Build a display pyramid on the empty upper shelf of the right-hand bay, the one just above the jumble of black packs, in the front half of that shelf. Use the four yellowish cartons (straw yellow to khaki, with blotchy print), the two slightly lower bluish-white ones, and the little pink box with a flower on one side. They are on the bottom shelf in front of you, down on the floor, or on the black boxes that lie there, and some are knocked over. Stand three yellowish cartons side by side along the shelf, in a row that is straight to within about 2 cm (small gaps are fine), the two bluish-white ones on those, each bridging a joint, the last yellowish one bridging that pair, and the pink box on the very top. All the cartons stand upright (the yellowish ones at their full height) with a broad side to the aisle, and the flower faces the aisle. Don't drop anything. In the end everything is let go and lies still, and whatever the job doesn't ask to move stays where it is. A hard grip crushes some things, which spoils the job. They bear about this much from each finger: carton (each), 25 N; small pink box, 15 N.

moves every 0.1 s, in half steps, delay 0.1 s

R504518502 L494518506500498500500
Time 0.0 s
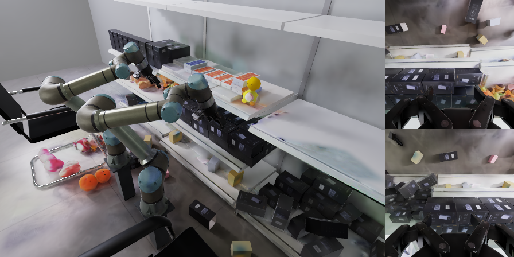C534 R533662490535589531436499576087 L443657601537588529438500579087

R506536506500500498500 L490534514500494500500
R512574512500500496500 L477570525498488500500
R514598514500502492500 L469592533498484500500
R518626518502502492500 L459620543498480500500
R519636521502502490500 L457632547500478500500
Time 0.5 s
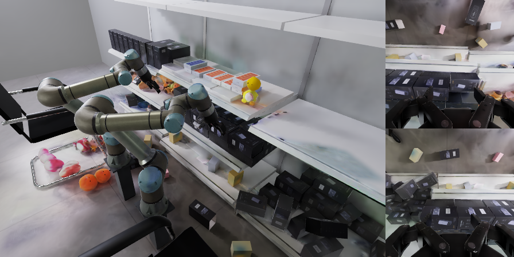C534 R535679492539587531436501577087 L438673607534588532431500573087

R521644523502502490500 L453640551498476500500
R521644523502502490500 L453640549498476502500
R519642523504502492500 L453640549498476502500
R519640523504500492500 L455640549500478502500
R517636520504500492500 L453638549500478500500
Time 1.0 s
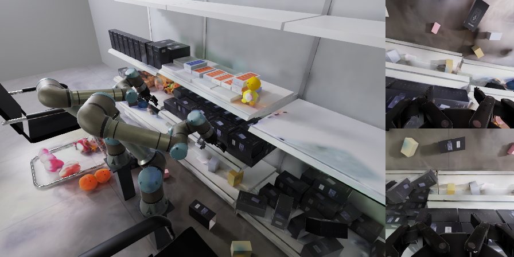C534 R541711497546583533437504578087 L427705618527589537419500559087

R517634520502502492500 L453638549500478502500
R515628520504502494500 L453636547498476502500
R515626520504502494500 L453638547498476502500
R515618520504500496500 L453636545500476502500
R517616520504500494500 L453634545500476504500
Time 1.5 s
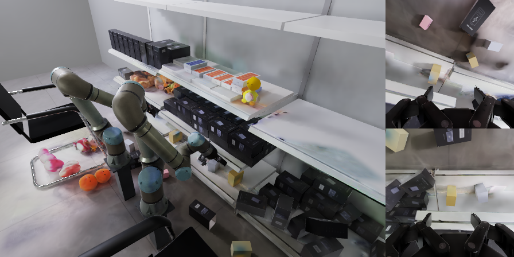C534 R545740502551579535438505578087 L417737630520589541410500543087

R519612523506502494500 L453632545500476504500
R521612525510502492500 L451632545500476504500
R525610529512502488500 L453634543502478502500
R533608531514502484500 L453634545504478502500
R539602535519502480500 L455634545504478500500
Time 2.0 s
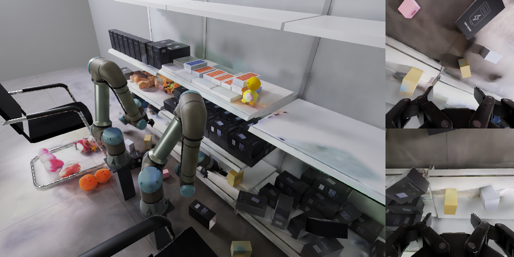C534 R552768509559570541440504580087 L405770641509589545403498524087

R543594539523502479500 L457632549506476500500
R543574537523502479500 L459632551508476500500
R543556535523500479500 L461634553512478500500
R533534525516500484500 L464628555514480498500
R525524519514498488500 L470620557514480496500
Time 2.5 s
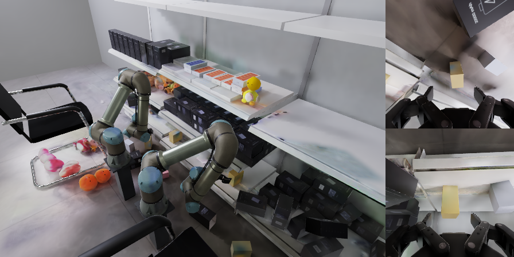C534 R561782516569552550441500580087 L397800653501584554400497507087

R512510508506500494500 L480598555514482494500
R506504504 L489580550512486496500
L493552536510492496500
L495538526508494498500
L496518512
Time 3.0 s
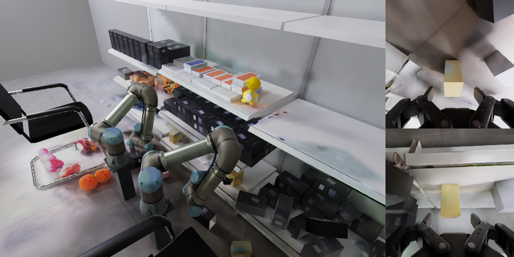C534 R562782517570550552440500580087 L395814662499580560400500498087

L498508504
hold
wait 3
R510506508 L500510510
R520512515 L499522520500502500500
R539524529 L497544536
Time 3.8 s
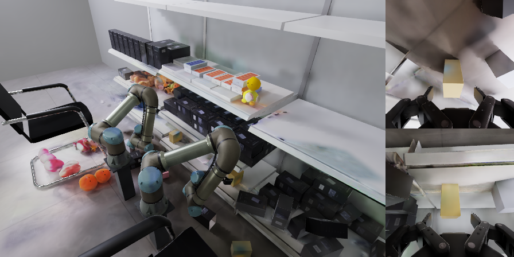C534 R564784518570550552440500580087 L395816665499579561400500498087

R553532537500502500500 L495558546498504500500
R555534542 L497562548
R547534535 L497556542
R531528523 L497540526
R522522517 L498530518
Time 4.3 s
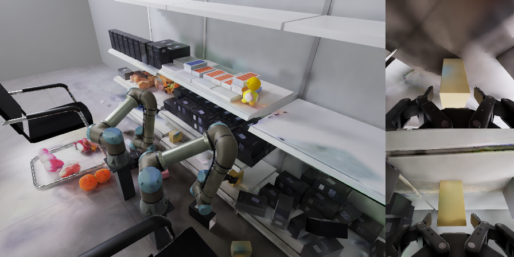C534 R575790526570550551441500581087 L394828674500579561400500499087

R508510506500500500470 L498514508500500502470
R502506502500500500470 L498508504500500502470
R498502498500500500471 L498502500500500500471
R498502498500500500488 L500502498500500500485
hold
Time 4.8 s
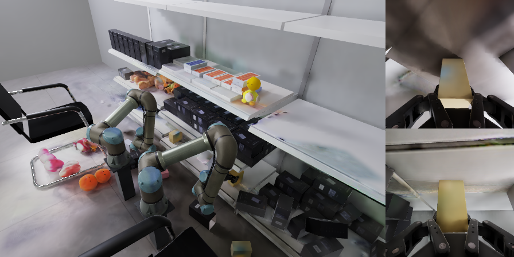C534 R576791527570550551441500581058 L394830675500579561400500499058

hold
R496492498 L498492496
R496482498 L498482494
R486466492 L500464484
R480454485 L503456474
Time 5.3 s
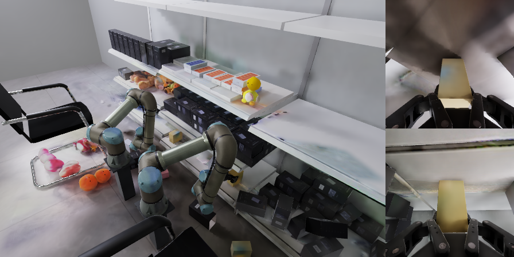C534 R575789526570550551441500581058 L394827674499579561400499499058

R475454481 L503456470
R478458483 L501460472
R484468488 L500470482
R490474492 L500478486
R496486496 L502488494
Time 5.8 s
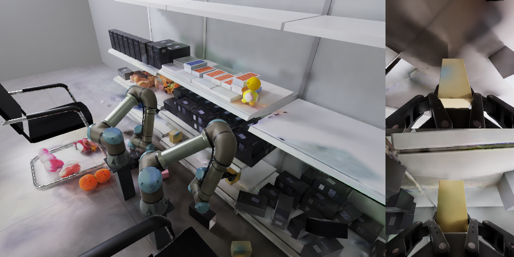C534 R570781523570550551441500581058 L394820668499579561400499499058

R500492498 L502494498
R502496500 L502496502
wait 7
R488492490498506504500
R477484479496512508500
R453468457494524514500
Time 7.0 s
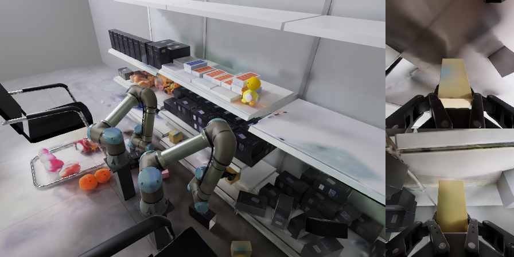C534 R568779521571552548444500583058 L394819668499579561400500499058

R440460442492532518500
R424442424489542522500
R420434416485546524500
R424424408483550522500
R433422404484552518500
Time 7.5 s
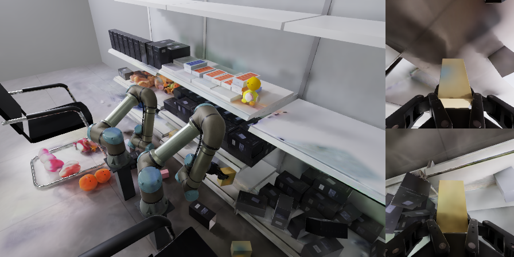C534 R552766504572567519473502596058 L394819668499579561400500499058

R451416401484552510500
R463414399482550506500
R481404399482546500500
R493400402484544498500
R511392406486538494500
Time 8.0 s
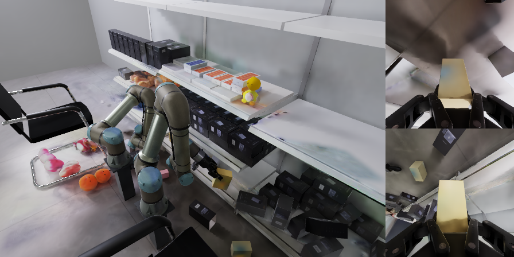C534 R544745481570569482511515598058 L394819668499579561400500499058

R522386411488534492500
R536382415490530490500
R542380417492528490500
R550380421494524492500
R552380423494522494500
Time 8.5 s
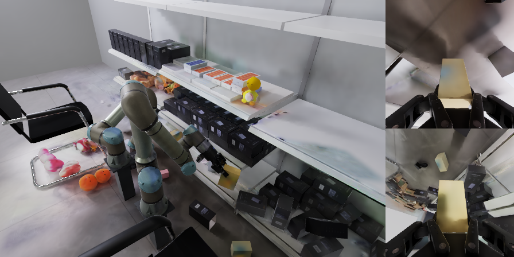C534 R552718462567562460535520591058 L394819668499579561400500499058

R558380426494520494500
R560380426496520494500
R562380428498518494500
R562380430498518494500
R564382434498516494500
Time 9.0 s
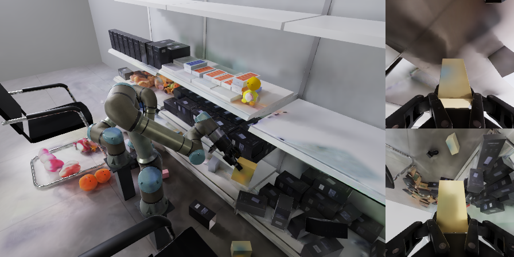C534 R566690445563558449550520584058 L394819668499579561400500499058

R566382432498516496500
R570382434500516496500
R572384434500516496500
R576388436500518496500
R576390436500518496500
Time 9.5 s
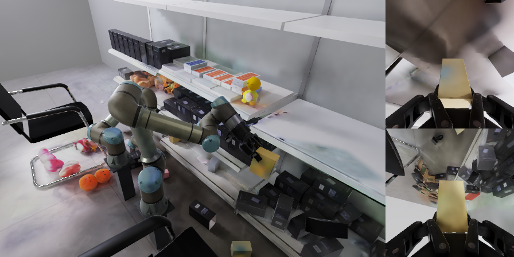C534 R582663430559555441561518577058 L394819668499579561400500499058

R582392438498518496500
R584396438498518496500
R594402441496518496500
R600406443498516496500
R613420449498514492500
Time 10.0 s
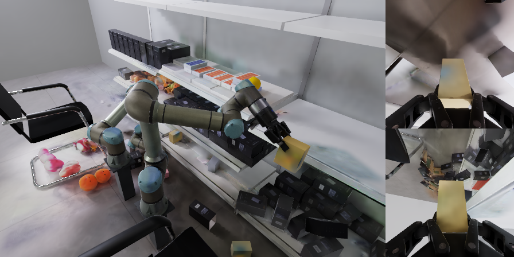C534 R602638417552552432572517568058 L394819668499579561400500499058

R621432453498512490500
R635462464502510488500
R643480470506506490500
R641506478510504490500
R633518480510502490500
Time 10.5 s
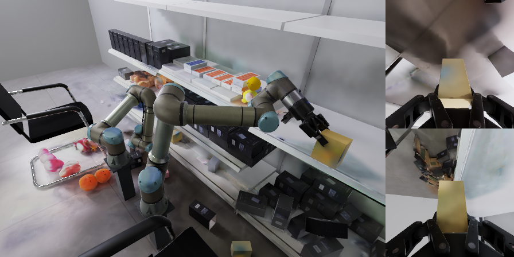C534 R633628409552549430577508563058 L394819668499579561400500499058

R608526485510500492500
R592522489508500494500
R562518494506500498500
R546516493504500498500
R520512497
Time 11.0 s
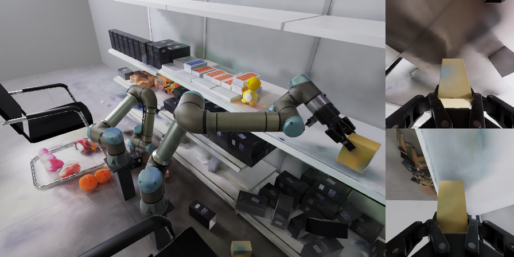C534 R652631407554550433577501563058 L394819668499579561400500499058

R510508496
R502504498
R502504498
R502504498
R502504498
R502504498
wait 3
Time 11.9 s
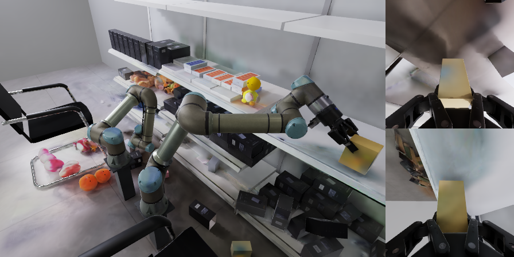C534 R653632407555551433577500563058 L394819668499579561400500499058

hold
R500502500
R500504500
R498506500
R498508500
R498506502
R498502502
R498502502
R498502502
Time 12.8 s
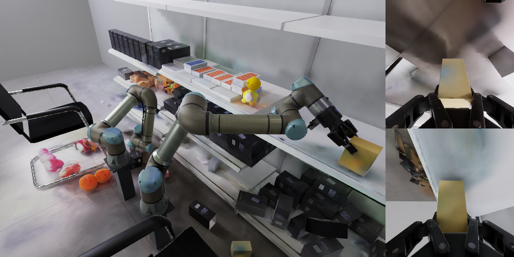C534 R653634407554551433577501563058 L394819668499579561400500499058

hold
R498500502
R498502502
R498502502
R498502502
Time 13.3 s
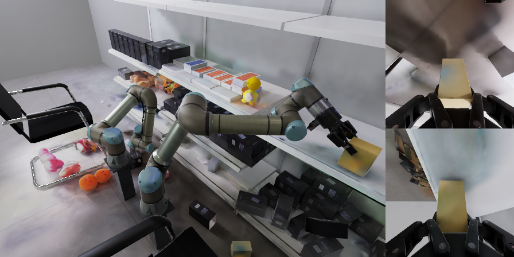C534 R653636407554551433577501563058 L394819668499579561400500499058

R498500502
R498502502
R498502502
R498502502
hold
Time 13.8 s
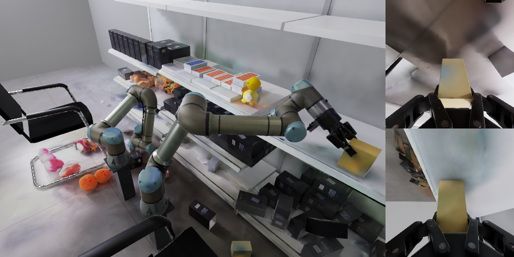C534 R653637407554551433577501563058 L394819668499579561400500499058

R498500502
R498502502
R498504502
R500500500
hold
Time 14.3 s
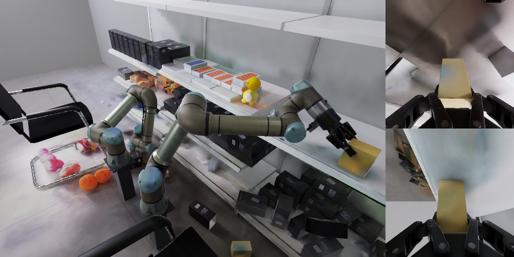C534 R653637407555550433577500563058 L394819668499579561400500499058

R500498500
hold
hold
R500498500500500500519 L500488490504502496500
R500498502500500500519 L503478480510504494500
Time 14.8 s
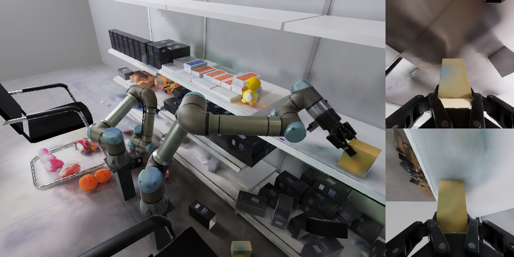C534 R653637406554551433577500563058 L394818668500579562400500499058

R490488514500500500518 L505454460518508486500
R481480525500500500505 L507440448524510485500
R461458549 L514420434529514477500
R446444563 L522412429533516475500
R428440580510486492500 L538404431535520467500
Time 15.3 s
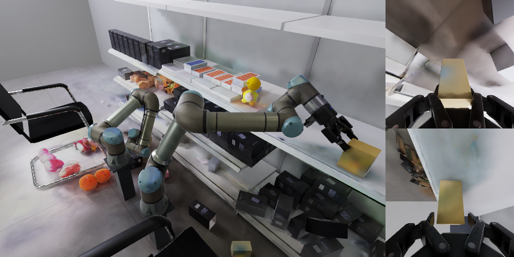C534 R646629415555551434577500564077 L397800654519561577402517511058

R420444586518472486500 L550404437537524465500
R400466589524466485511 L576406446533530463500
R386484583522472489511 L591410448527536465500
R374510577522480497510 L613416453515540468500
R372520573522486503500 L621422455507542472500
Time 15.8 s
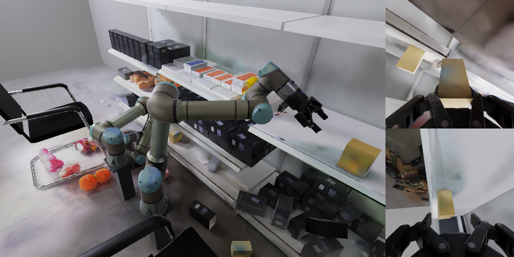C534 R624624433571555455562483576087 L414781643550535579415536538058

R370536570526490513500 L629428452491540480500
R370544568527490519500 L628434445480538485500
R372550563529492525500 L620446431462532495500
R374556559529492527500 L614454423454528501500
R376560557531494531500 L599466409442520506500
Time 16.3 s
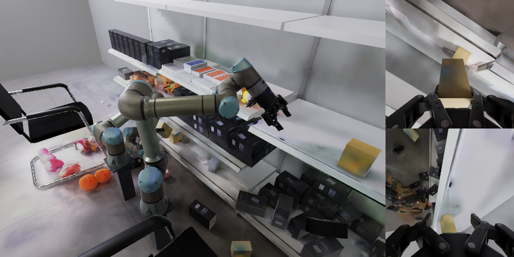C534 R595635448563573474560476576087 L443767629573542554432553551058

R376562557531494535500 L591474400438514508500
R380564555533496537500 L577482388436506510500
R380566555533496537500 L573482382438504508500
R382570555535498539500 L565480374436500506500
R384572557535498539500 L564476372436500504500
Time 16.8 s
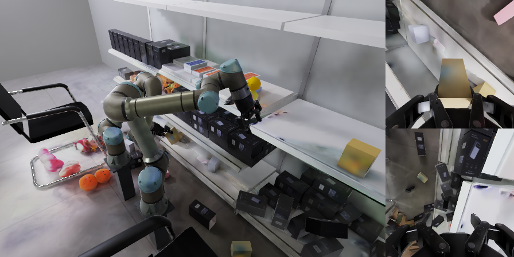C534 R567650461539592498564474572087 L461762604572566521431568524058

R392578559537500541500 L562470368436498504500
R398580563539500541500 L562466368438496504500
R416582560541500541500 L560458368442494504500
R430580558541500537500 L560454370444494504500
R457572547537502527500 L560448372448494507500
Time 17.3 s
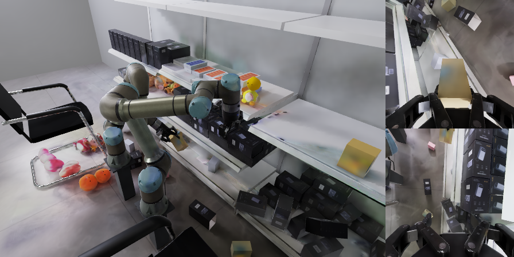C534 R546668474508596528572475564087 L475754574570571489428568487058

R473564541535504521500 L563444374448494509500
R487544526526504513500 L567436378452494507500
R494532518520502509500 L571430382456496507500
R498514508508502504500 L575424388462498505500
R500508504 L581420392464500505500
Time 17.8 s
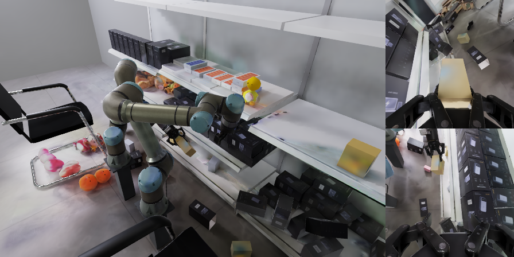C534 R543678481499589546577471557087 L492737543566566464425553460058

L585418398468500503500
L587414400470500503500
L589410404474500501500
L591410406474502503500
L591410408476502503500
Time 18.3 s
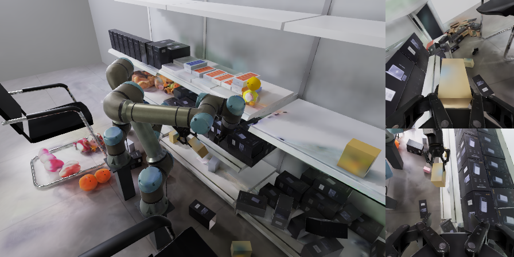C534 R543678481499589546577471557087 L510720523565558451424542450058

L591410408476502503500
L586414414480500501500
L584420418482500502500
L570434432486500504500
L558446444488500504500
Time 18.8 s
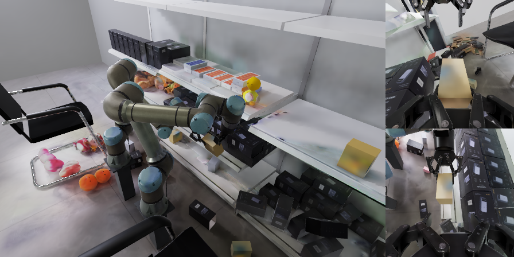C534 R543678481499589546577471557087 L530700504563550441423532444058

L537464463492500502500
L527474473
L512490486
L506496494
hold
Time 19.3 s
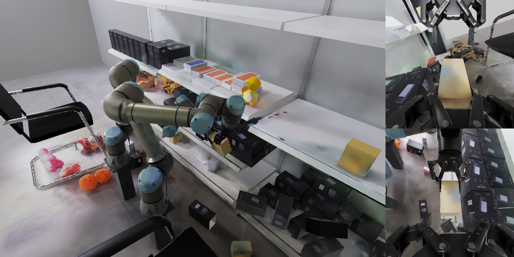C534 R543678481499589546577471557087 L535694499563549440423529443058

hold
R498510508
R496522518502498498500
R491544532
R491558540
R493562540
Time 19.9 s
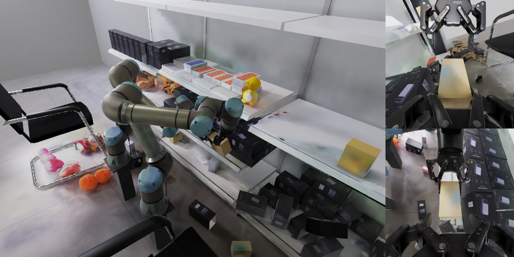C534 R542686486500588547576470557087 L535695499563549440423529443058

R497558534
R497544522
R498532516
R498516508502500502470
R500508504502500502470
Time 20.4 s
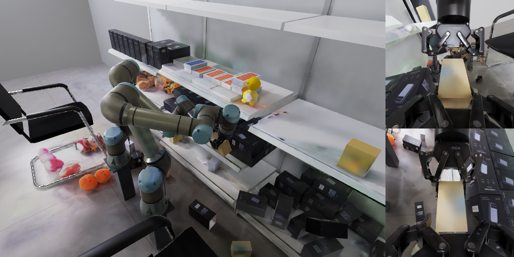C534 R541693491500588547576470557086 L535695499563549440423529443058

R500502500502500500471
R498500500500500500488
hold
R498500500
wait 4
L500500498498500500530
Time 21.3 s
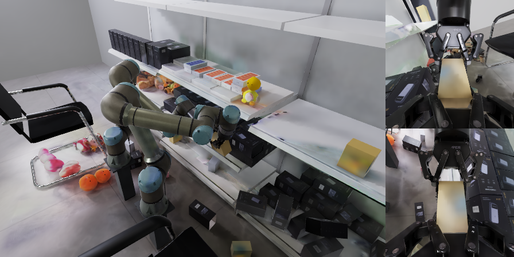C534 R541693490499588547576470557058 L535695499563549440423529443058

L500500498498500500530
L488490512500500500529
L475482525500498500518
L451460549500498500506
L436450562
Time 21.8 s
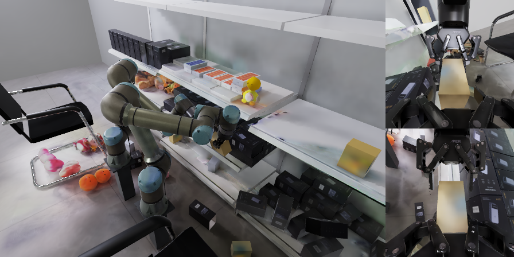C534 R541693491499588547576470557058 L531692502563548440423529443087

R506490488494500496500 L428442572516508498500
R515478478488500494500 L430448568530514497500
R529452455474500485500 L432452570550524495500
R538436443465498481500 L434458574558528496500
R548416425455498475500 L434460582568534496500
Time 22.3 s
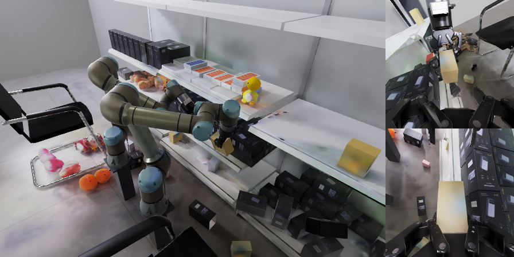C534 R545686484506594535574472561058 L515681519557563447418543463087

R554408417451500475500 L432462586570534498500
R562404412447502475500 L429462592572538498500
R564406414445502476500 L429464594570540500500
R570406418445502478500 L427464596572542502500
R572406420444502482500 L427464596572542504500
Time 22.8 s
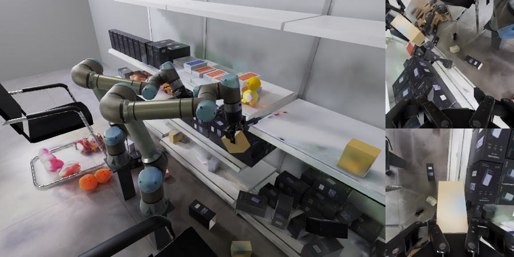C534 R561662463526596489570489571058 L497672542543588478415548523087

R578408422444506484500 L427462598574542504500
R578410422444506486500 L429462598572544506500
R584412424444508486500 L433462594568542508500
R586414426446508487500 L438464588564542510500
R596418431446510487500 L448470575554534507500
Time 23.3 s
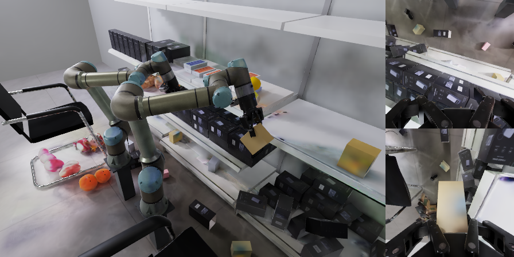C534 R577644447534581452573510567058 L483665562537592512427520565087

R600420431448512485500 L456476563546528505500
R614430437456510483500 L471486541532518505500
R622440441465508479500 L479490527522514503500
R635464454479504475500 L490494512510506502500
R643484460489500474500 L496498506
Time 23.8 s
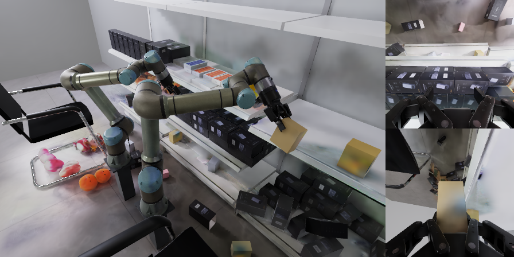C534 R603628432539555427580519557058 L476661571537588529438500579087

R639508470501494476500
R633520476507492478500
R609524483508492482500
R590524486508492486500
R560518490506494492500
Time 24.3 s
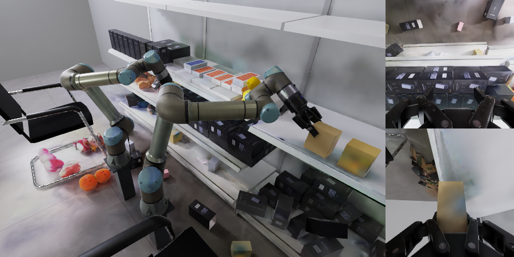C534 R632632427553550432578502562058 L476661571537588529438500579087

R544514493504496494500
R522506497
R510504498
hold
hold
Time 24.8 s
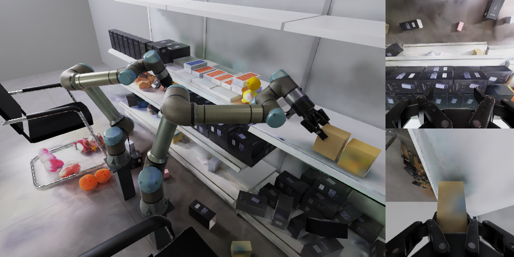C534 R636633427555550433578500563058 L476661571537588529438500579087

hold
R502508498
R502512498
R502518498
R502522498
R502518498
R500514498
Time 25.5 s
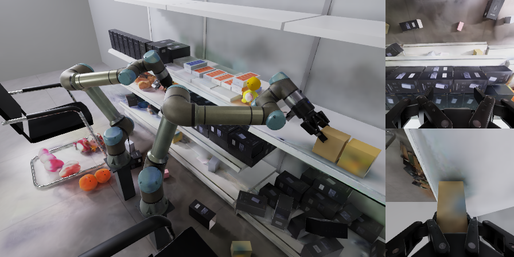C534 R637636426555550433578500563058 L476661571537588529438500579087

R500508500
R500506500
R500502500500500500519
R500502500500500500519
R500502500500500500518
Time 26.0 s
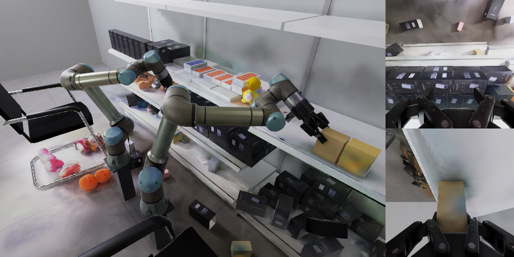C534 R637637426555550433578500563072 L476661571537588529438500579087

R500504500500500500505
hold
hold
hold
hold
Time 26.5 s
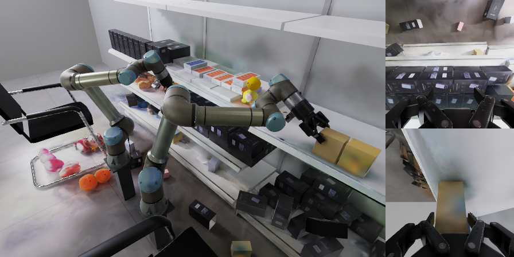C534 R637637426555550433578500563077 L476661571537588529438500579087

R488490514 L494516508
R477478527 L490534518500502498500
R463460547 L477570535500502496500
R457450553 L471592547498502494500
R461454545 L462616561500502494500
R471466533 L460626565500502494500
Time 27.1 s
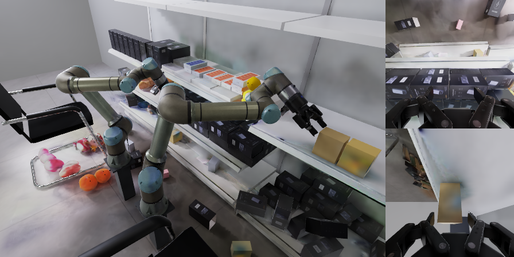C534 R630631435554550433578500563077 L471677580540587529439502579087

R486482516 L458632569502502494500
R494488508 L458632567500500494500
R498492500 L458632569502500494500
R498492500 L458632567502500494500
R498494500 L458630565504500494500
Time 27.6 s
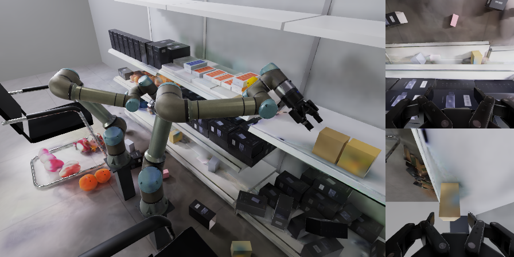C534 R628629437555550433578500563077 L461710597545584530439504579087

R498494500 L458628565504498494500
R498496500 L460624563504498496500
L462624563504498496500
L464620559506498496500
L464618559506496496500
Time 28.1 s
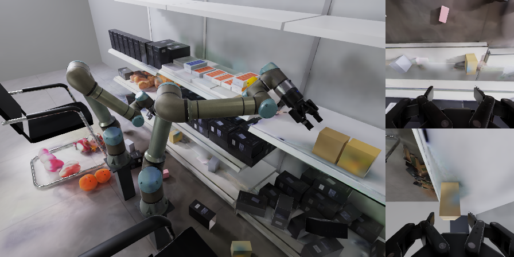C534 R628628437555550433578500563077 L453736611548581534438504578087

L466616559506496496500
L468618561506494496500
L472620563508494494500
L476618565510494492500
L486614566512494488500
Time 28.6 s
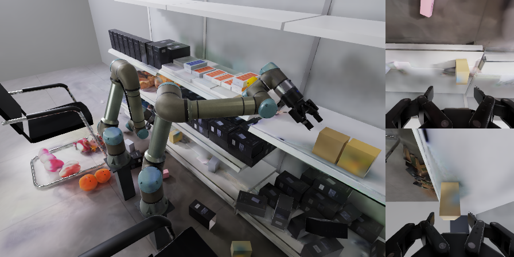C534 R628628437555550433578500563077 L446762625550576542435502576087

L494610564516494486500
L509590554516494484500
L519572549518496484500
L521544533514498486500
L517532524510498490500
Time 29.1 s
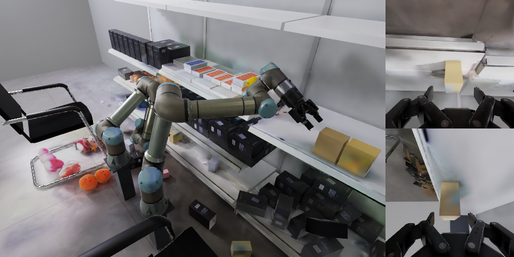C534 R628628437555550433578500563077 L448782638556563553432500573087

L510512510504500494500
L506506504
hold
hold
hold
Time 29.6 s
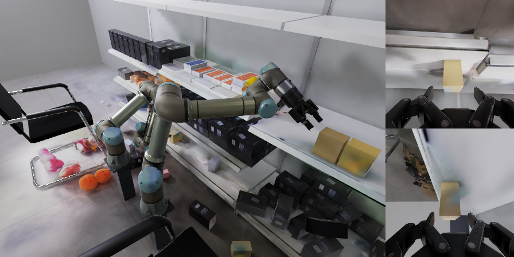C534 R628628437555550433578500563077 L450783639558561554432500573087

hold
L508508508
L516518516
L531534533
L541546541
L543548543
L539544537
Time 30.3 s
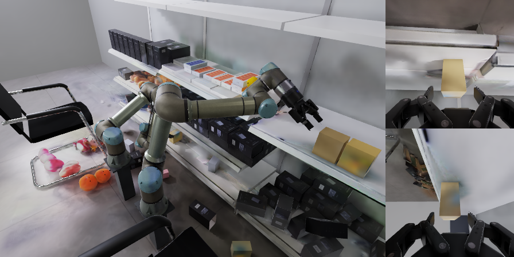C534 R628628437555550433578500563077 L458791647558561554432500573087

L527530527
L519522521
L508510508500500500470
L502506504500500500470
L498502498500500500471
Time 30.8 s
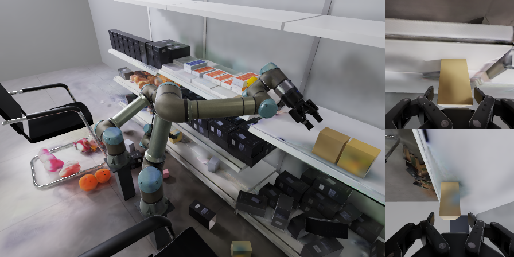C534 R628628437555550433578500563077 L461795650558561554432500573065

L498500498500500500486
hold
hold
L498490500
L498480498
L488464490
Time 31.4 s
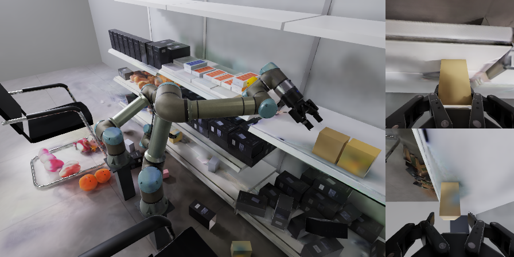C534 R628628437555550433578500563077 L460793650558561554432500573058

L479456481
L477456477
L479460481
L486472486
L490478490
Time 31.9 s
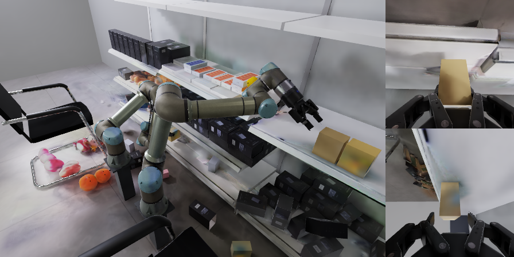C534 R628628437555550433578500563077 L456785646558561554432500573058

L496488496
L498492500
hold
hold
hold
R486496508504498502511 L500492482498508500500
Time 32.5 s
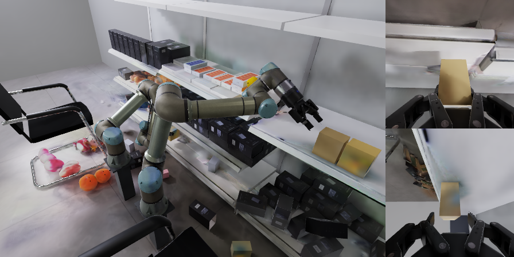C534 R628628437555550433578500563077 L455784645558561554432500573058

R472494515510496506511 L499486464498514500500
R443488532520492513510 L498474426494528500500
R425486542528490517500 L497464404494538500500
R398478555535488521500 L495452376492550498500
R386476561541488525500 L496448366492554498500
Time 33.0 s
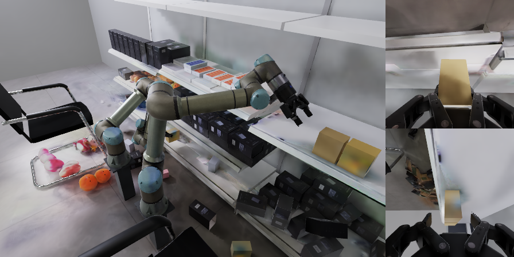C534 R612626446551568448573496568087 L455777625571563533455504589058

R378474567543488527500 L498442356490556496500
R378474565545488527500 L500440356492556494500
R378474567543488525500 L504432360492556490500
R378472567545488525500 L506428362494554488500
R378474569545490527500 L518416370496552484500
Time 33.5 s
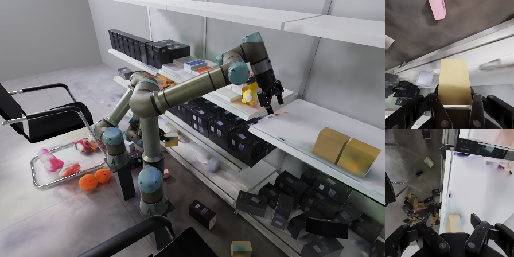C534 R586621460539589478568488572087 L455763595580559498494511599058

R378474567545490529500 L525410373496550482500
R378476567545490529500 L541396389499544480500
R378474567545490529500 L549390395499540478500
R380476569547490531500 L559384408503534480500
R382478569547490531500 L562384412504532482500
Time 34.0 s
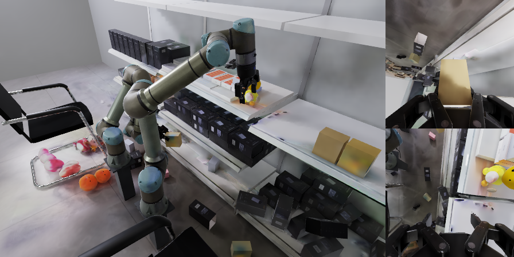C534 R558615476516597515567478571087 L464740570583546469530510595058

R394484563549490531500 L568380420508526482500
R406488559547490531500 L572382422508524482500
R437498544541492529500 L574380426506522482500
R457504533535492527500 L574378426506522484500
R484510518525494519500 L574378428506520484500
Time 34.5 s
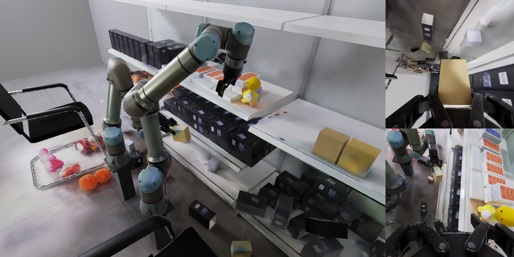C534 R538614488490586550569470566087 L482710550581537454550498587058

R494510512520496515500 L576378428506518484500
R500506504510498506500 L576378430506518484500
L576376430506516486500
L576376430506516486500
L576378432506514488500
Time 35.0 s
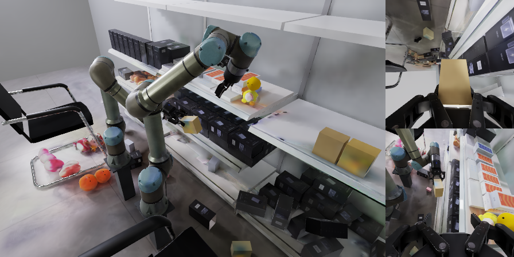C534 R538615489485582556569468565087 L500682534578530445560488579058

L576378432508514488500
L576378432508514488500
L576378430510514488500
L576378430508512488500
L572382434510512488500
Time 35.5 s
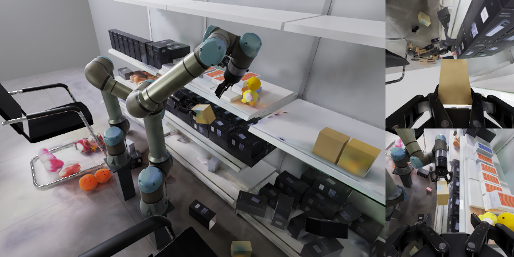C534 R538615489485582556569468565087 L516656520575528439566478571058

L570388438508510490500
L559410448508508492500
L549424455506506494500
L533450471504506496500
L523464479
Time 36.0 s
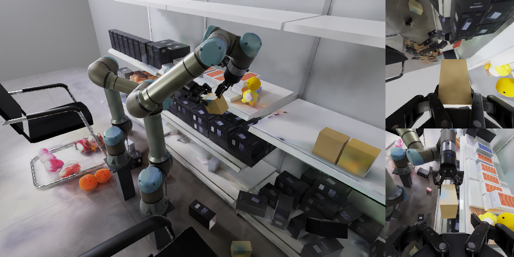C534 R538615489485582556569468565087 L528635509572526436569470566058

L510486488
L506494494
hold
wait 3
R498510510
R493522520
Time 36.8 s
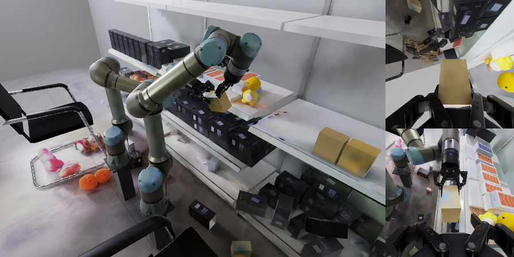C534 R538615489485582556569468565087 L530634507572526436570469565058

R489544538500498502500
R485556546
R485560548
R485554540
R489538530
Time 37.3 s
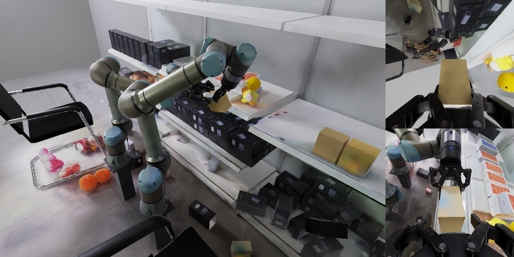C534 R535627498484581556569469566087 L530634507572526436570470565058

R491528520
R496510510502500500470
R498504504502500500470
R500498500500500500471
R500498500500500500488
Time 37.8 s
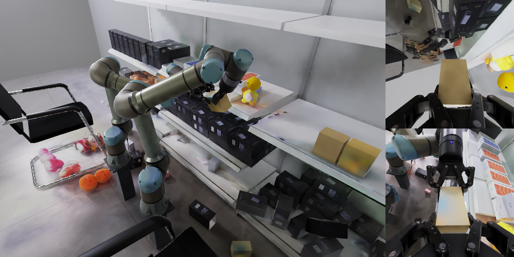C534 R534630501484581556569469565058 L530634507572527435570470565058

hold
hold
hold
hold
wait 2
L500500500502500498529
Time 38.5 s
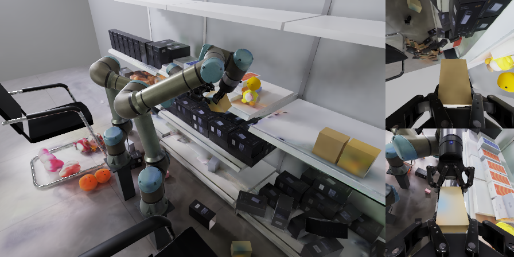C534 R534630501483581556569469565058 L530634507572526435570470565058

L500500500502500498529
L486494512500500498529
L469490523500500500517
L443480548500500500505
L428474564
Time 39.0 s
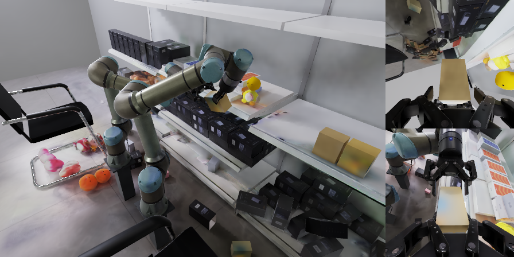C534 R534630501483581556569469565058 L523631513572526436569469565087

R510498486492500496500 L410472582504498504500
R523498475484502494500 L404476587508494508500
R547494451468504487500 L397504591512492514500
R564492438458504485500 L399532593514490516500
R584486418449506479500 L401562591514490516500
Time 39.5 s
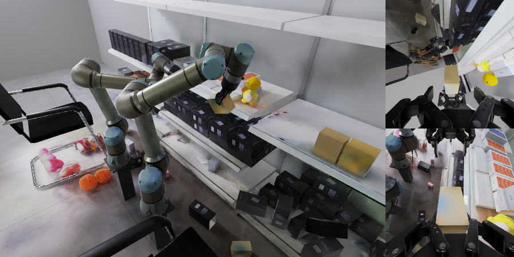C534 R541629493490590542568475569058 L503631531572536441569470566087

R594486411445508474500 L404572589514490516500
R609486409445510470500 L406584585512490516500
R614488415447510469500 L406586583512490516500
R622492421453508469500 L408592582512490514500
R626494425455508467500 L410594582512490514500
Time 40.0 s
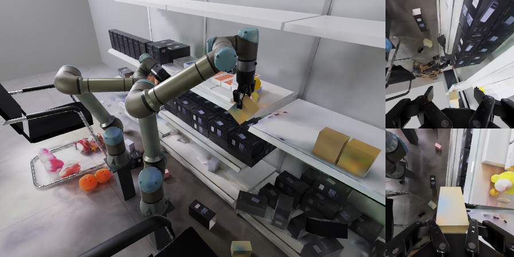C534 R565626473514599500569490571058 L482649551571551451567472569087

R632500430459508469500 L412596580512490514500
R634506432461510473500 L412596580512490514500
R636514434463510477500 L414598578512490514500
R638516436465512479500 L414600580510490514500
R630522440469510481500 L414600580510490514500
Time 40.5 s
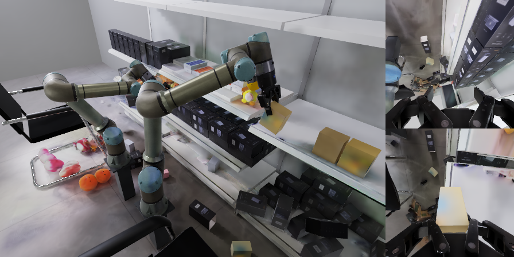C534 R596627457534589468573497568058 L462672569568563462564474572087

R624528443474510485500 L412600580510490514500
R599530455482508490500 L414600578510490516500
R583530462488506494500 L412600578510492516500
R555522473492504496500 L412600578510492516500
R541518479494502498500 L412602578510494516500
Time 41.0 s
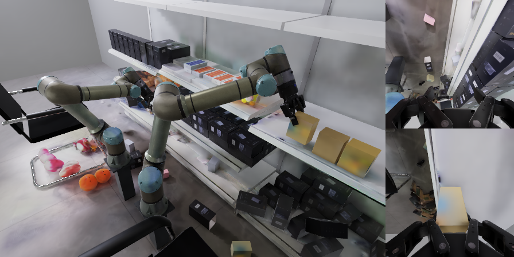C534 R618633447538580454577500564058 L441695587562573472562476575087

R518510490 L414602578508494516500
R508504496 L414600578508494516500
L412600578508494516500
L412600578508494516500
L410602578506496516500
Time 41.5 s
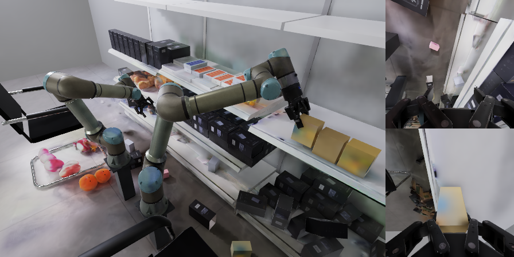C534 R620633446539579453577500563058 L419720607552583481561480577087

L410600576506496516500
L412600576506498518500
L414598578506498518500
L412600578506498516500
L412600578506498516500
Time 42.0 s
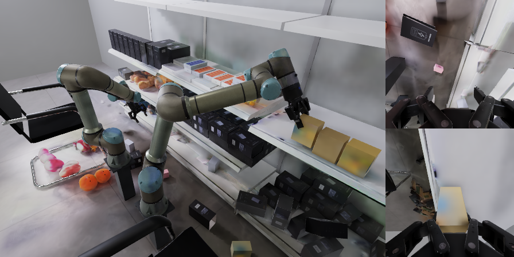C534 R620634446538579453577500563058 L399743625540590485562485577087

L412600576506498516500
L412600576506498516500
L412600576506498516500
L412602576506498516500
L414602574506500518500
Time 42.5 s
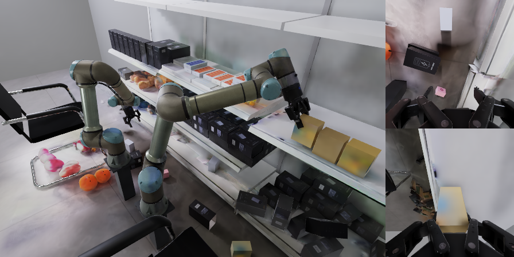C534 R620634446538579453577500563058 L381764641530595490562489578087

L414604572506500518500
L416608572508500518500
L418610570508498516500
L420614566508498518500
L424616564506500518500
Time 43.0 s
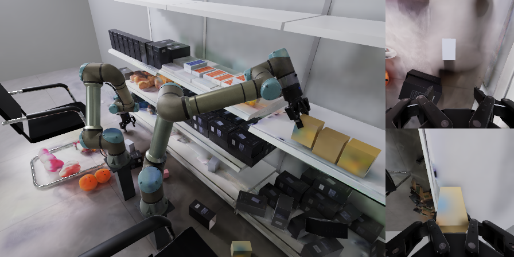C534 R620634446538579453577500563058 L360791659514599496562494578087

L435616552506500518500
L445614545506500516500
L465600527506500514500
L478590517504500514500
L492562506502502510500
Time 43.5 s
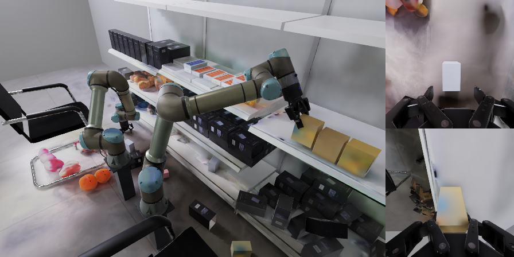C534 R620634446538579453577500563058 L351813666503600500563498578087

L496546502502502506500
L500520500
L500510500
hold
hold
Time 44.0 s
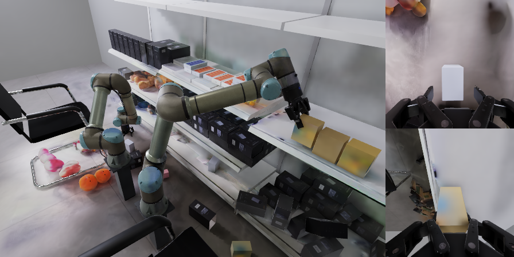C534 R620634446539579453577500563058 L350818667500600500563499577087

R502506498
R502512496498500498500
R502520496
R500520496
R500512498
R498508498
hold
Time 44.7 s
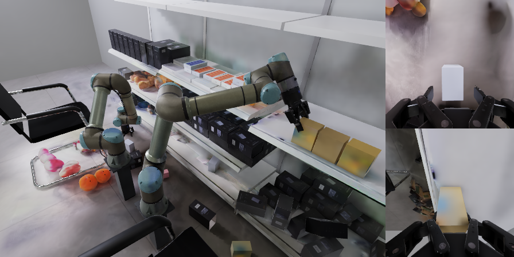C534 R621638446539579452577500564058 L350819667500600500563499577087

hold
R498500500500500500519
R498500500500500500519
R498500500500500498518
R500498500500500498505
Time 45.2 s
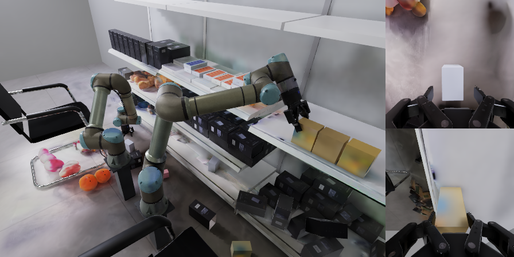C534 R621638446539578452577500564077 L350819667500600500563499577087

hold
hold
hold
hold
R494486508 L500514500
R486470518 L500528500500498502500
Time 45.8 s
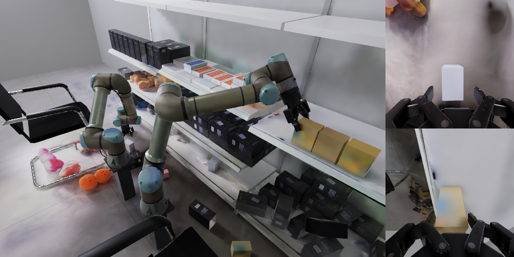C534 R620637446540578452577500564077 L350820667500600500563500577087

R475446531 L500554500
R467430539 L500570500
R471438535502494498500 L500574500
R477456525504488498500 L500566500
R478488513512468498510 L500546500
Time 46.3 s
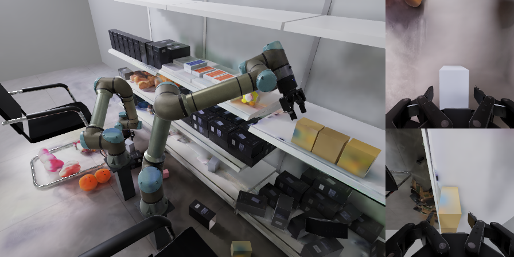C534 R615626453541579454575499566077 L350833667499600500563500578087

R474506505518452496510 L500532500
R444532502522438495510 L500514500500500500471
R420546506522434495500 L500506500500500500470
R394562511520436495500 L500500502502500500471
R390568511518438494500 L500498502502500500486
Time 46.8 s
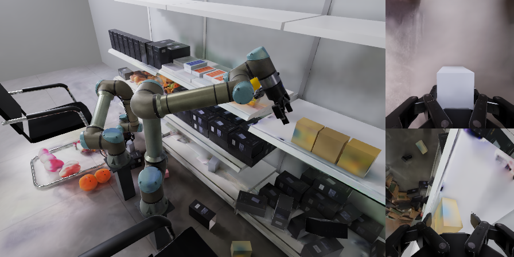C534 R602634454556582490538484591087 L350837667499600500563500578059

R384578515514444492500
R385580517512448490500
R389588525510452490500 L500488498
R393592527508454490500 L500476498
R405604537502460492500 L500454502
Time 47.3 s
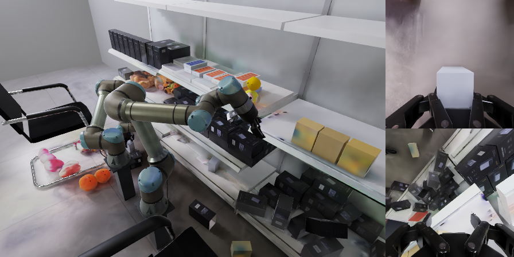C534 R574656460558577525493474596087 L350835666499600500563500578058

R413612546500464492500 L500442504
R426618556498468494500 L500440504
R432620560498470496500 L500446502
R444624568494472498500 L500460502
R448624573494474498500 L500470502
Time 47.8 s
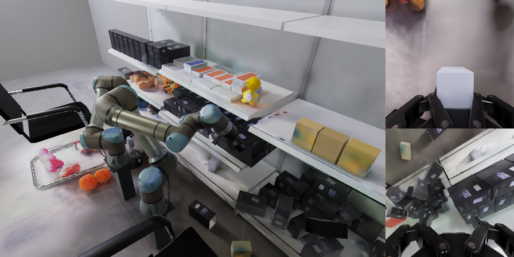C534 R559681471554576537471476593087 L350824666499600501563500578058

R452626575494476498500 L500484502
R454626575494476500500 L500492502
R458624577494476500500
R458626577494476500500
R460626577496478500500
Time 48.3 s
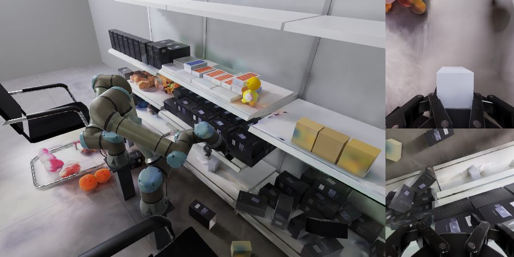C534 R548712491546577544452481585087 L350823666499600501563500578058

R460626577496478502500
R462622577496478502500
R462620577496476502500
R462618577498476500500
R464616575498476498500
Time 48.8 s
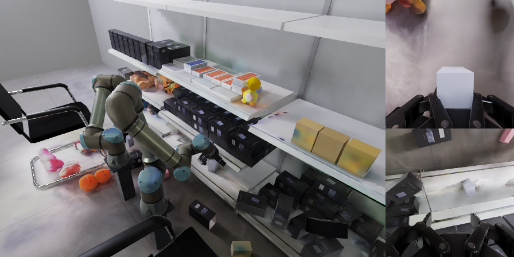C534 R540737506538579549438483577087 L350822667499600501563500578058

R466612575500478496500
R468610573502478494500
R468604573504480490500
R470600573506480488500
R476596575510482484500
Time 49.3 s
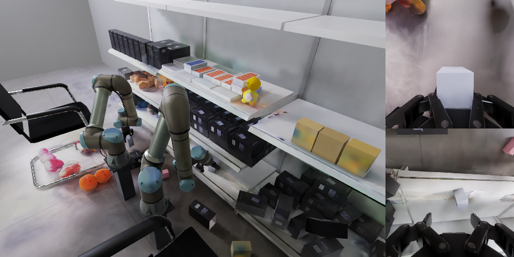C534 R533764525534575557424486563087 L350822667499600501563500578058

R482594576513482480500
R488588574517482474500
R494580574519484473500
R508562564519488473500
R514548558519490475500
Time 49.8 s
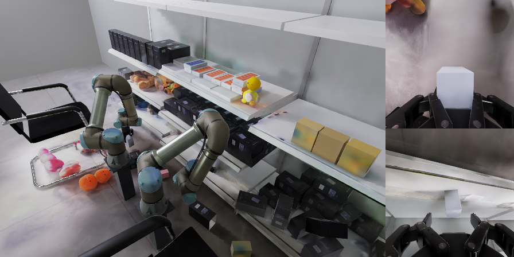C534 R531781540539560570415494553087 L350822667499600501563500578058

R515528540515494478500
R509520528510494484500
R504508512504498492500
R502504506
hold
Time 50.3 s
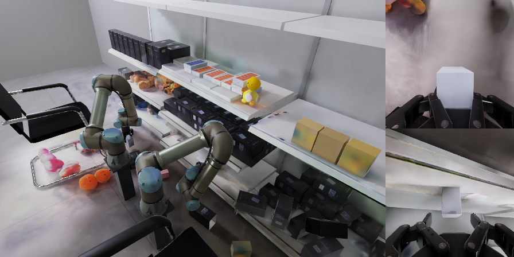C534 R534786546543550575413500549087 L350822667499600501563500578058

hold
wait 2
R506504512
R511510524
R523522547
R530528559502502500500
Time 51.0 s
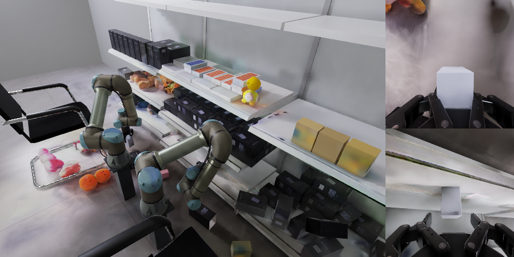C534 R537788552543550575413500550087 L350822667499600501563500578058

R532530561
R529532551
R519526535
R513518526
R506508512500500500470
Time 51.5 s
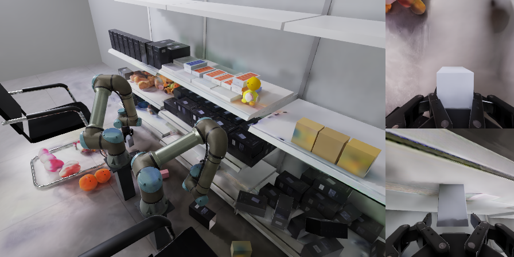C534 R542794561544550575413500550087 L350822667499600501563500578058

R502504504500500500470
R500502498500500500471
R500500498500500500488
hold
hold
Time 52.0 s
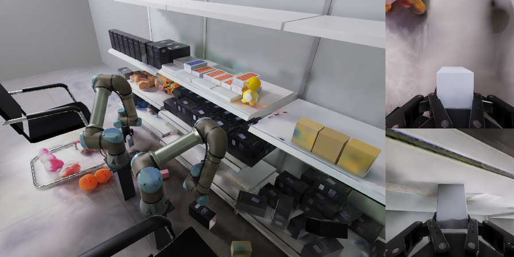C534 R542794561544549575413500550058 L350822667499600501563500578058

R498490498
R498480496
R492464486
R487456476
R485454472
R487458476
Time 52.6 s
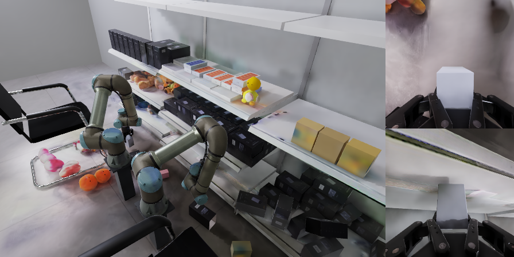C534 R539787557543550575414500550058 L350822667499600501563500578058

R492470484
R494476488
R498488494
R500492498
hold
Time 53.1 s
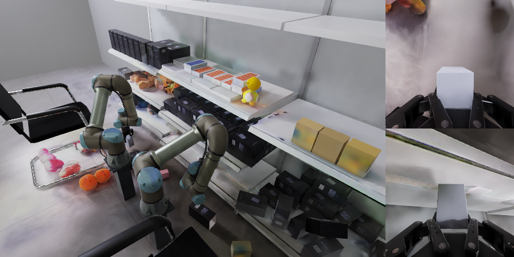C534 R538783555543550575414500550058 L350822667499600501563500578058

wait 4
R500490484494506502500
R499482468490512506500
R494468434480524509500
R490460412476532513500
R489446386468540515500
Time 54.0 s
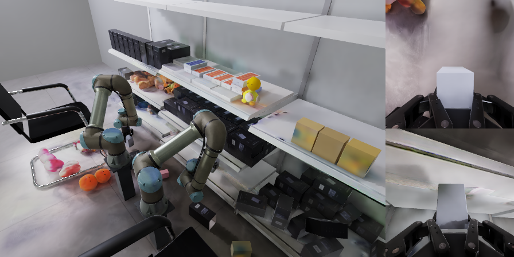C534 R537777542551562560423502563058 L350822667499600501563500578058

R491438376466544515500
R492430372466546513500
R494430372468546513500
R495426376472544509500
R497422378472544507500
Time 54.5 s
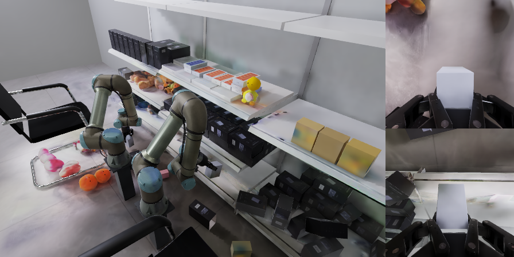C534 R536763516558578525446513583058 L350822667499600501563500578058

R501416380476544503500
R505410382480544501500
R515402386486542496500
R521396391490540494500
R533386401494540490500
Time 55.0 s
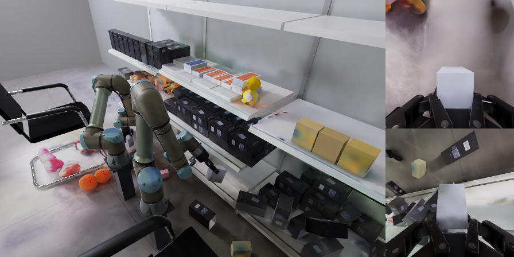C534 R538742489561579493477527593058 L350822667499600501563500578058

R541380407496540486500
R548376415498538484500
R552376417500536484500
R556372424502534484500
R558374426502534484500
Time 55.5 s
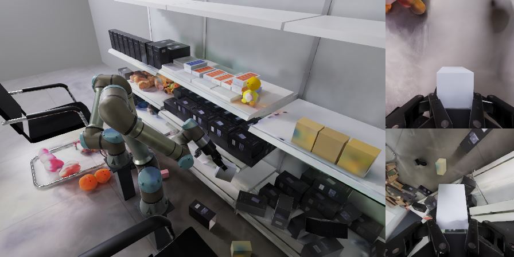C534 R549714469564572473508528596058 L350822667499600501563500578058

R560372428502532484500
R562372430500532486500
R564372432500530486500
R566372432500530486500
R566376434500528486500
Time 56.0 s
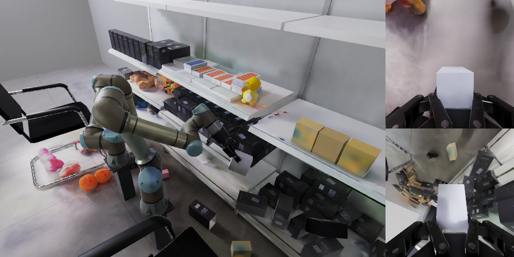C534 R565681452564563456537524590058 L350822667499600501563500578058

R566374436500528486500
R568376438498526486500
R570376438498526486500
R576376440498524486500
R578376442500522488500
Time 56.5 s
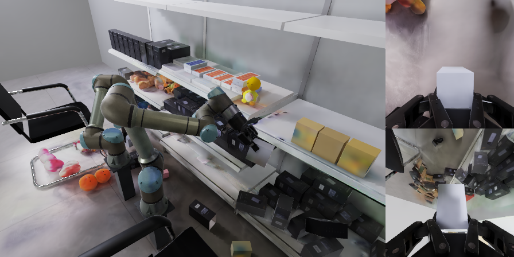C534 R579655439561556444556520581058 L350822667499600501563500578058

R580380444500520488500
R582380444498520488500
R588386446498520488500
R591386448498518488500
R597392451498516488500
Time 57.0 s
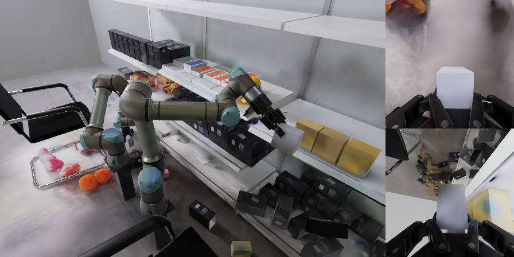C534 R598626427557550435569514571058 L350822667499600501563500578058

R601396451498516488500
R615414457502514490500
R625426461504512488500
R633462472508506492500
R633486478510504492500
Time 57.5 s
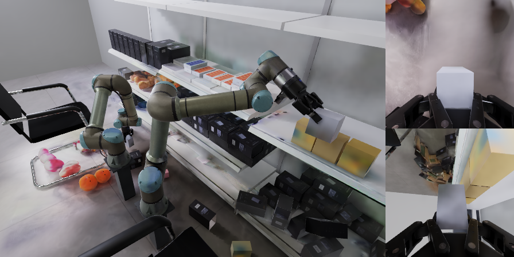C534 R625606417554546430577506564058 L350822667499600501563500578058

R614510485510502496500
R596514489510502496500
R564516494506500500500
R548514495506500500500
R522510497
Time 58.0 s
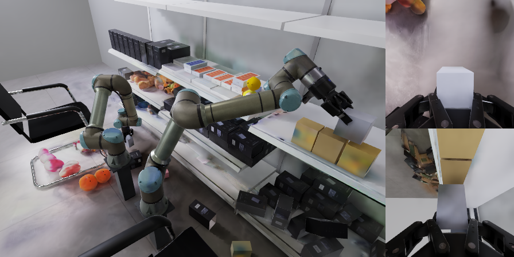C534 R645608415555550433577500563058 L350822667499600501563500578058

R512506498
R502506498
R502504500
R502504500
R502504500
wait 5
R500506500
R498512502
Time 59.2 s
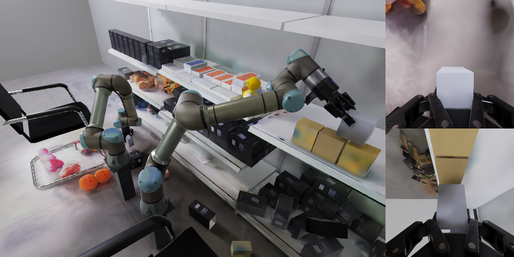C534 R646609415555550433577500563058 L350822667499600501563500578058

R498518502
R496514504
R496510502
R496506502
hold
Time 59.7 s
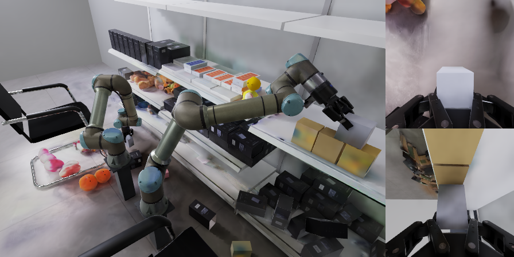C534 R646613415555550433578500563058 L350822667499600501563500578058

hold
R498498500498500500519
R498498502498500500519
R498498500498500500518
R498496500500500500505
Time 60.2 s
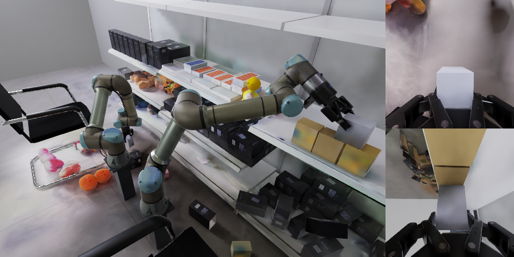C534 R646614416555550432577501563077 L350822667499600501563500578058

hold
hold
hold
hold
R490488514 L512488490498500498500
R479478525 L522476483496500496500
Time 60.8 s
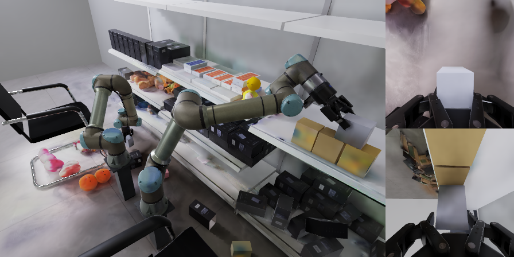C534 R645613416554550432578501563077 L350822666500600501563500578058

R459458551 L547452463494502494500
R448448565 L559436450492504492500
R448450565516494506500 L580416432490506488500
R459464553532486513500 L586408428488506486500
R449474549549480521511 L594404425488506484500
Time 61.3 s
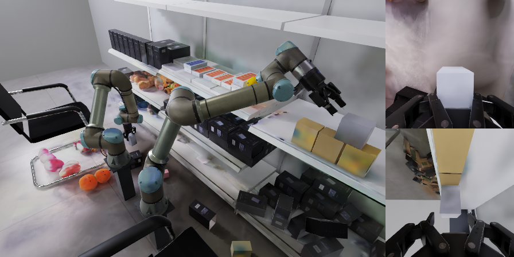C534 R635603428555557439575498566077 L365807654507600494565500576058

R432480554557480526511 L592404424490506484500
R404484559559482528510 L592404422490506484500
R392490561559484528500 L592402422490506486500
R378498563555486528500 L592402422490506486500
R370494562553488525500 L592404422490506486500
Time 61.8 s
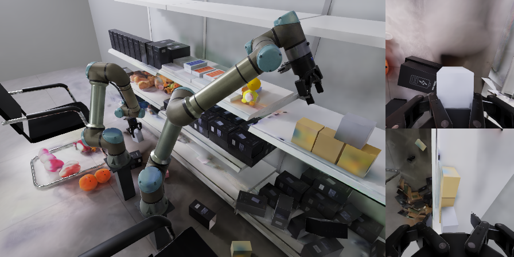C534 R614600441545587480567481571087 L386784636519597485569498573058

R364498562549490525500 L590404422490506484500
R362500562549490525500 L592404422490506484500
R362500562547492527500 L590404422492506484500
R362502560547492527500 L592404422492506486500
R362504560547492529500 L590404420490506486500
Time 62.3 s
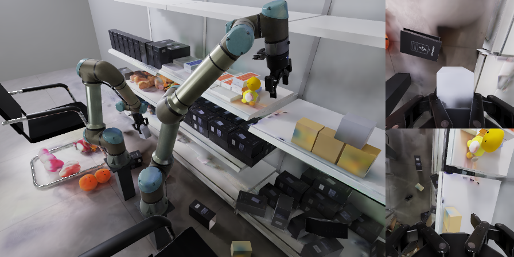C534 R579599457524594523568467565087 L409760617531592476572494569058

R362504562549492529500 L592404420490508484500
R364506564549492529500 L590404420490508484500
R366508564551494531500 L590402420492508484500
R378510565551494531500 L590402420490506486500
R392512563551494531500 L590402420490508484500
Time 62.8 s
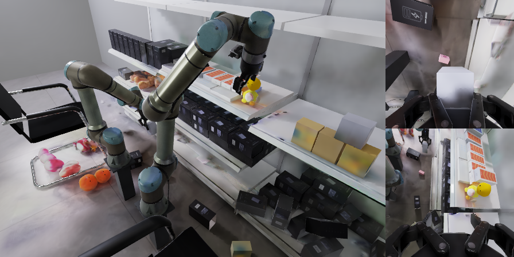C534 R551601470502582556573461555087 L428740600540586469575490566058

R424516554545494527500 L590404420490508484500
R449520547541494525500 L590402422490508484500
R477518531529496519500 L592402422490508486500
R487514524522498513500 L590400422490510486500
R498506510510498506500 L590400420490510486500
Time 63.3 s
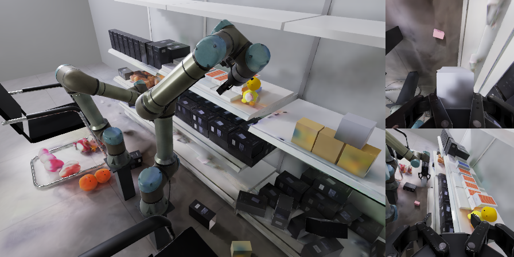C534 R539604480486562577578459547087 L448717582547578459577485562058

R500504504 L588400420490510486500
R502500500 L590402420490510486500
L588400422490510486500
L588400422488510486500
L588400420488510486500
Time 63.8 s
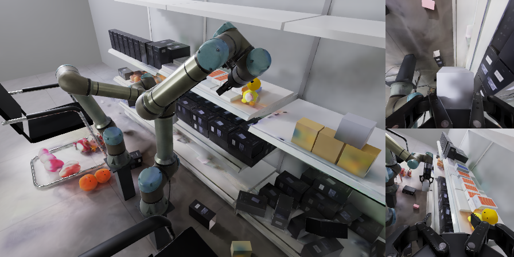C534 R539604481485560578579459546087 L469694564552569449580481557058

L588400420490512486500
L588400420490512486500
L586400420490510486500
L586402418488510486500
L586400418490510486500
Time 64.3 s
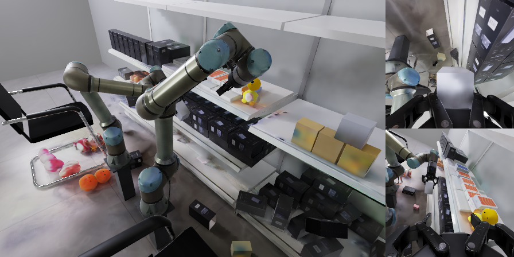C534 R539604481485560578579459546087 L489671546555558440582476552058

L586400418490510486500
L584400418490510486500
L584400418490508486500
L584400418492508486500
L584400418492506484500
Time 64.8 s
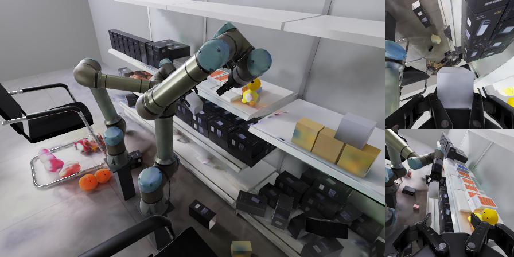C534 R539604481485560578579459546087 L510645525556546431583469547058

L582400418492506484500
L582400416490506484500
L578406420492506484500
L574412426492506484500
L562428440494504486500
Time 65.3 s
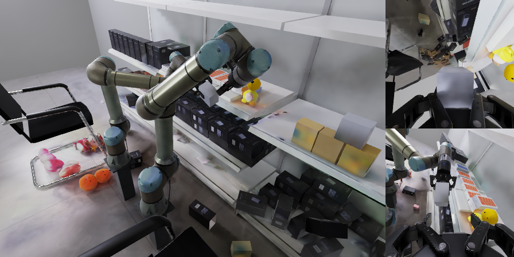C534 R539604481485560578579459546087 L528623507558534426580461546058

L551440449494502490500
L535462465496502494500
L525472475496502496500
L512488488
L504494494
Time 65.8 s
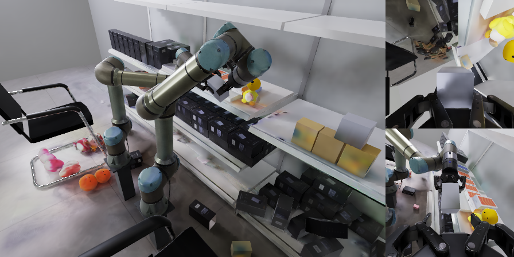C534 R539604481485560578579459546087 L534616501559529424579459546058

hold
hold
R498506510
R496510518
R489518538498502500500
R487522550
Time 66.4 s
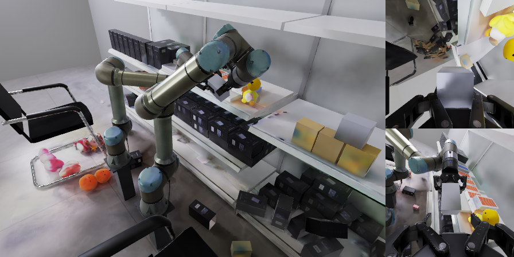C534 R539607485485561578579459546087 L534616501559529424579459546058

R484532558
R486538556
R489536548
R491530542
R495520528
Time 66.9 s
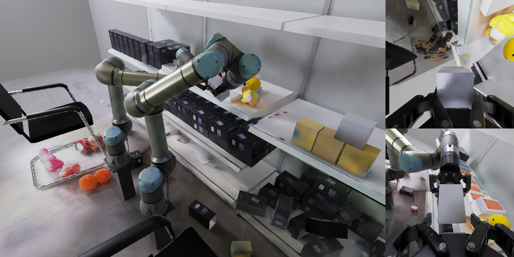C534 R536614496486561578579460546087 L534616501559529424579459546058

R495516520
R498508508498500498470
R498504502498500498470
R498500500500500500471
R498500500500500500488
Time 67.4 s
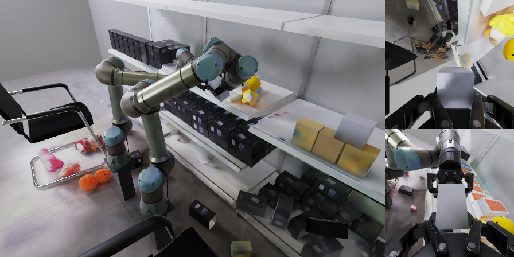C534 R536616498486561578579459546058 L534616501559529424579459546058

hold
R500500500
hold
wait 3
L500500500500500500529
L500500500500500500529
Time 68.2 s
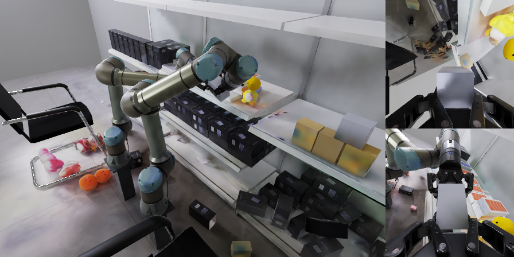C534 R536615498486561578579459546058 L534616501559529424579459546064

L490494516500500500529
L477488529500500500517
L454478561500498500505
L440472576
R514498490492502496500 L442478576500492506500
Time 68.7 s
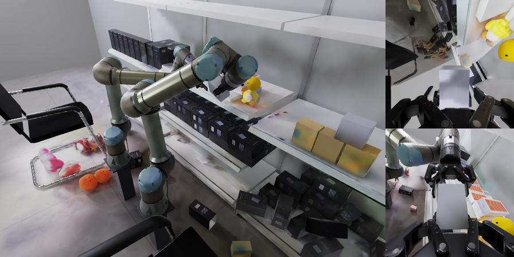C534 R536615498486561578579459546058 L527612509559529425579459546087

R527496481484502492500 L452486561498486512500
R555490461469504481500 L457530551497476524500
R575488448459504477500 L455566549497470530500
R598484435445508470500 L451610549497468534500
R606482427441508468500 L447626551497468532500
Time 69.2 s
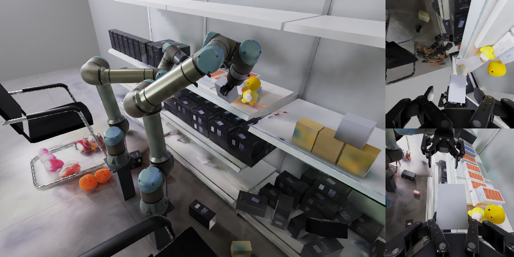C534 R549613489498580559574461554058 L517621522565539435575474561087

R614480423437510464500 L445640551497472532500
R614480423439510464500 L445638551499472530500
R614480425439512464500 L445640551499474528500
R614480425439512466500 L445642551499474528500
R614480423439512468500 L447644551499476528500
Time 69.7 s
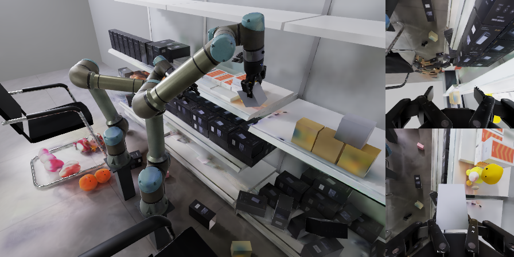C534 R575609471528595513570471565058 L504653533567554449564492576087

R614480423439512468500 L449642549499478528500
R614480423439512468500 L449642549499478528500
R616484425441512470500 L449642549499478528500
R618490423441512472500 L449644549501476528500
R620494421443514472500 L449644549501476526500
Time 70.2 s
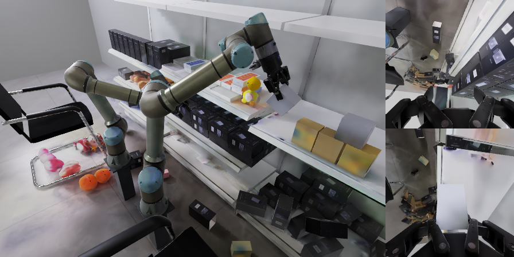C534 R601604453549580465571486569058 L492686544561568460550506586087

R614506425447514477500 L449644549501476526500
R610514429453514481500 L449644549501478528500
R594524441464510487500 L449646549501478530500
R579526450472508489500 L447646549501478530500
R553524465484506494500 L447646549501478528500
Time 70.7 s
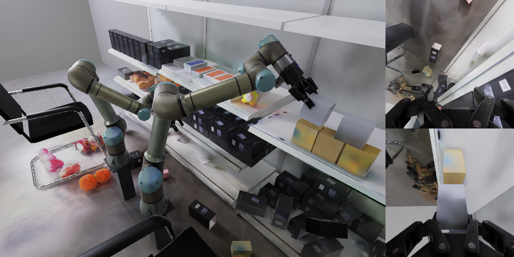C534 R626607437555553436577499564058 L479723555549582472530515594087

R539520475488504496500 L447644549503478528500
R518512488 L447644547503478530500
R510506494 L447644547503476532500
L447644547503476532500
L447644547505478530500
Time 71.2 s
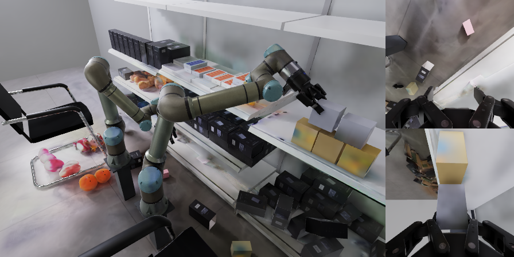C534 R629609435555550433577500563058 L468756566532593481508517598087

L445644543505478530500
L445644543505478532500
L447644541505478532500
L449642539505478530500
L451644535507476530500
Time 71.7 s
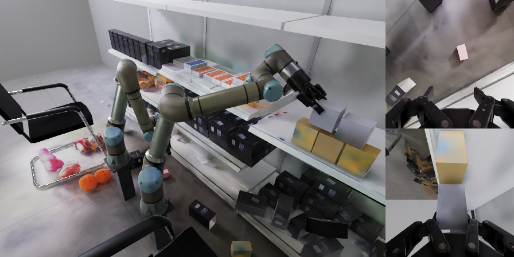C534 R629609435555550433577500563058 L456789575511599489487512598087

L453646533507476530500
L459640525507478528500
L464636517507480526500
L474614509505482520500
L480598503506486516500
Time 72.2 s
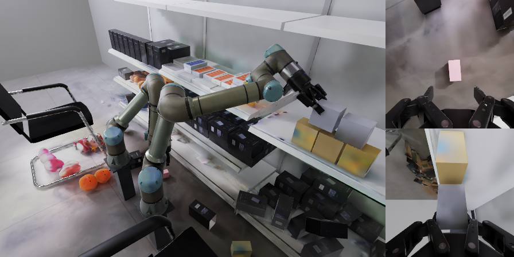C534 R629609435555550433577500563058 L449817579493600494471503596087

L488564502504490510500
L490546500504494508500
L496520500
L496510500
hold
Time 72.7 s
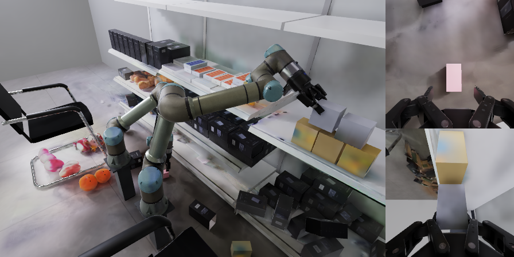C534 R629609435555550433577500563058 L447827579488599496466500594087

hold
R500506498
R502512496
R502518496498500498500
R502516496
R500512498
R498506500
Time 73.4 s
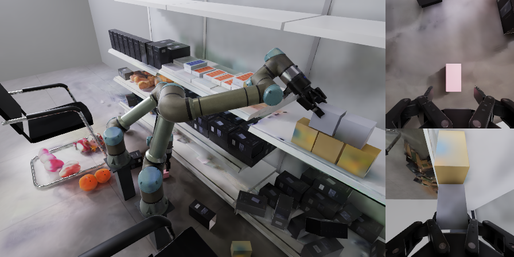C534 R630613434555549433577500563058 L447827579488599496466500594087

hold
hold
R498498500500500500519
R498498500500500500519
R498498500500500500518
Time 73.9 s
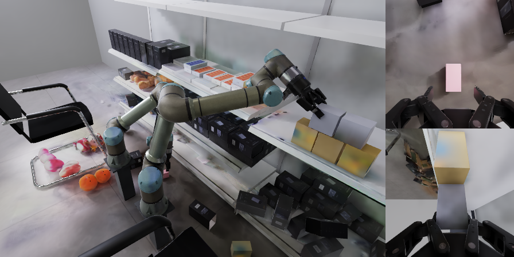C534 R630613434555549433577500563072 L447827579488599496466500594087

R498498500500500500505
hold
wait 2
R490490514 L498512500
R479480525 L496524500
R463462547 L492548500
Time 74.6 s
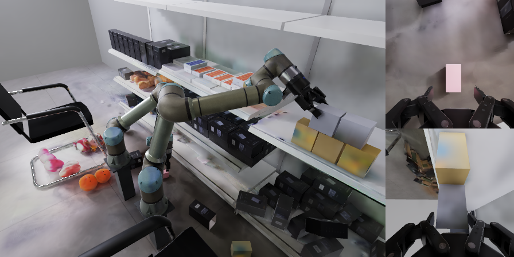C534 R628612436555549432577501563077 L446828579488599496466500594087

R454452557 L492564502
R461460547508500490500 L492566500
R475476527516502484500 L494560500
R474514499535504471500 L496542498
R464540485547506463500 L498532498
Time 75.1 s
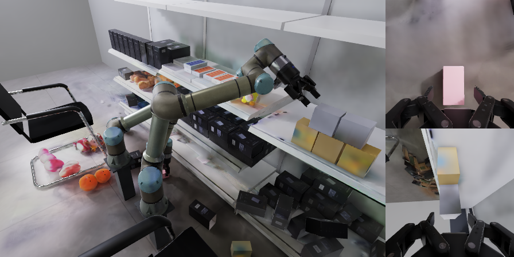C534 R619607444560551439577482561077 L444842579488599496466500594087

R439572470555510459500 L500514498500498500460
R425588468555514461500 L502506498500498500460
R417608466551516469511 L502498500500500500460
R419612466549516473511 L502498500498500500469
R429624470545516481510 L502498500498500500484
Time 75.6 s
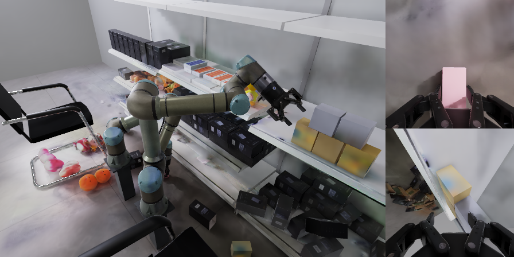C534 R604627437568556453573444539087 L444843579487599496466500594046

R435632472542516485500 L502498500500500500495
R447640479536516491500 L502488500
R453642479536516495500 L502476500
R462644483534516499500 L500456500
R465646481534518501500 L500444500
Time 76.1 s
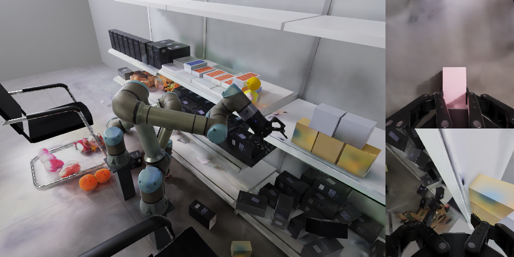C534 R592659432567565463572431510087 L444840579488599496466500594041

R468650483534520503500 L500442500
R469648481534522505500 L500448500
R472650483532524507500 L498464500
R476652483530526509500 L498472500
R480654483530530509500 L498488500
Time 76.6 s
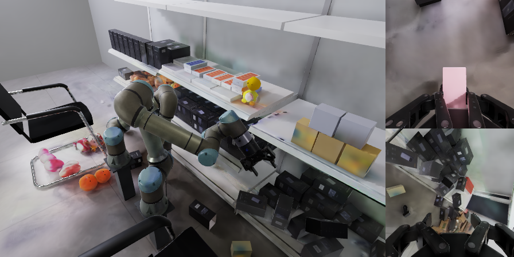C534 R584696428556577470574437476087 L444829579488599496466500594041

R480654483530532511500 L498494500
R482654486528536513500
R484654488526538515500
R486652488526540515500
R486654488526540515500
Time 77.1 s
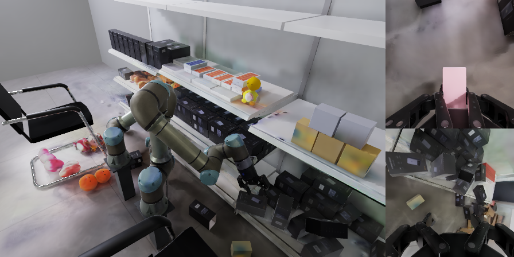C534 R581728425541587473568451446087 L444828579488599496466500594041

R486654488524540515500
R488654490524540515500
R488652490522542515500
R490652490524544515500
R492652490522544515500
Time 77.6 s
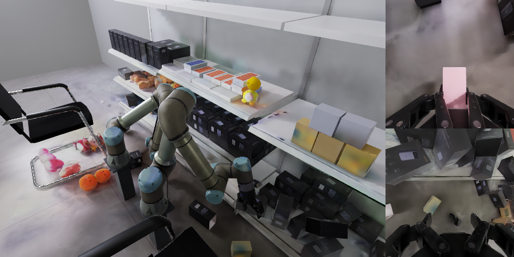C534 R577766422521596481548473416087 L444828579487599496466500594041

R492652490522544515500
R492652492520544513500
R494652494522544513500
R496646496520542513500
R496638496518540512500
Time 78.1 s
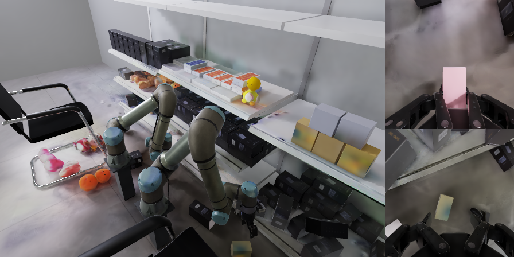C534 R576797421507599492521490403087 L444828579487599496466500594041

R496614498514534510500
R498594498512530506500
R502564500508520504500
R500548500506514502500
R500522500504506502500
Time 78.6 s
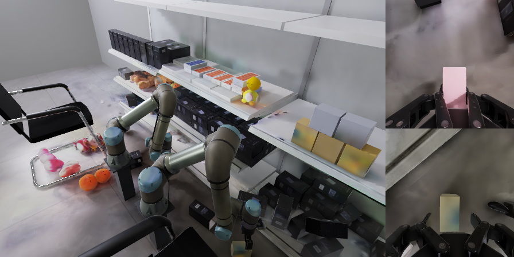C534 R575817420501600499500499400087 L444828579487599496466500594041

R500512500
hold
hold
hold
hold
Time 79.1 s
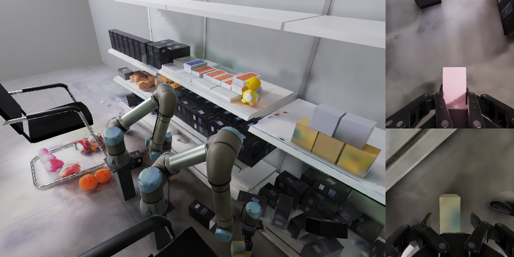C534 R575818420500600500499500400087 L444828579487599496466500594041

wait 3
R498514500
R498528502
R500556502
R500572500500498500500
R500576500
R500568500
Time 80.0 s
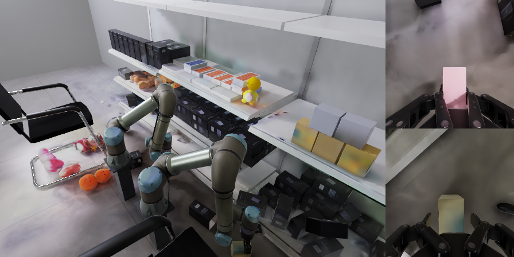C534 R575831421500600500500500400087 L444828579487599496466500594041

R500548498
R500534500
R500514498498500498470
R502506498498500498470
R500500500500500500471
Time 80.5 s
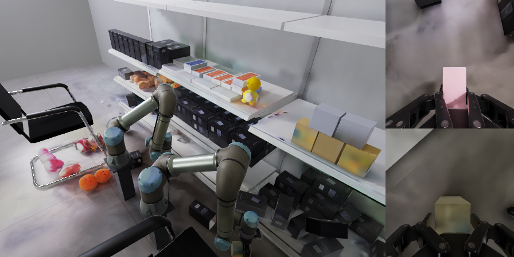C534 R575838420501600500500500400069 L444828579487599496466500594041

R498500502500500502488
hold
hold
R500486498
R500474498
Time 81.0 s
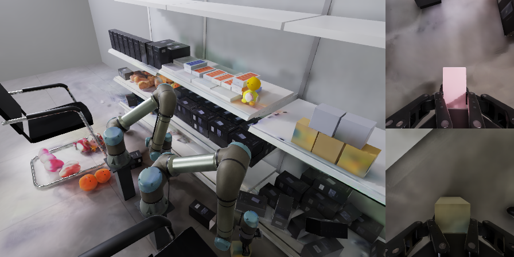C534 R575838421500600500500500400058 L444828579487599496466500594041

R500454498
R500442498
R500440498
R502446498
R502460498
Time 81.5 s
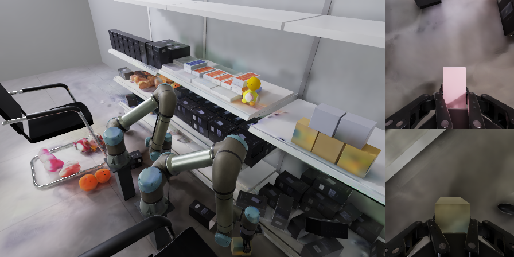C534 R575827421500600500500500400058 L444828579487599496466500594041

R502470500
R500486500
R500492500
hold
hold
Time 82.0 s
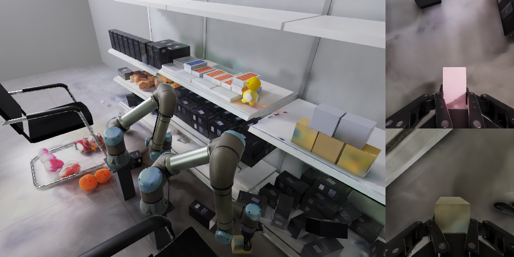C534 R575823421500600500500500400058 L444828579487599496466500594041

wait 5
R502482498498500496500
R506462496496502494500
R514424494492506488500
R518400494490508484500
R522370495487508478500
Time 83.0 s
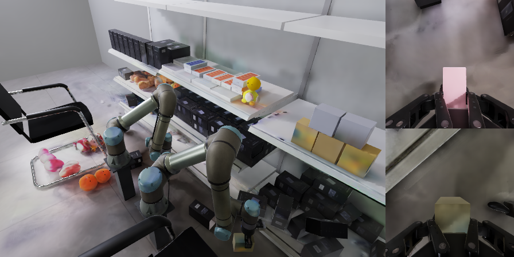C534 R577811420506600496497496400058 L444828579487599496466500594041

R524356493485510476500
R526346491483510474500
R526348491485510474500
R526348491485510472500
R524346493485510472500
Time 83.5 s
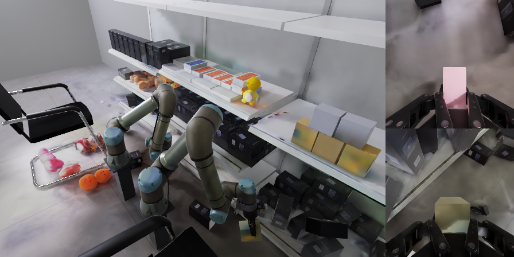C534 R583777418525595482487485402058 L444828579487599496466500594041

R524346493483510472500
R524346493483508474500
R524348493485508472500
R522348493487508472500
R522348493487508472500
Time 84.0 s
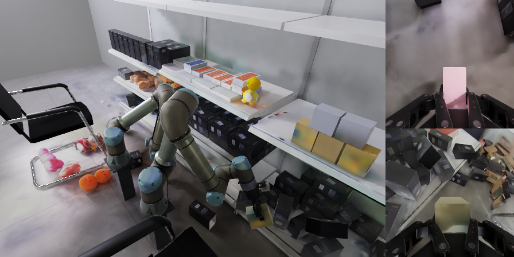C534 R588742416544584469476477406058 L444828579487599496466500594041

R524346493485508472500
R526344491485508472500
R526344491485508472500
R526342491485508472500
R524344493485508472500
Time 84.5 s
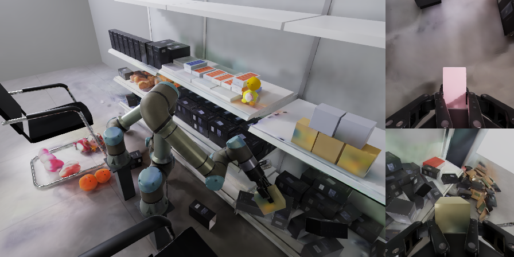C534 R594703414560566455463473411058 L444828579487599496466500594041

R524344495487508472500
R524344495487508472500
R524342495487508472500
R524344493487508474500
R524342493487508474500
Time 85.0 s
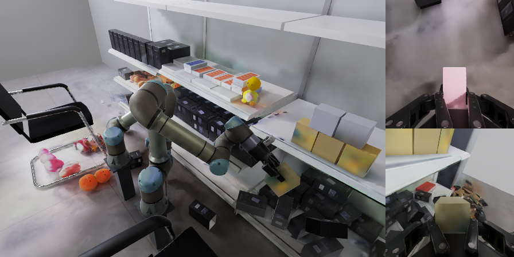C534 R598671413568549445453473416058 L444828579487599496466500594041

R526344495487508474500
R526346497487510474500
R526344497487510474500
R528346497487510474500
R530348497489510474500
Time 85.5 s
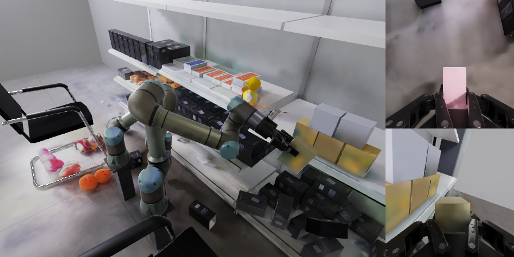C534 R604634411572527436441475423058 L444828579487599496466500594041

R534350499489510476500
R538350501491512476500
R546354507491512476500
R552358509493512474500
R564374516497512476500
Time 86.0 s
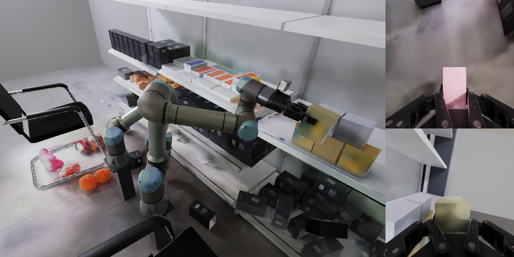C534 R614597412568506427429484432058 L444828579487599496466500594041

R571386520499512476500
R583426530503510480500
R587456534504506482500
R585494536506504486500
R579510534506504490500
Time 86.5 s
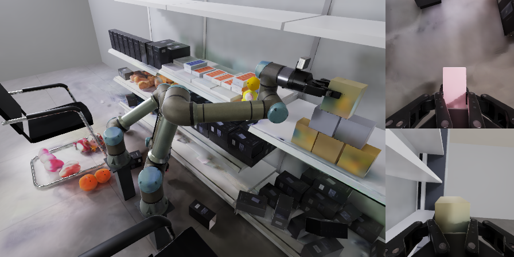C534 R630582418564498423423496436058 L444828579487599496466500594041

R559520528506502494500
R543514519
R522510509
R512506504
R502504502
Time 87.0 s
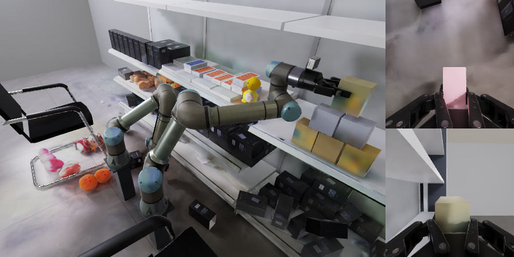C534 R639585422563498423423500437058 L444828579487599496466500594041

R502504502
R502504500
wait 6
R502506500
R502512500
R502518500
R500520500
R500516500
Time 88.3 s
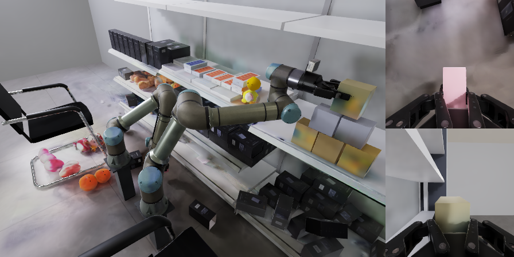C534 R640588422563498423423500437058 L444828579487599496466500594041

R498510500
hold
hold
R496496502500500500519
R496496502500500500519
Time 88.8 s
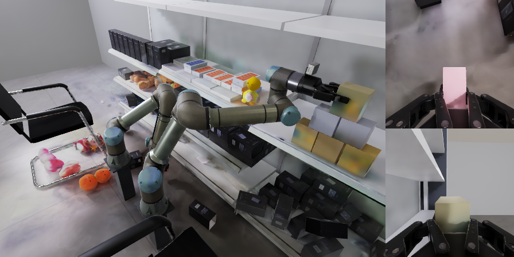C534 R640590422563498423423500437058 L444828579487599496466500594041

R498496502500500500518
R498498500500500500505
hold
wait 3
R490500514 L510484494500506494500
R477498527 L518468490500512490500
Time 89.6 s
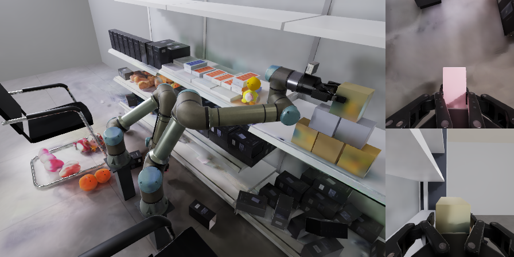C534 R639590423563499423423499437076 L444828579488599496466500594041

R457496553 L535436479500524482500
R446494567 L545416473501532478500
R450494565506490504500 L557390464501542470500
R461494551512478508500 L563378462501546466500
R459500545525460519511 L567370458503548462500
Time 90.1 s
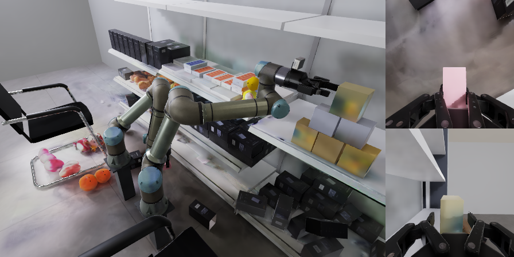C534 R629589436568503427427500432076 L455808573506600497493503600041

R453508549533452525511 L567370458503546462500
R432510554539452529510 L565370456505546462500
R422506560541456531500 L565370458505546462500
R404506565541464531500 L563370456507546460500
R396506569541470531500 L563370456507546460500
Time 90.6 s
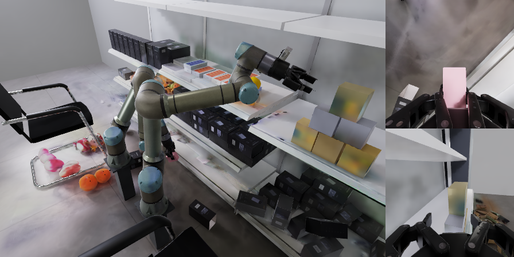C534 R614591449584538461454510412087 L470778563535594493529496596041

R386506571537478529500 L561370454511544458500
R384508571535480531500 L561368454511544458500
R380506571535484531500 L559368454513542456500
R380506571535486531500 L559366454515540456500
R378508571535488531500 L557366452517538454500
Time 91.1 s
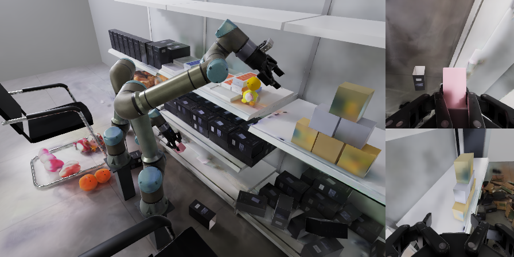C534 R584593467573568491464528411087 L485745552563576485556470577041

R378508571533488531500 L555366449519536455500
R376508571533490533500 L553366449521536453500
R376508571533490535500 L553366449521534453500
R378510571535492537500 L553366451523532453500
R380510571535492537500 L551366449523532455500
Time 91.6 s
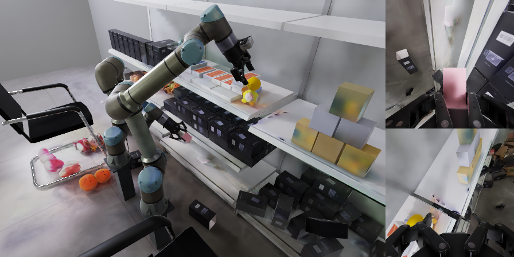C534 R558595482554583515462540417087 L496718542580555477557440556041

R392512567535492537500 L551364447525530455500
R402514563535492537500 L551364447523530455500
R435518548531494535500 L549364447525528453500
R457518535527496533500 L549366449525528453500
R485516520519496525500 L547364447527526453500
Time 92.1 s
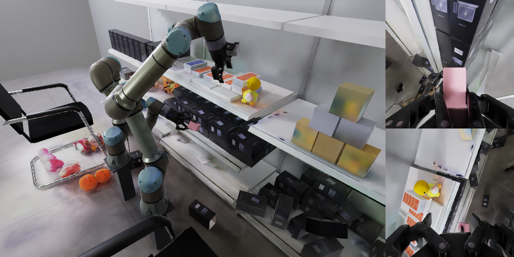C534 R538599495528588539453548426087 L507687530589529465540413529041

R496512512514498516500 L549364447527524455500
R502508504506498508500 L550366445527522455500
L549366447527520453500
L549366447529518453500
L549368447529516453500
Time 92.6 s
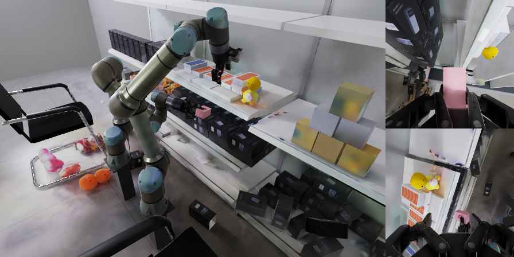C534 R537601496520587545450549428087 L520653517588503453504400501041

L553366447529512455500
L555368447529508455500
L553376451529502457500
L551384453529500459500
L545406463523498467500
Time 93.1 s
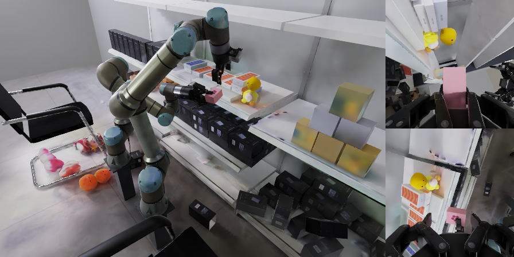C534 R538601496520587545450549428087 L531627507584486448472406480041

L539420469519498473500
L527448479513498480500
L518460482508498486500
L508482492504498494500
L502492496
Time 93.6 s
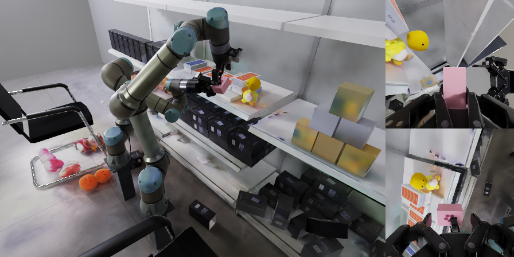C534 R538601496520587545450549428087 L537614502582478447459414471041

hold
hold
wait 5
R502510508
R502520516
R503542532500502500500
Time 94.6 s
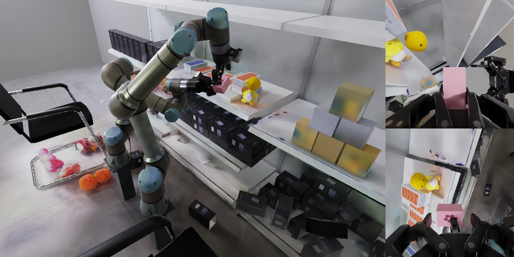C534 R538602498520587545450549428087 L537614502582479447459414470041

R505552540
R507558538
R509552530
R507540520
R506528514
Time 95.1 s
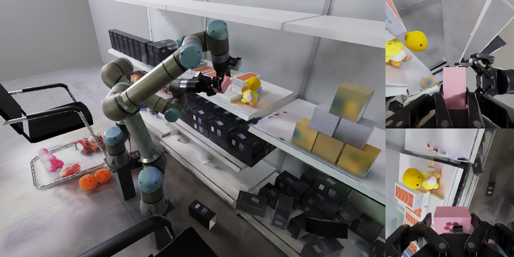C534 R540614505520587545450549429087 L537614502582479447459414470041

R502514506500500500486
R500506502500500500486
R498500500500500500487
hold
hold
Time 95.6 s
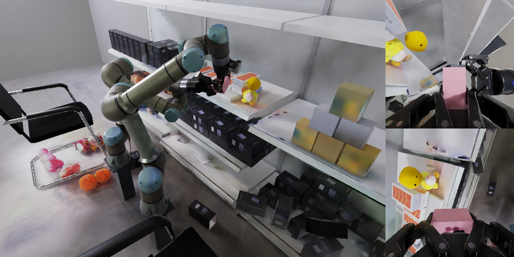C534 R540615506520587545450549429077 L537614502582479447459414470041

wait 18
R500498500500500500514
hold
hold
R502500500500500500493
R502500500500500500492
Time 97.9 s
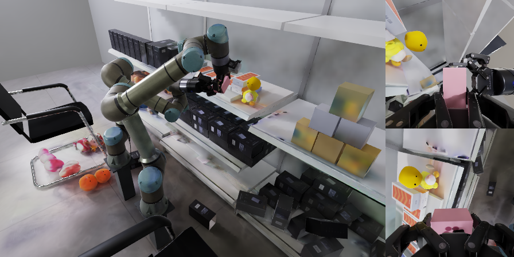C534 R540615506520587545450549429083 L537614502582479447459414470041

R500500500500500500493
hold
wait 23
R500500500500500500508
R500500500500500500508
R500500500500500500507
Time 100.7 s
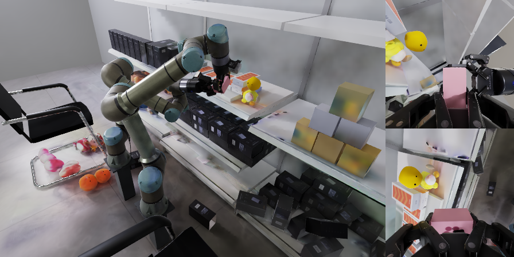C534 R540615506520587545450549429087 L537614502582479447459414470041

hold
hold
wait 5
R500500500500500500489
R500500500500500500489
R500500500500500500489
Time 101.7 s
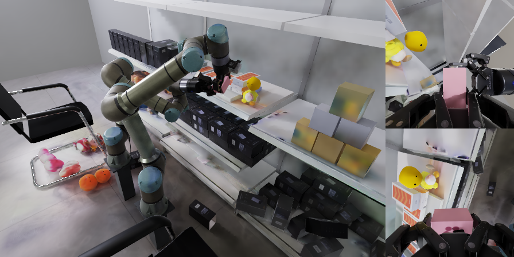C534 R540615506520587545450549429077 L537614502582479447459414470041

hold
hold
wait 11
R500500500500500500510
R500500500500500500510
R500500500500500500510
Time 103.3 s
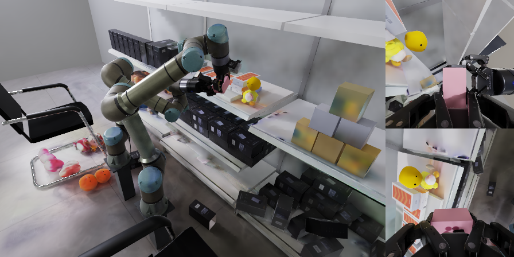C534 R540615506520587545450549429087 L537614502582479447459414470041

hold
hold
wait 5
R500500500500500500490
R500500500500500500490
R500500500500500500490
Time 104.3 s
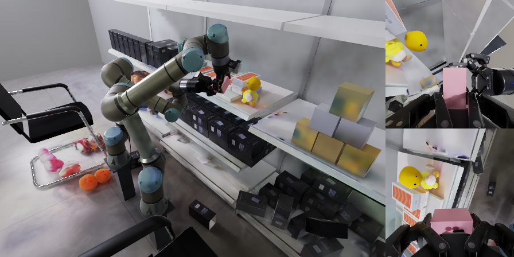C534 R540615506520587545450549429077 L537614502582479447459414470041

hold
hold
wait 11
L500500500500500500540
L500500500500500500540
L482504512500500500540
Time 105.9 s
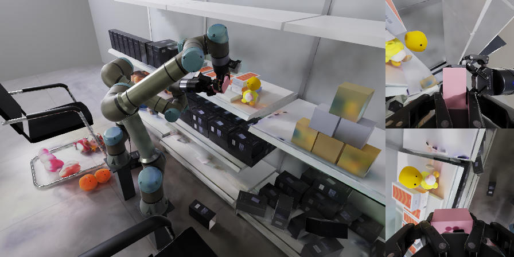C534 R540615506520587545450549429077 L537614502582479447459414470053

L463510523500500500534
L441516540500500500522
L431518546500500500510
R514492490498498496500 L439514540
R527482481496494492500 L455510529
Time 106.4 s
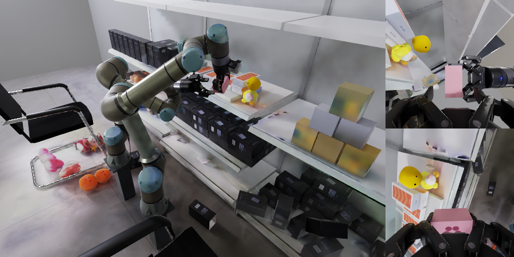C534 R540615505521587545450549428077 L525617510582479447459414470087

R551464461492488482500 L480504513
R565456450491484476500 L492502508
R588442434487480470500
R598434427485478466500
R604430423483476464500
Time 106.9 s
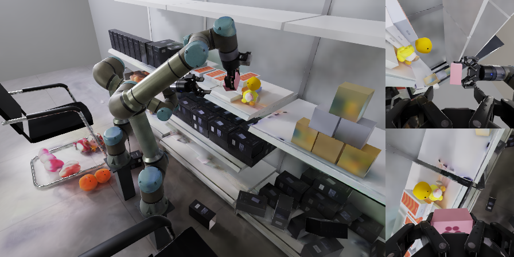C534 R556604493532586541470550419077 L523618511582479447459414470087

R602430421485474464500
R604430421485474464500
R604430419487474462500
R604432421487476460500
R602432419489476460500
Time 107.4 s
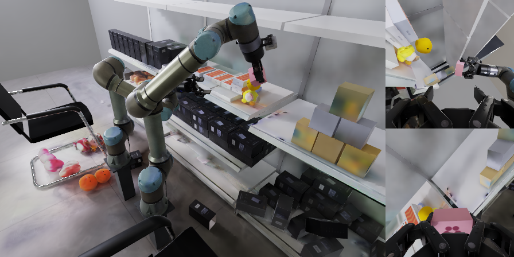C534 R580588475549578540502544410077 L523618512582479447459414470087

R602432419489476458500
R604432417489476456500
R604434417489476454500
R604436415489476452500
R602442415491476452500
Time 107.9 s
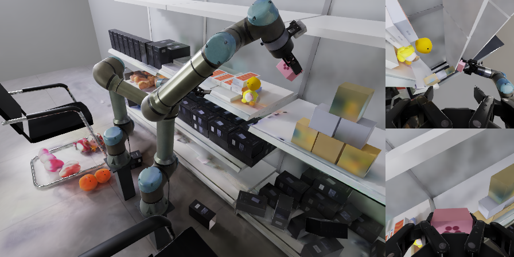C534 R603573456566561545533530411077 L523618512582479447459414470087

R604446413491478452500
R607456409493478454500
R609464407493478454500
R602486411495480462500
R596502417497482466500
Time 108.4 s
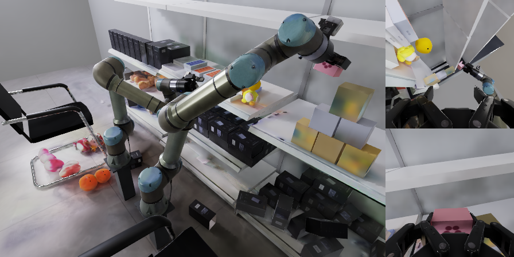C534 R629563434575536556557507418077 L523618512582479447459414470087

R578516430501486476500
R566518440500490482500
R543514459500494488500
R531512471500496492500
R514506486
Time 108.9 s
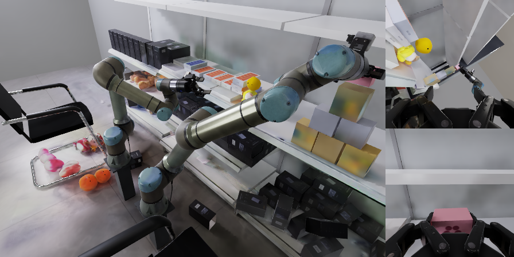C534 R640566424575526561563500422077 L523618512582479447459414470087

R508504492
hold
hold
hold
R502506500
R504512502504500498500
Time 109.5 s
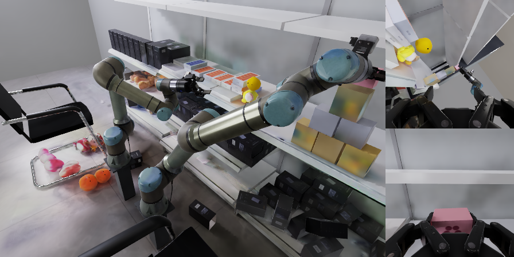C534 R642566423575526561563500422077 L523618512582479447459414470087

R506516504506500498500
R502514508506502498500
R500512508
R500510506
R498502504
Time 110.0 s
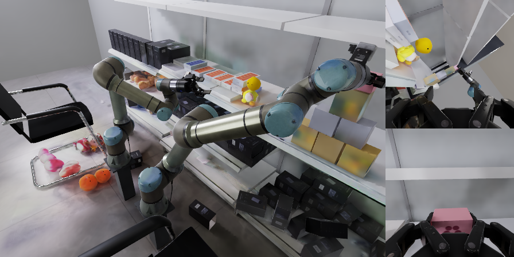C534 R643570424576524561562503422077 L523618512582479447459414470087

hold
R498498502500498500510
R498498502500498500510
R498498500500500500510
hold
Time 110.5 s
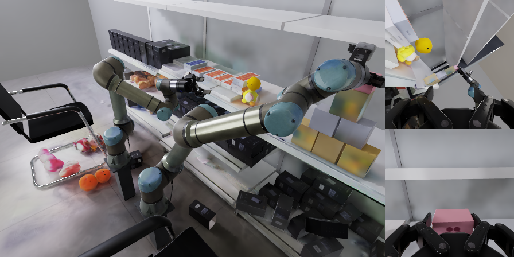C534 R643571424575524561562503422087 L523618512582479447459414470087

hold
R498496502
hold
hold
hold
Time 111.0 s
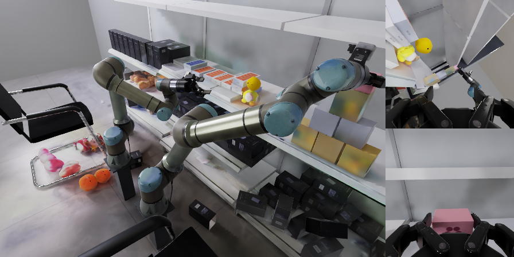C534 R642570424576524561562503422087 L523618512582479447459414470087

hold
R488496490
R475490477
R455482465
R447478461
R457482467
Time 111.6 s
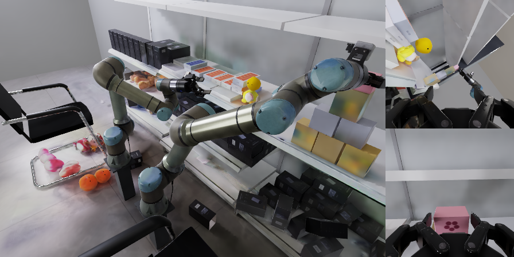C534 R636568418576524561562503422087 L523618512582479447459414470087

R471486475
R486492492
R492494496
R498498502
hold
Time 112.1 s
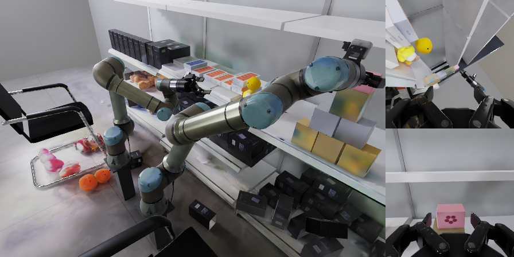C534 R632566415576524561562503422087 L523618512582479447459414470087

hold
hold
hold
hold
hold
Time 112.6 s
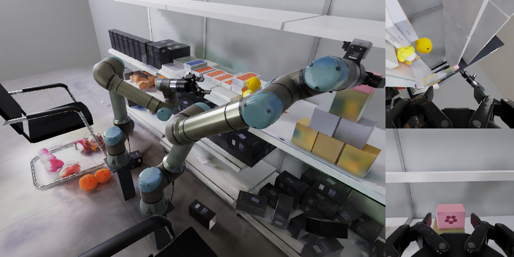C534 R632566415576524561562503422087 L523618512582479447459414470087

hold
hold
hold
hold
hold
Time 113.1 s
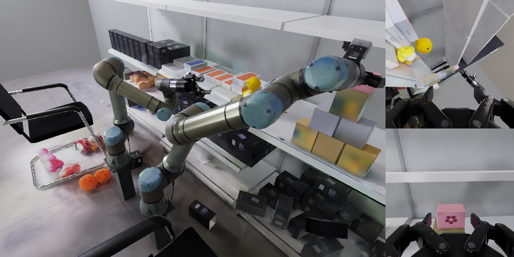C534 R632566415576524561562503422087 L523618512582479447459414470087

hold
hold
hold
hold
hold
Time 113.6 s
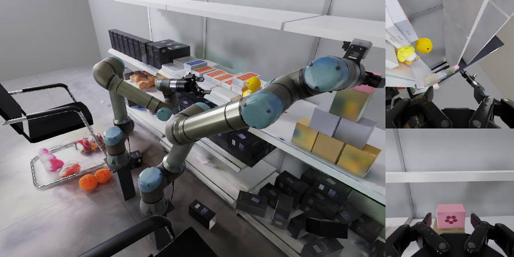C534 R632566415576524561562503422087 L523618512582479447459414470087

done
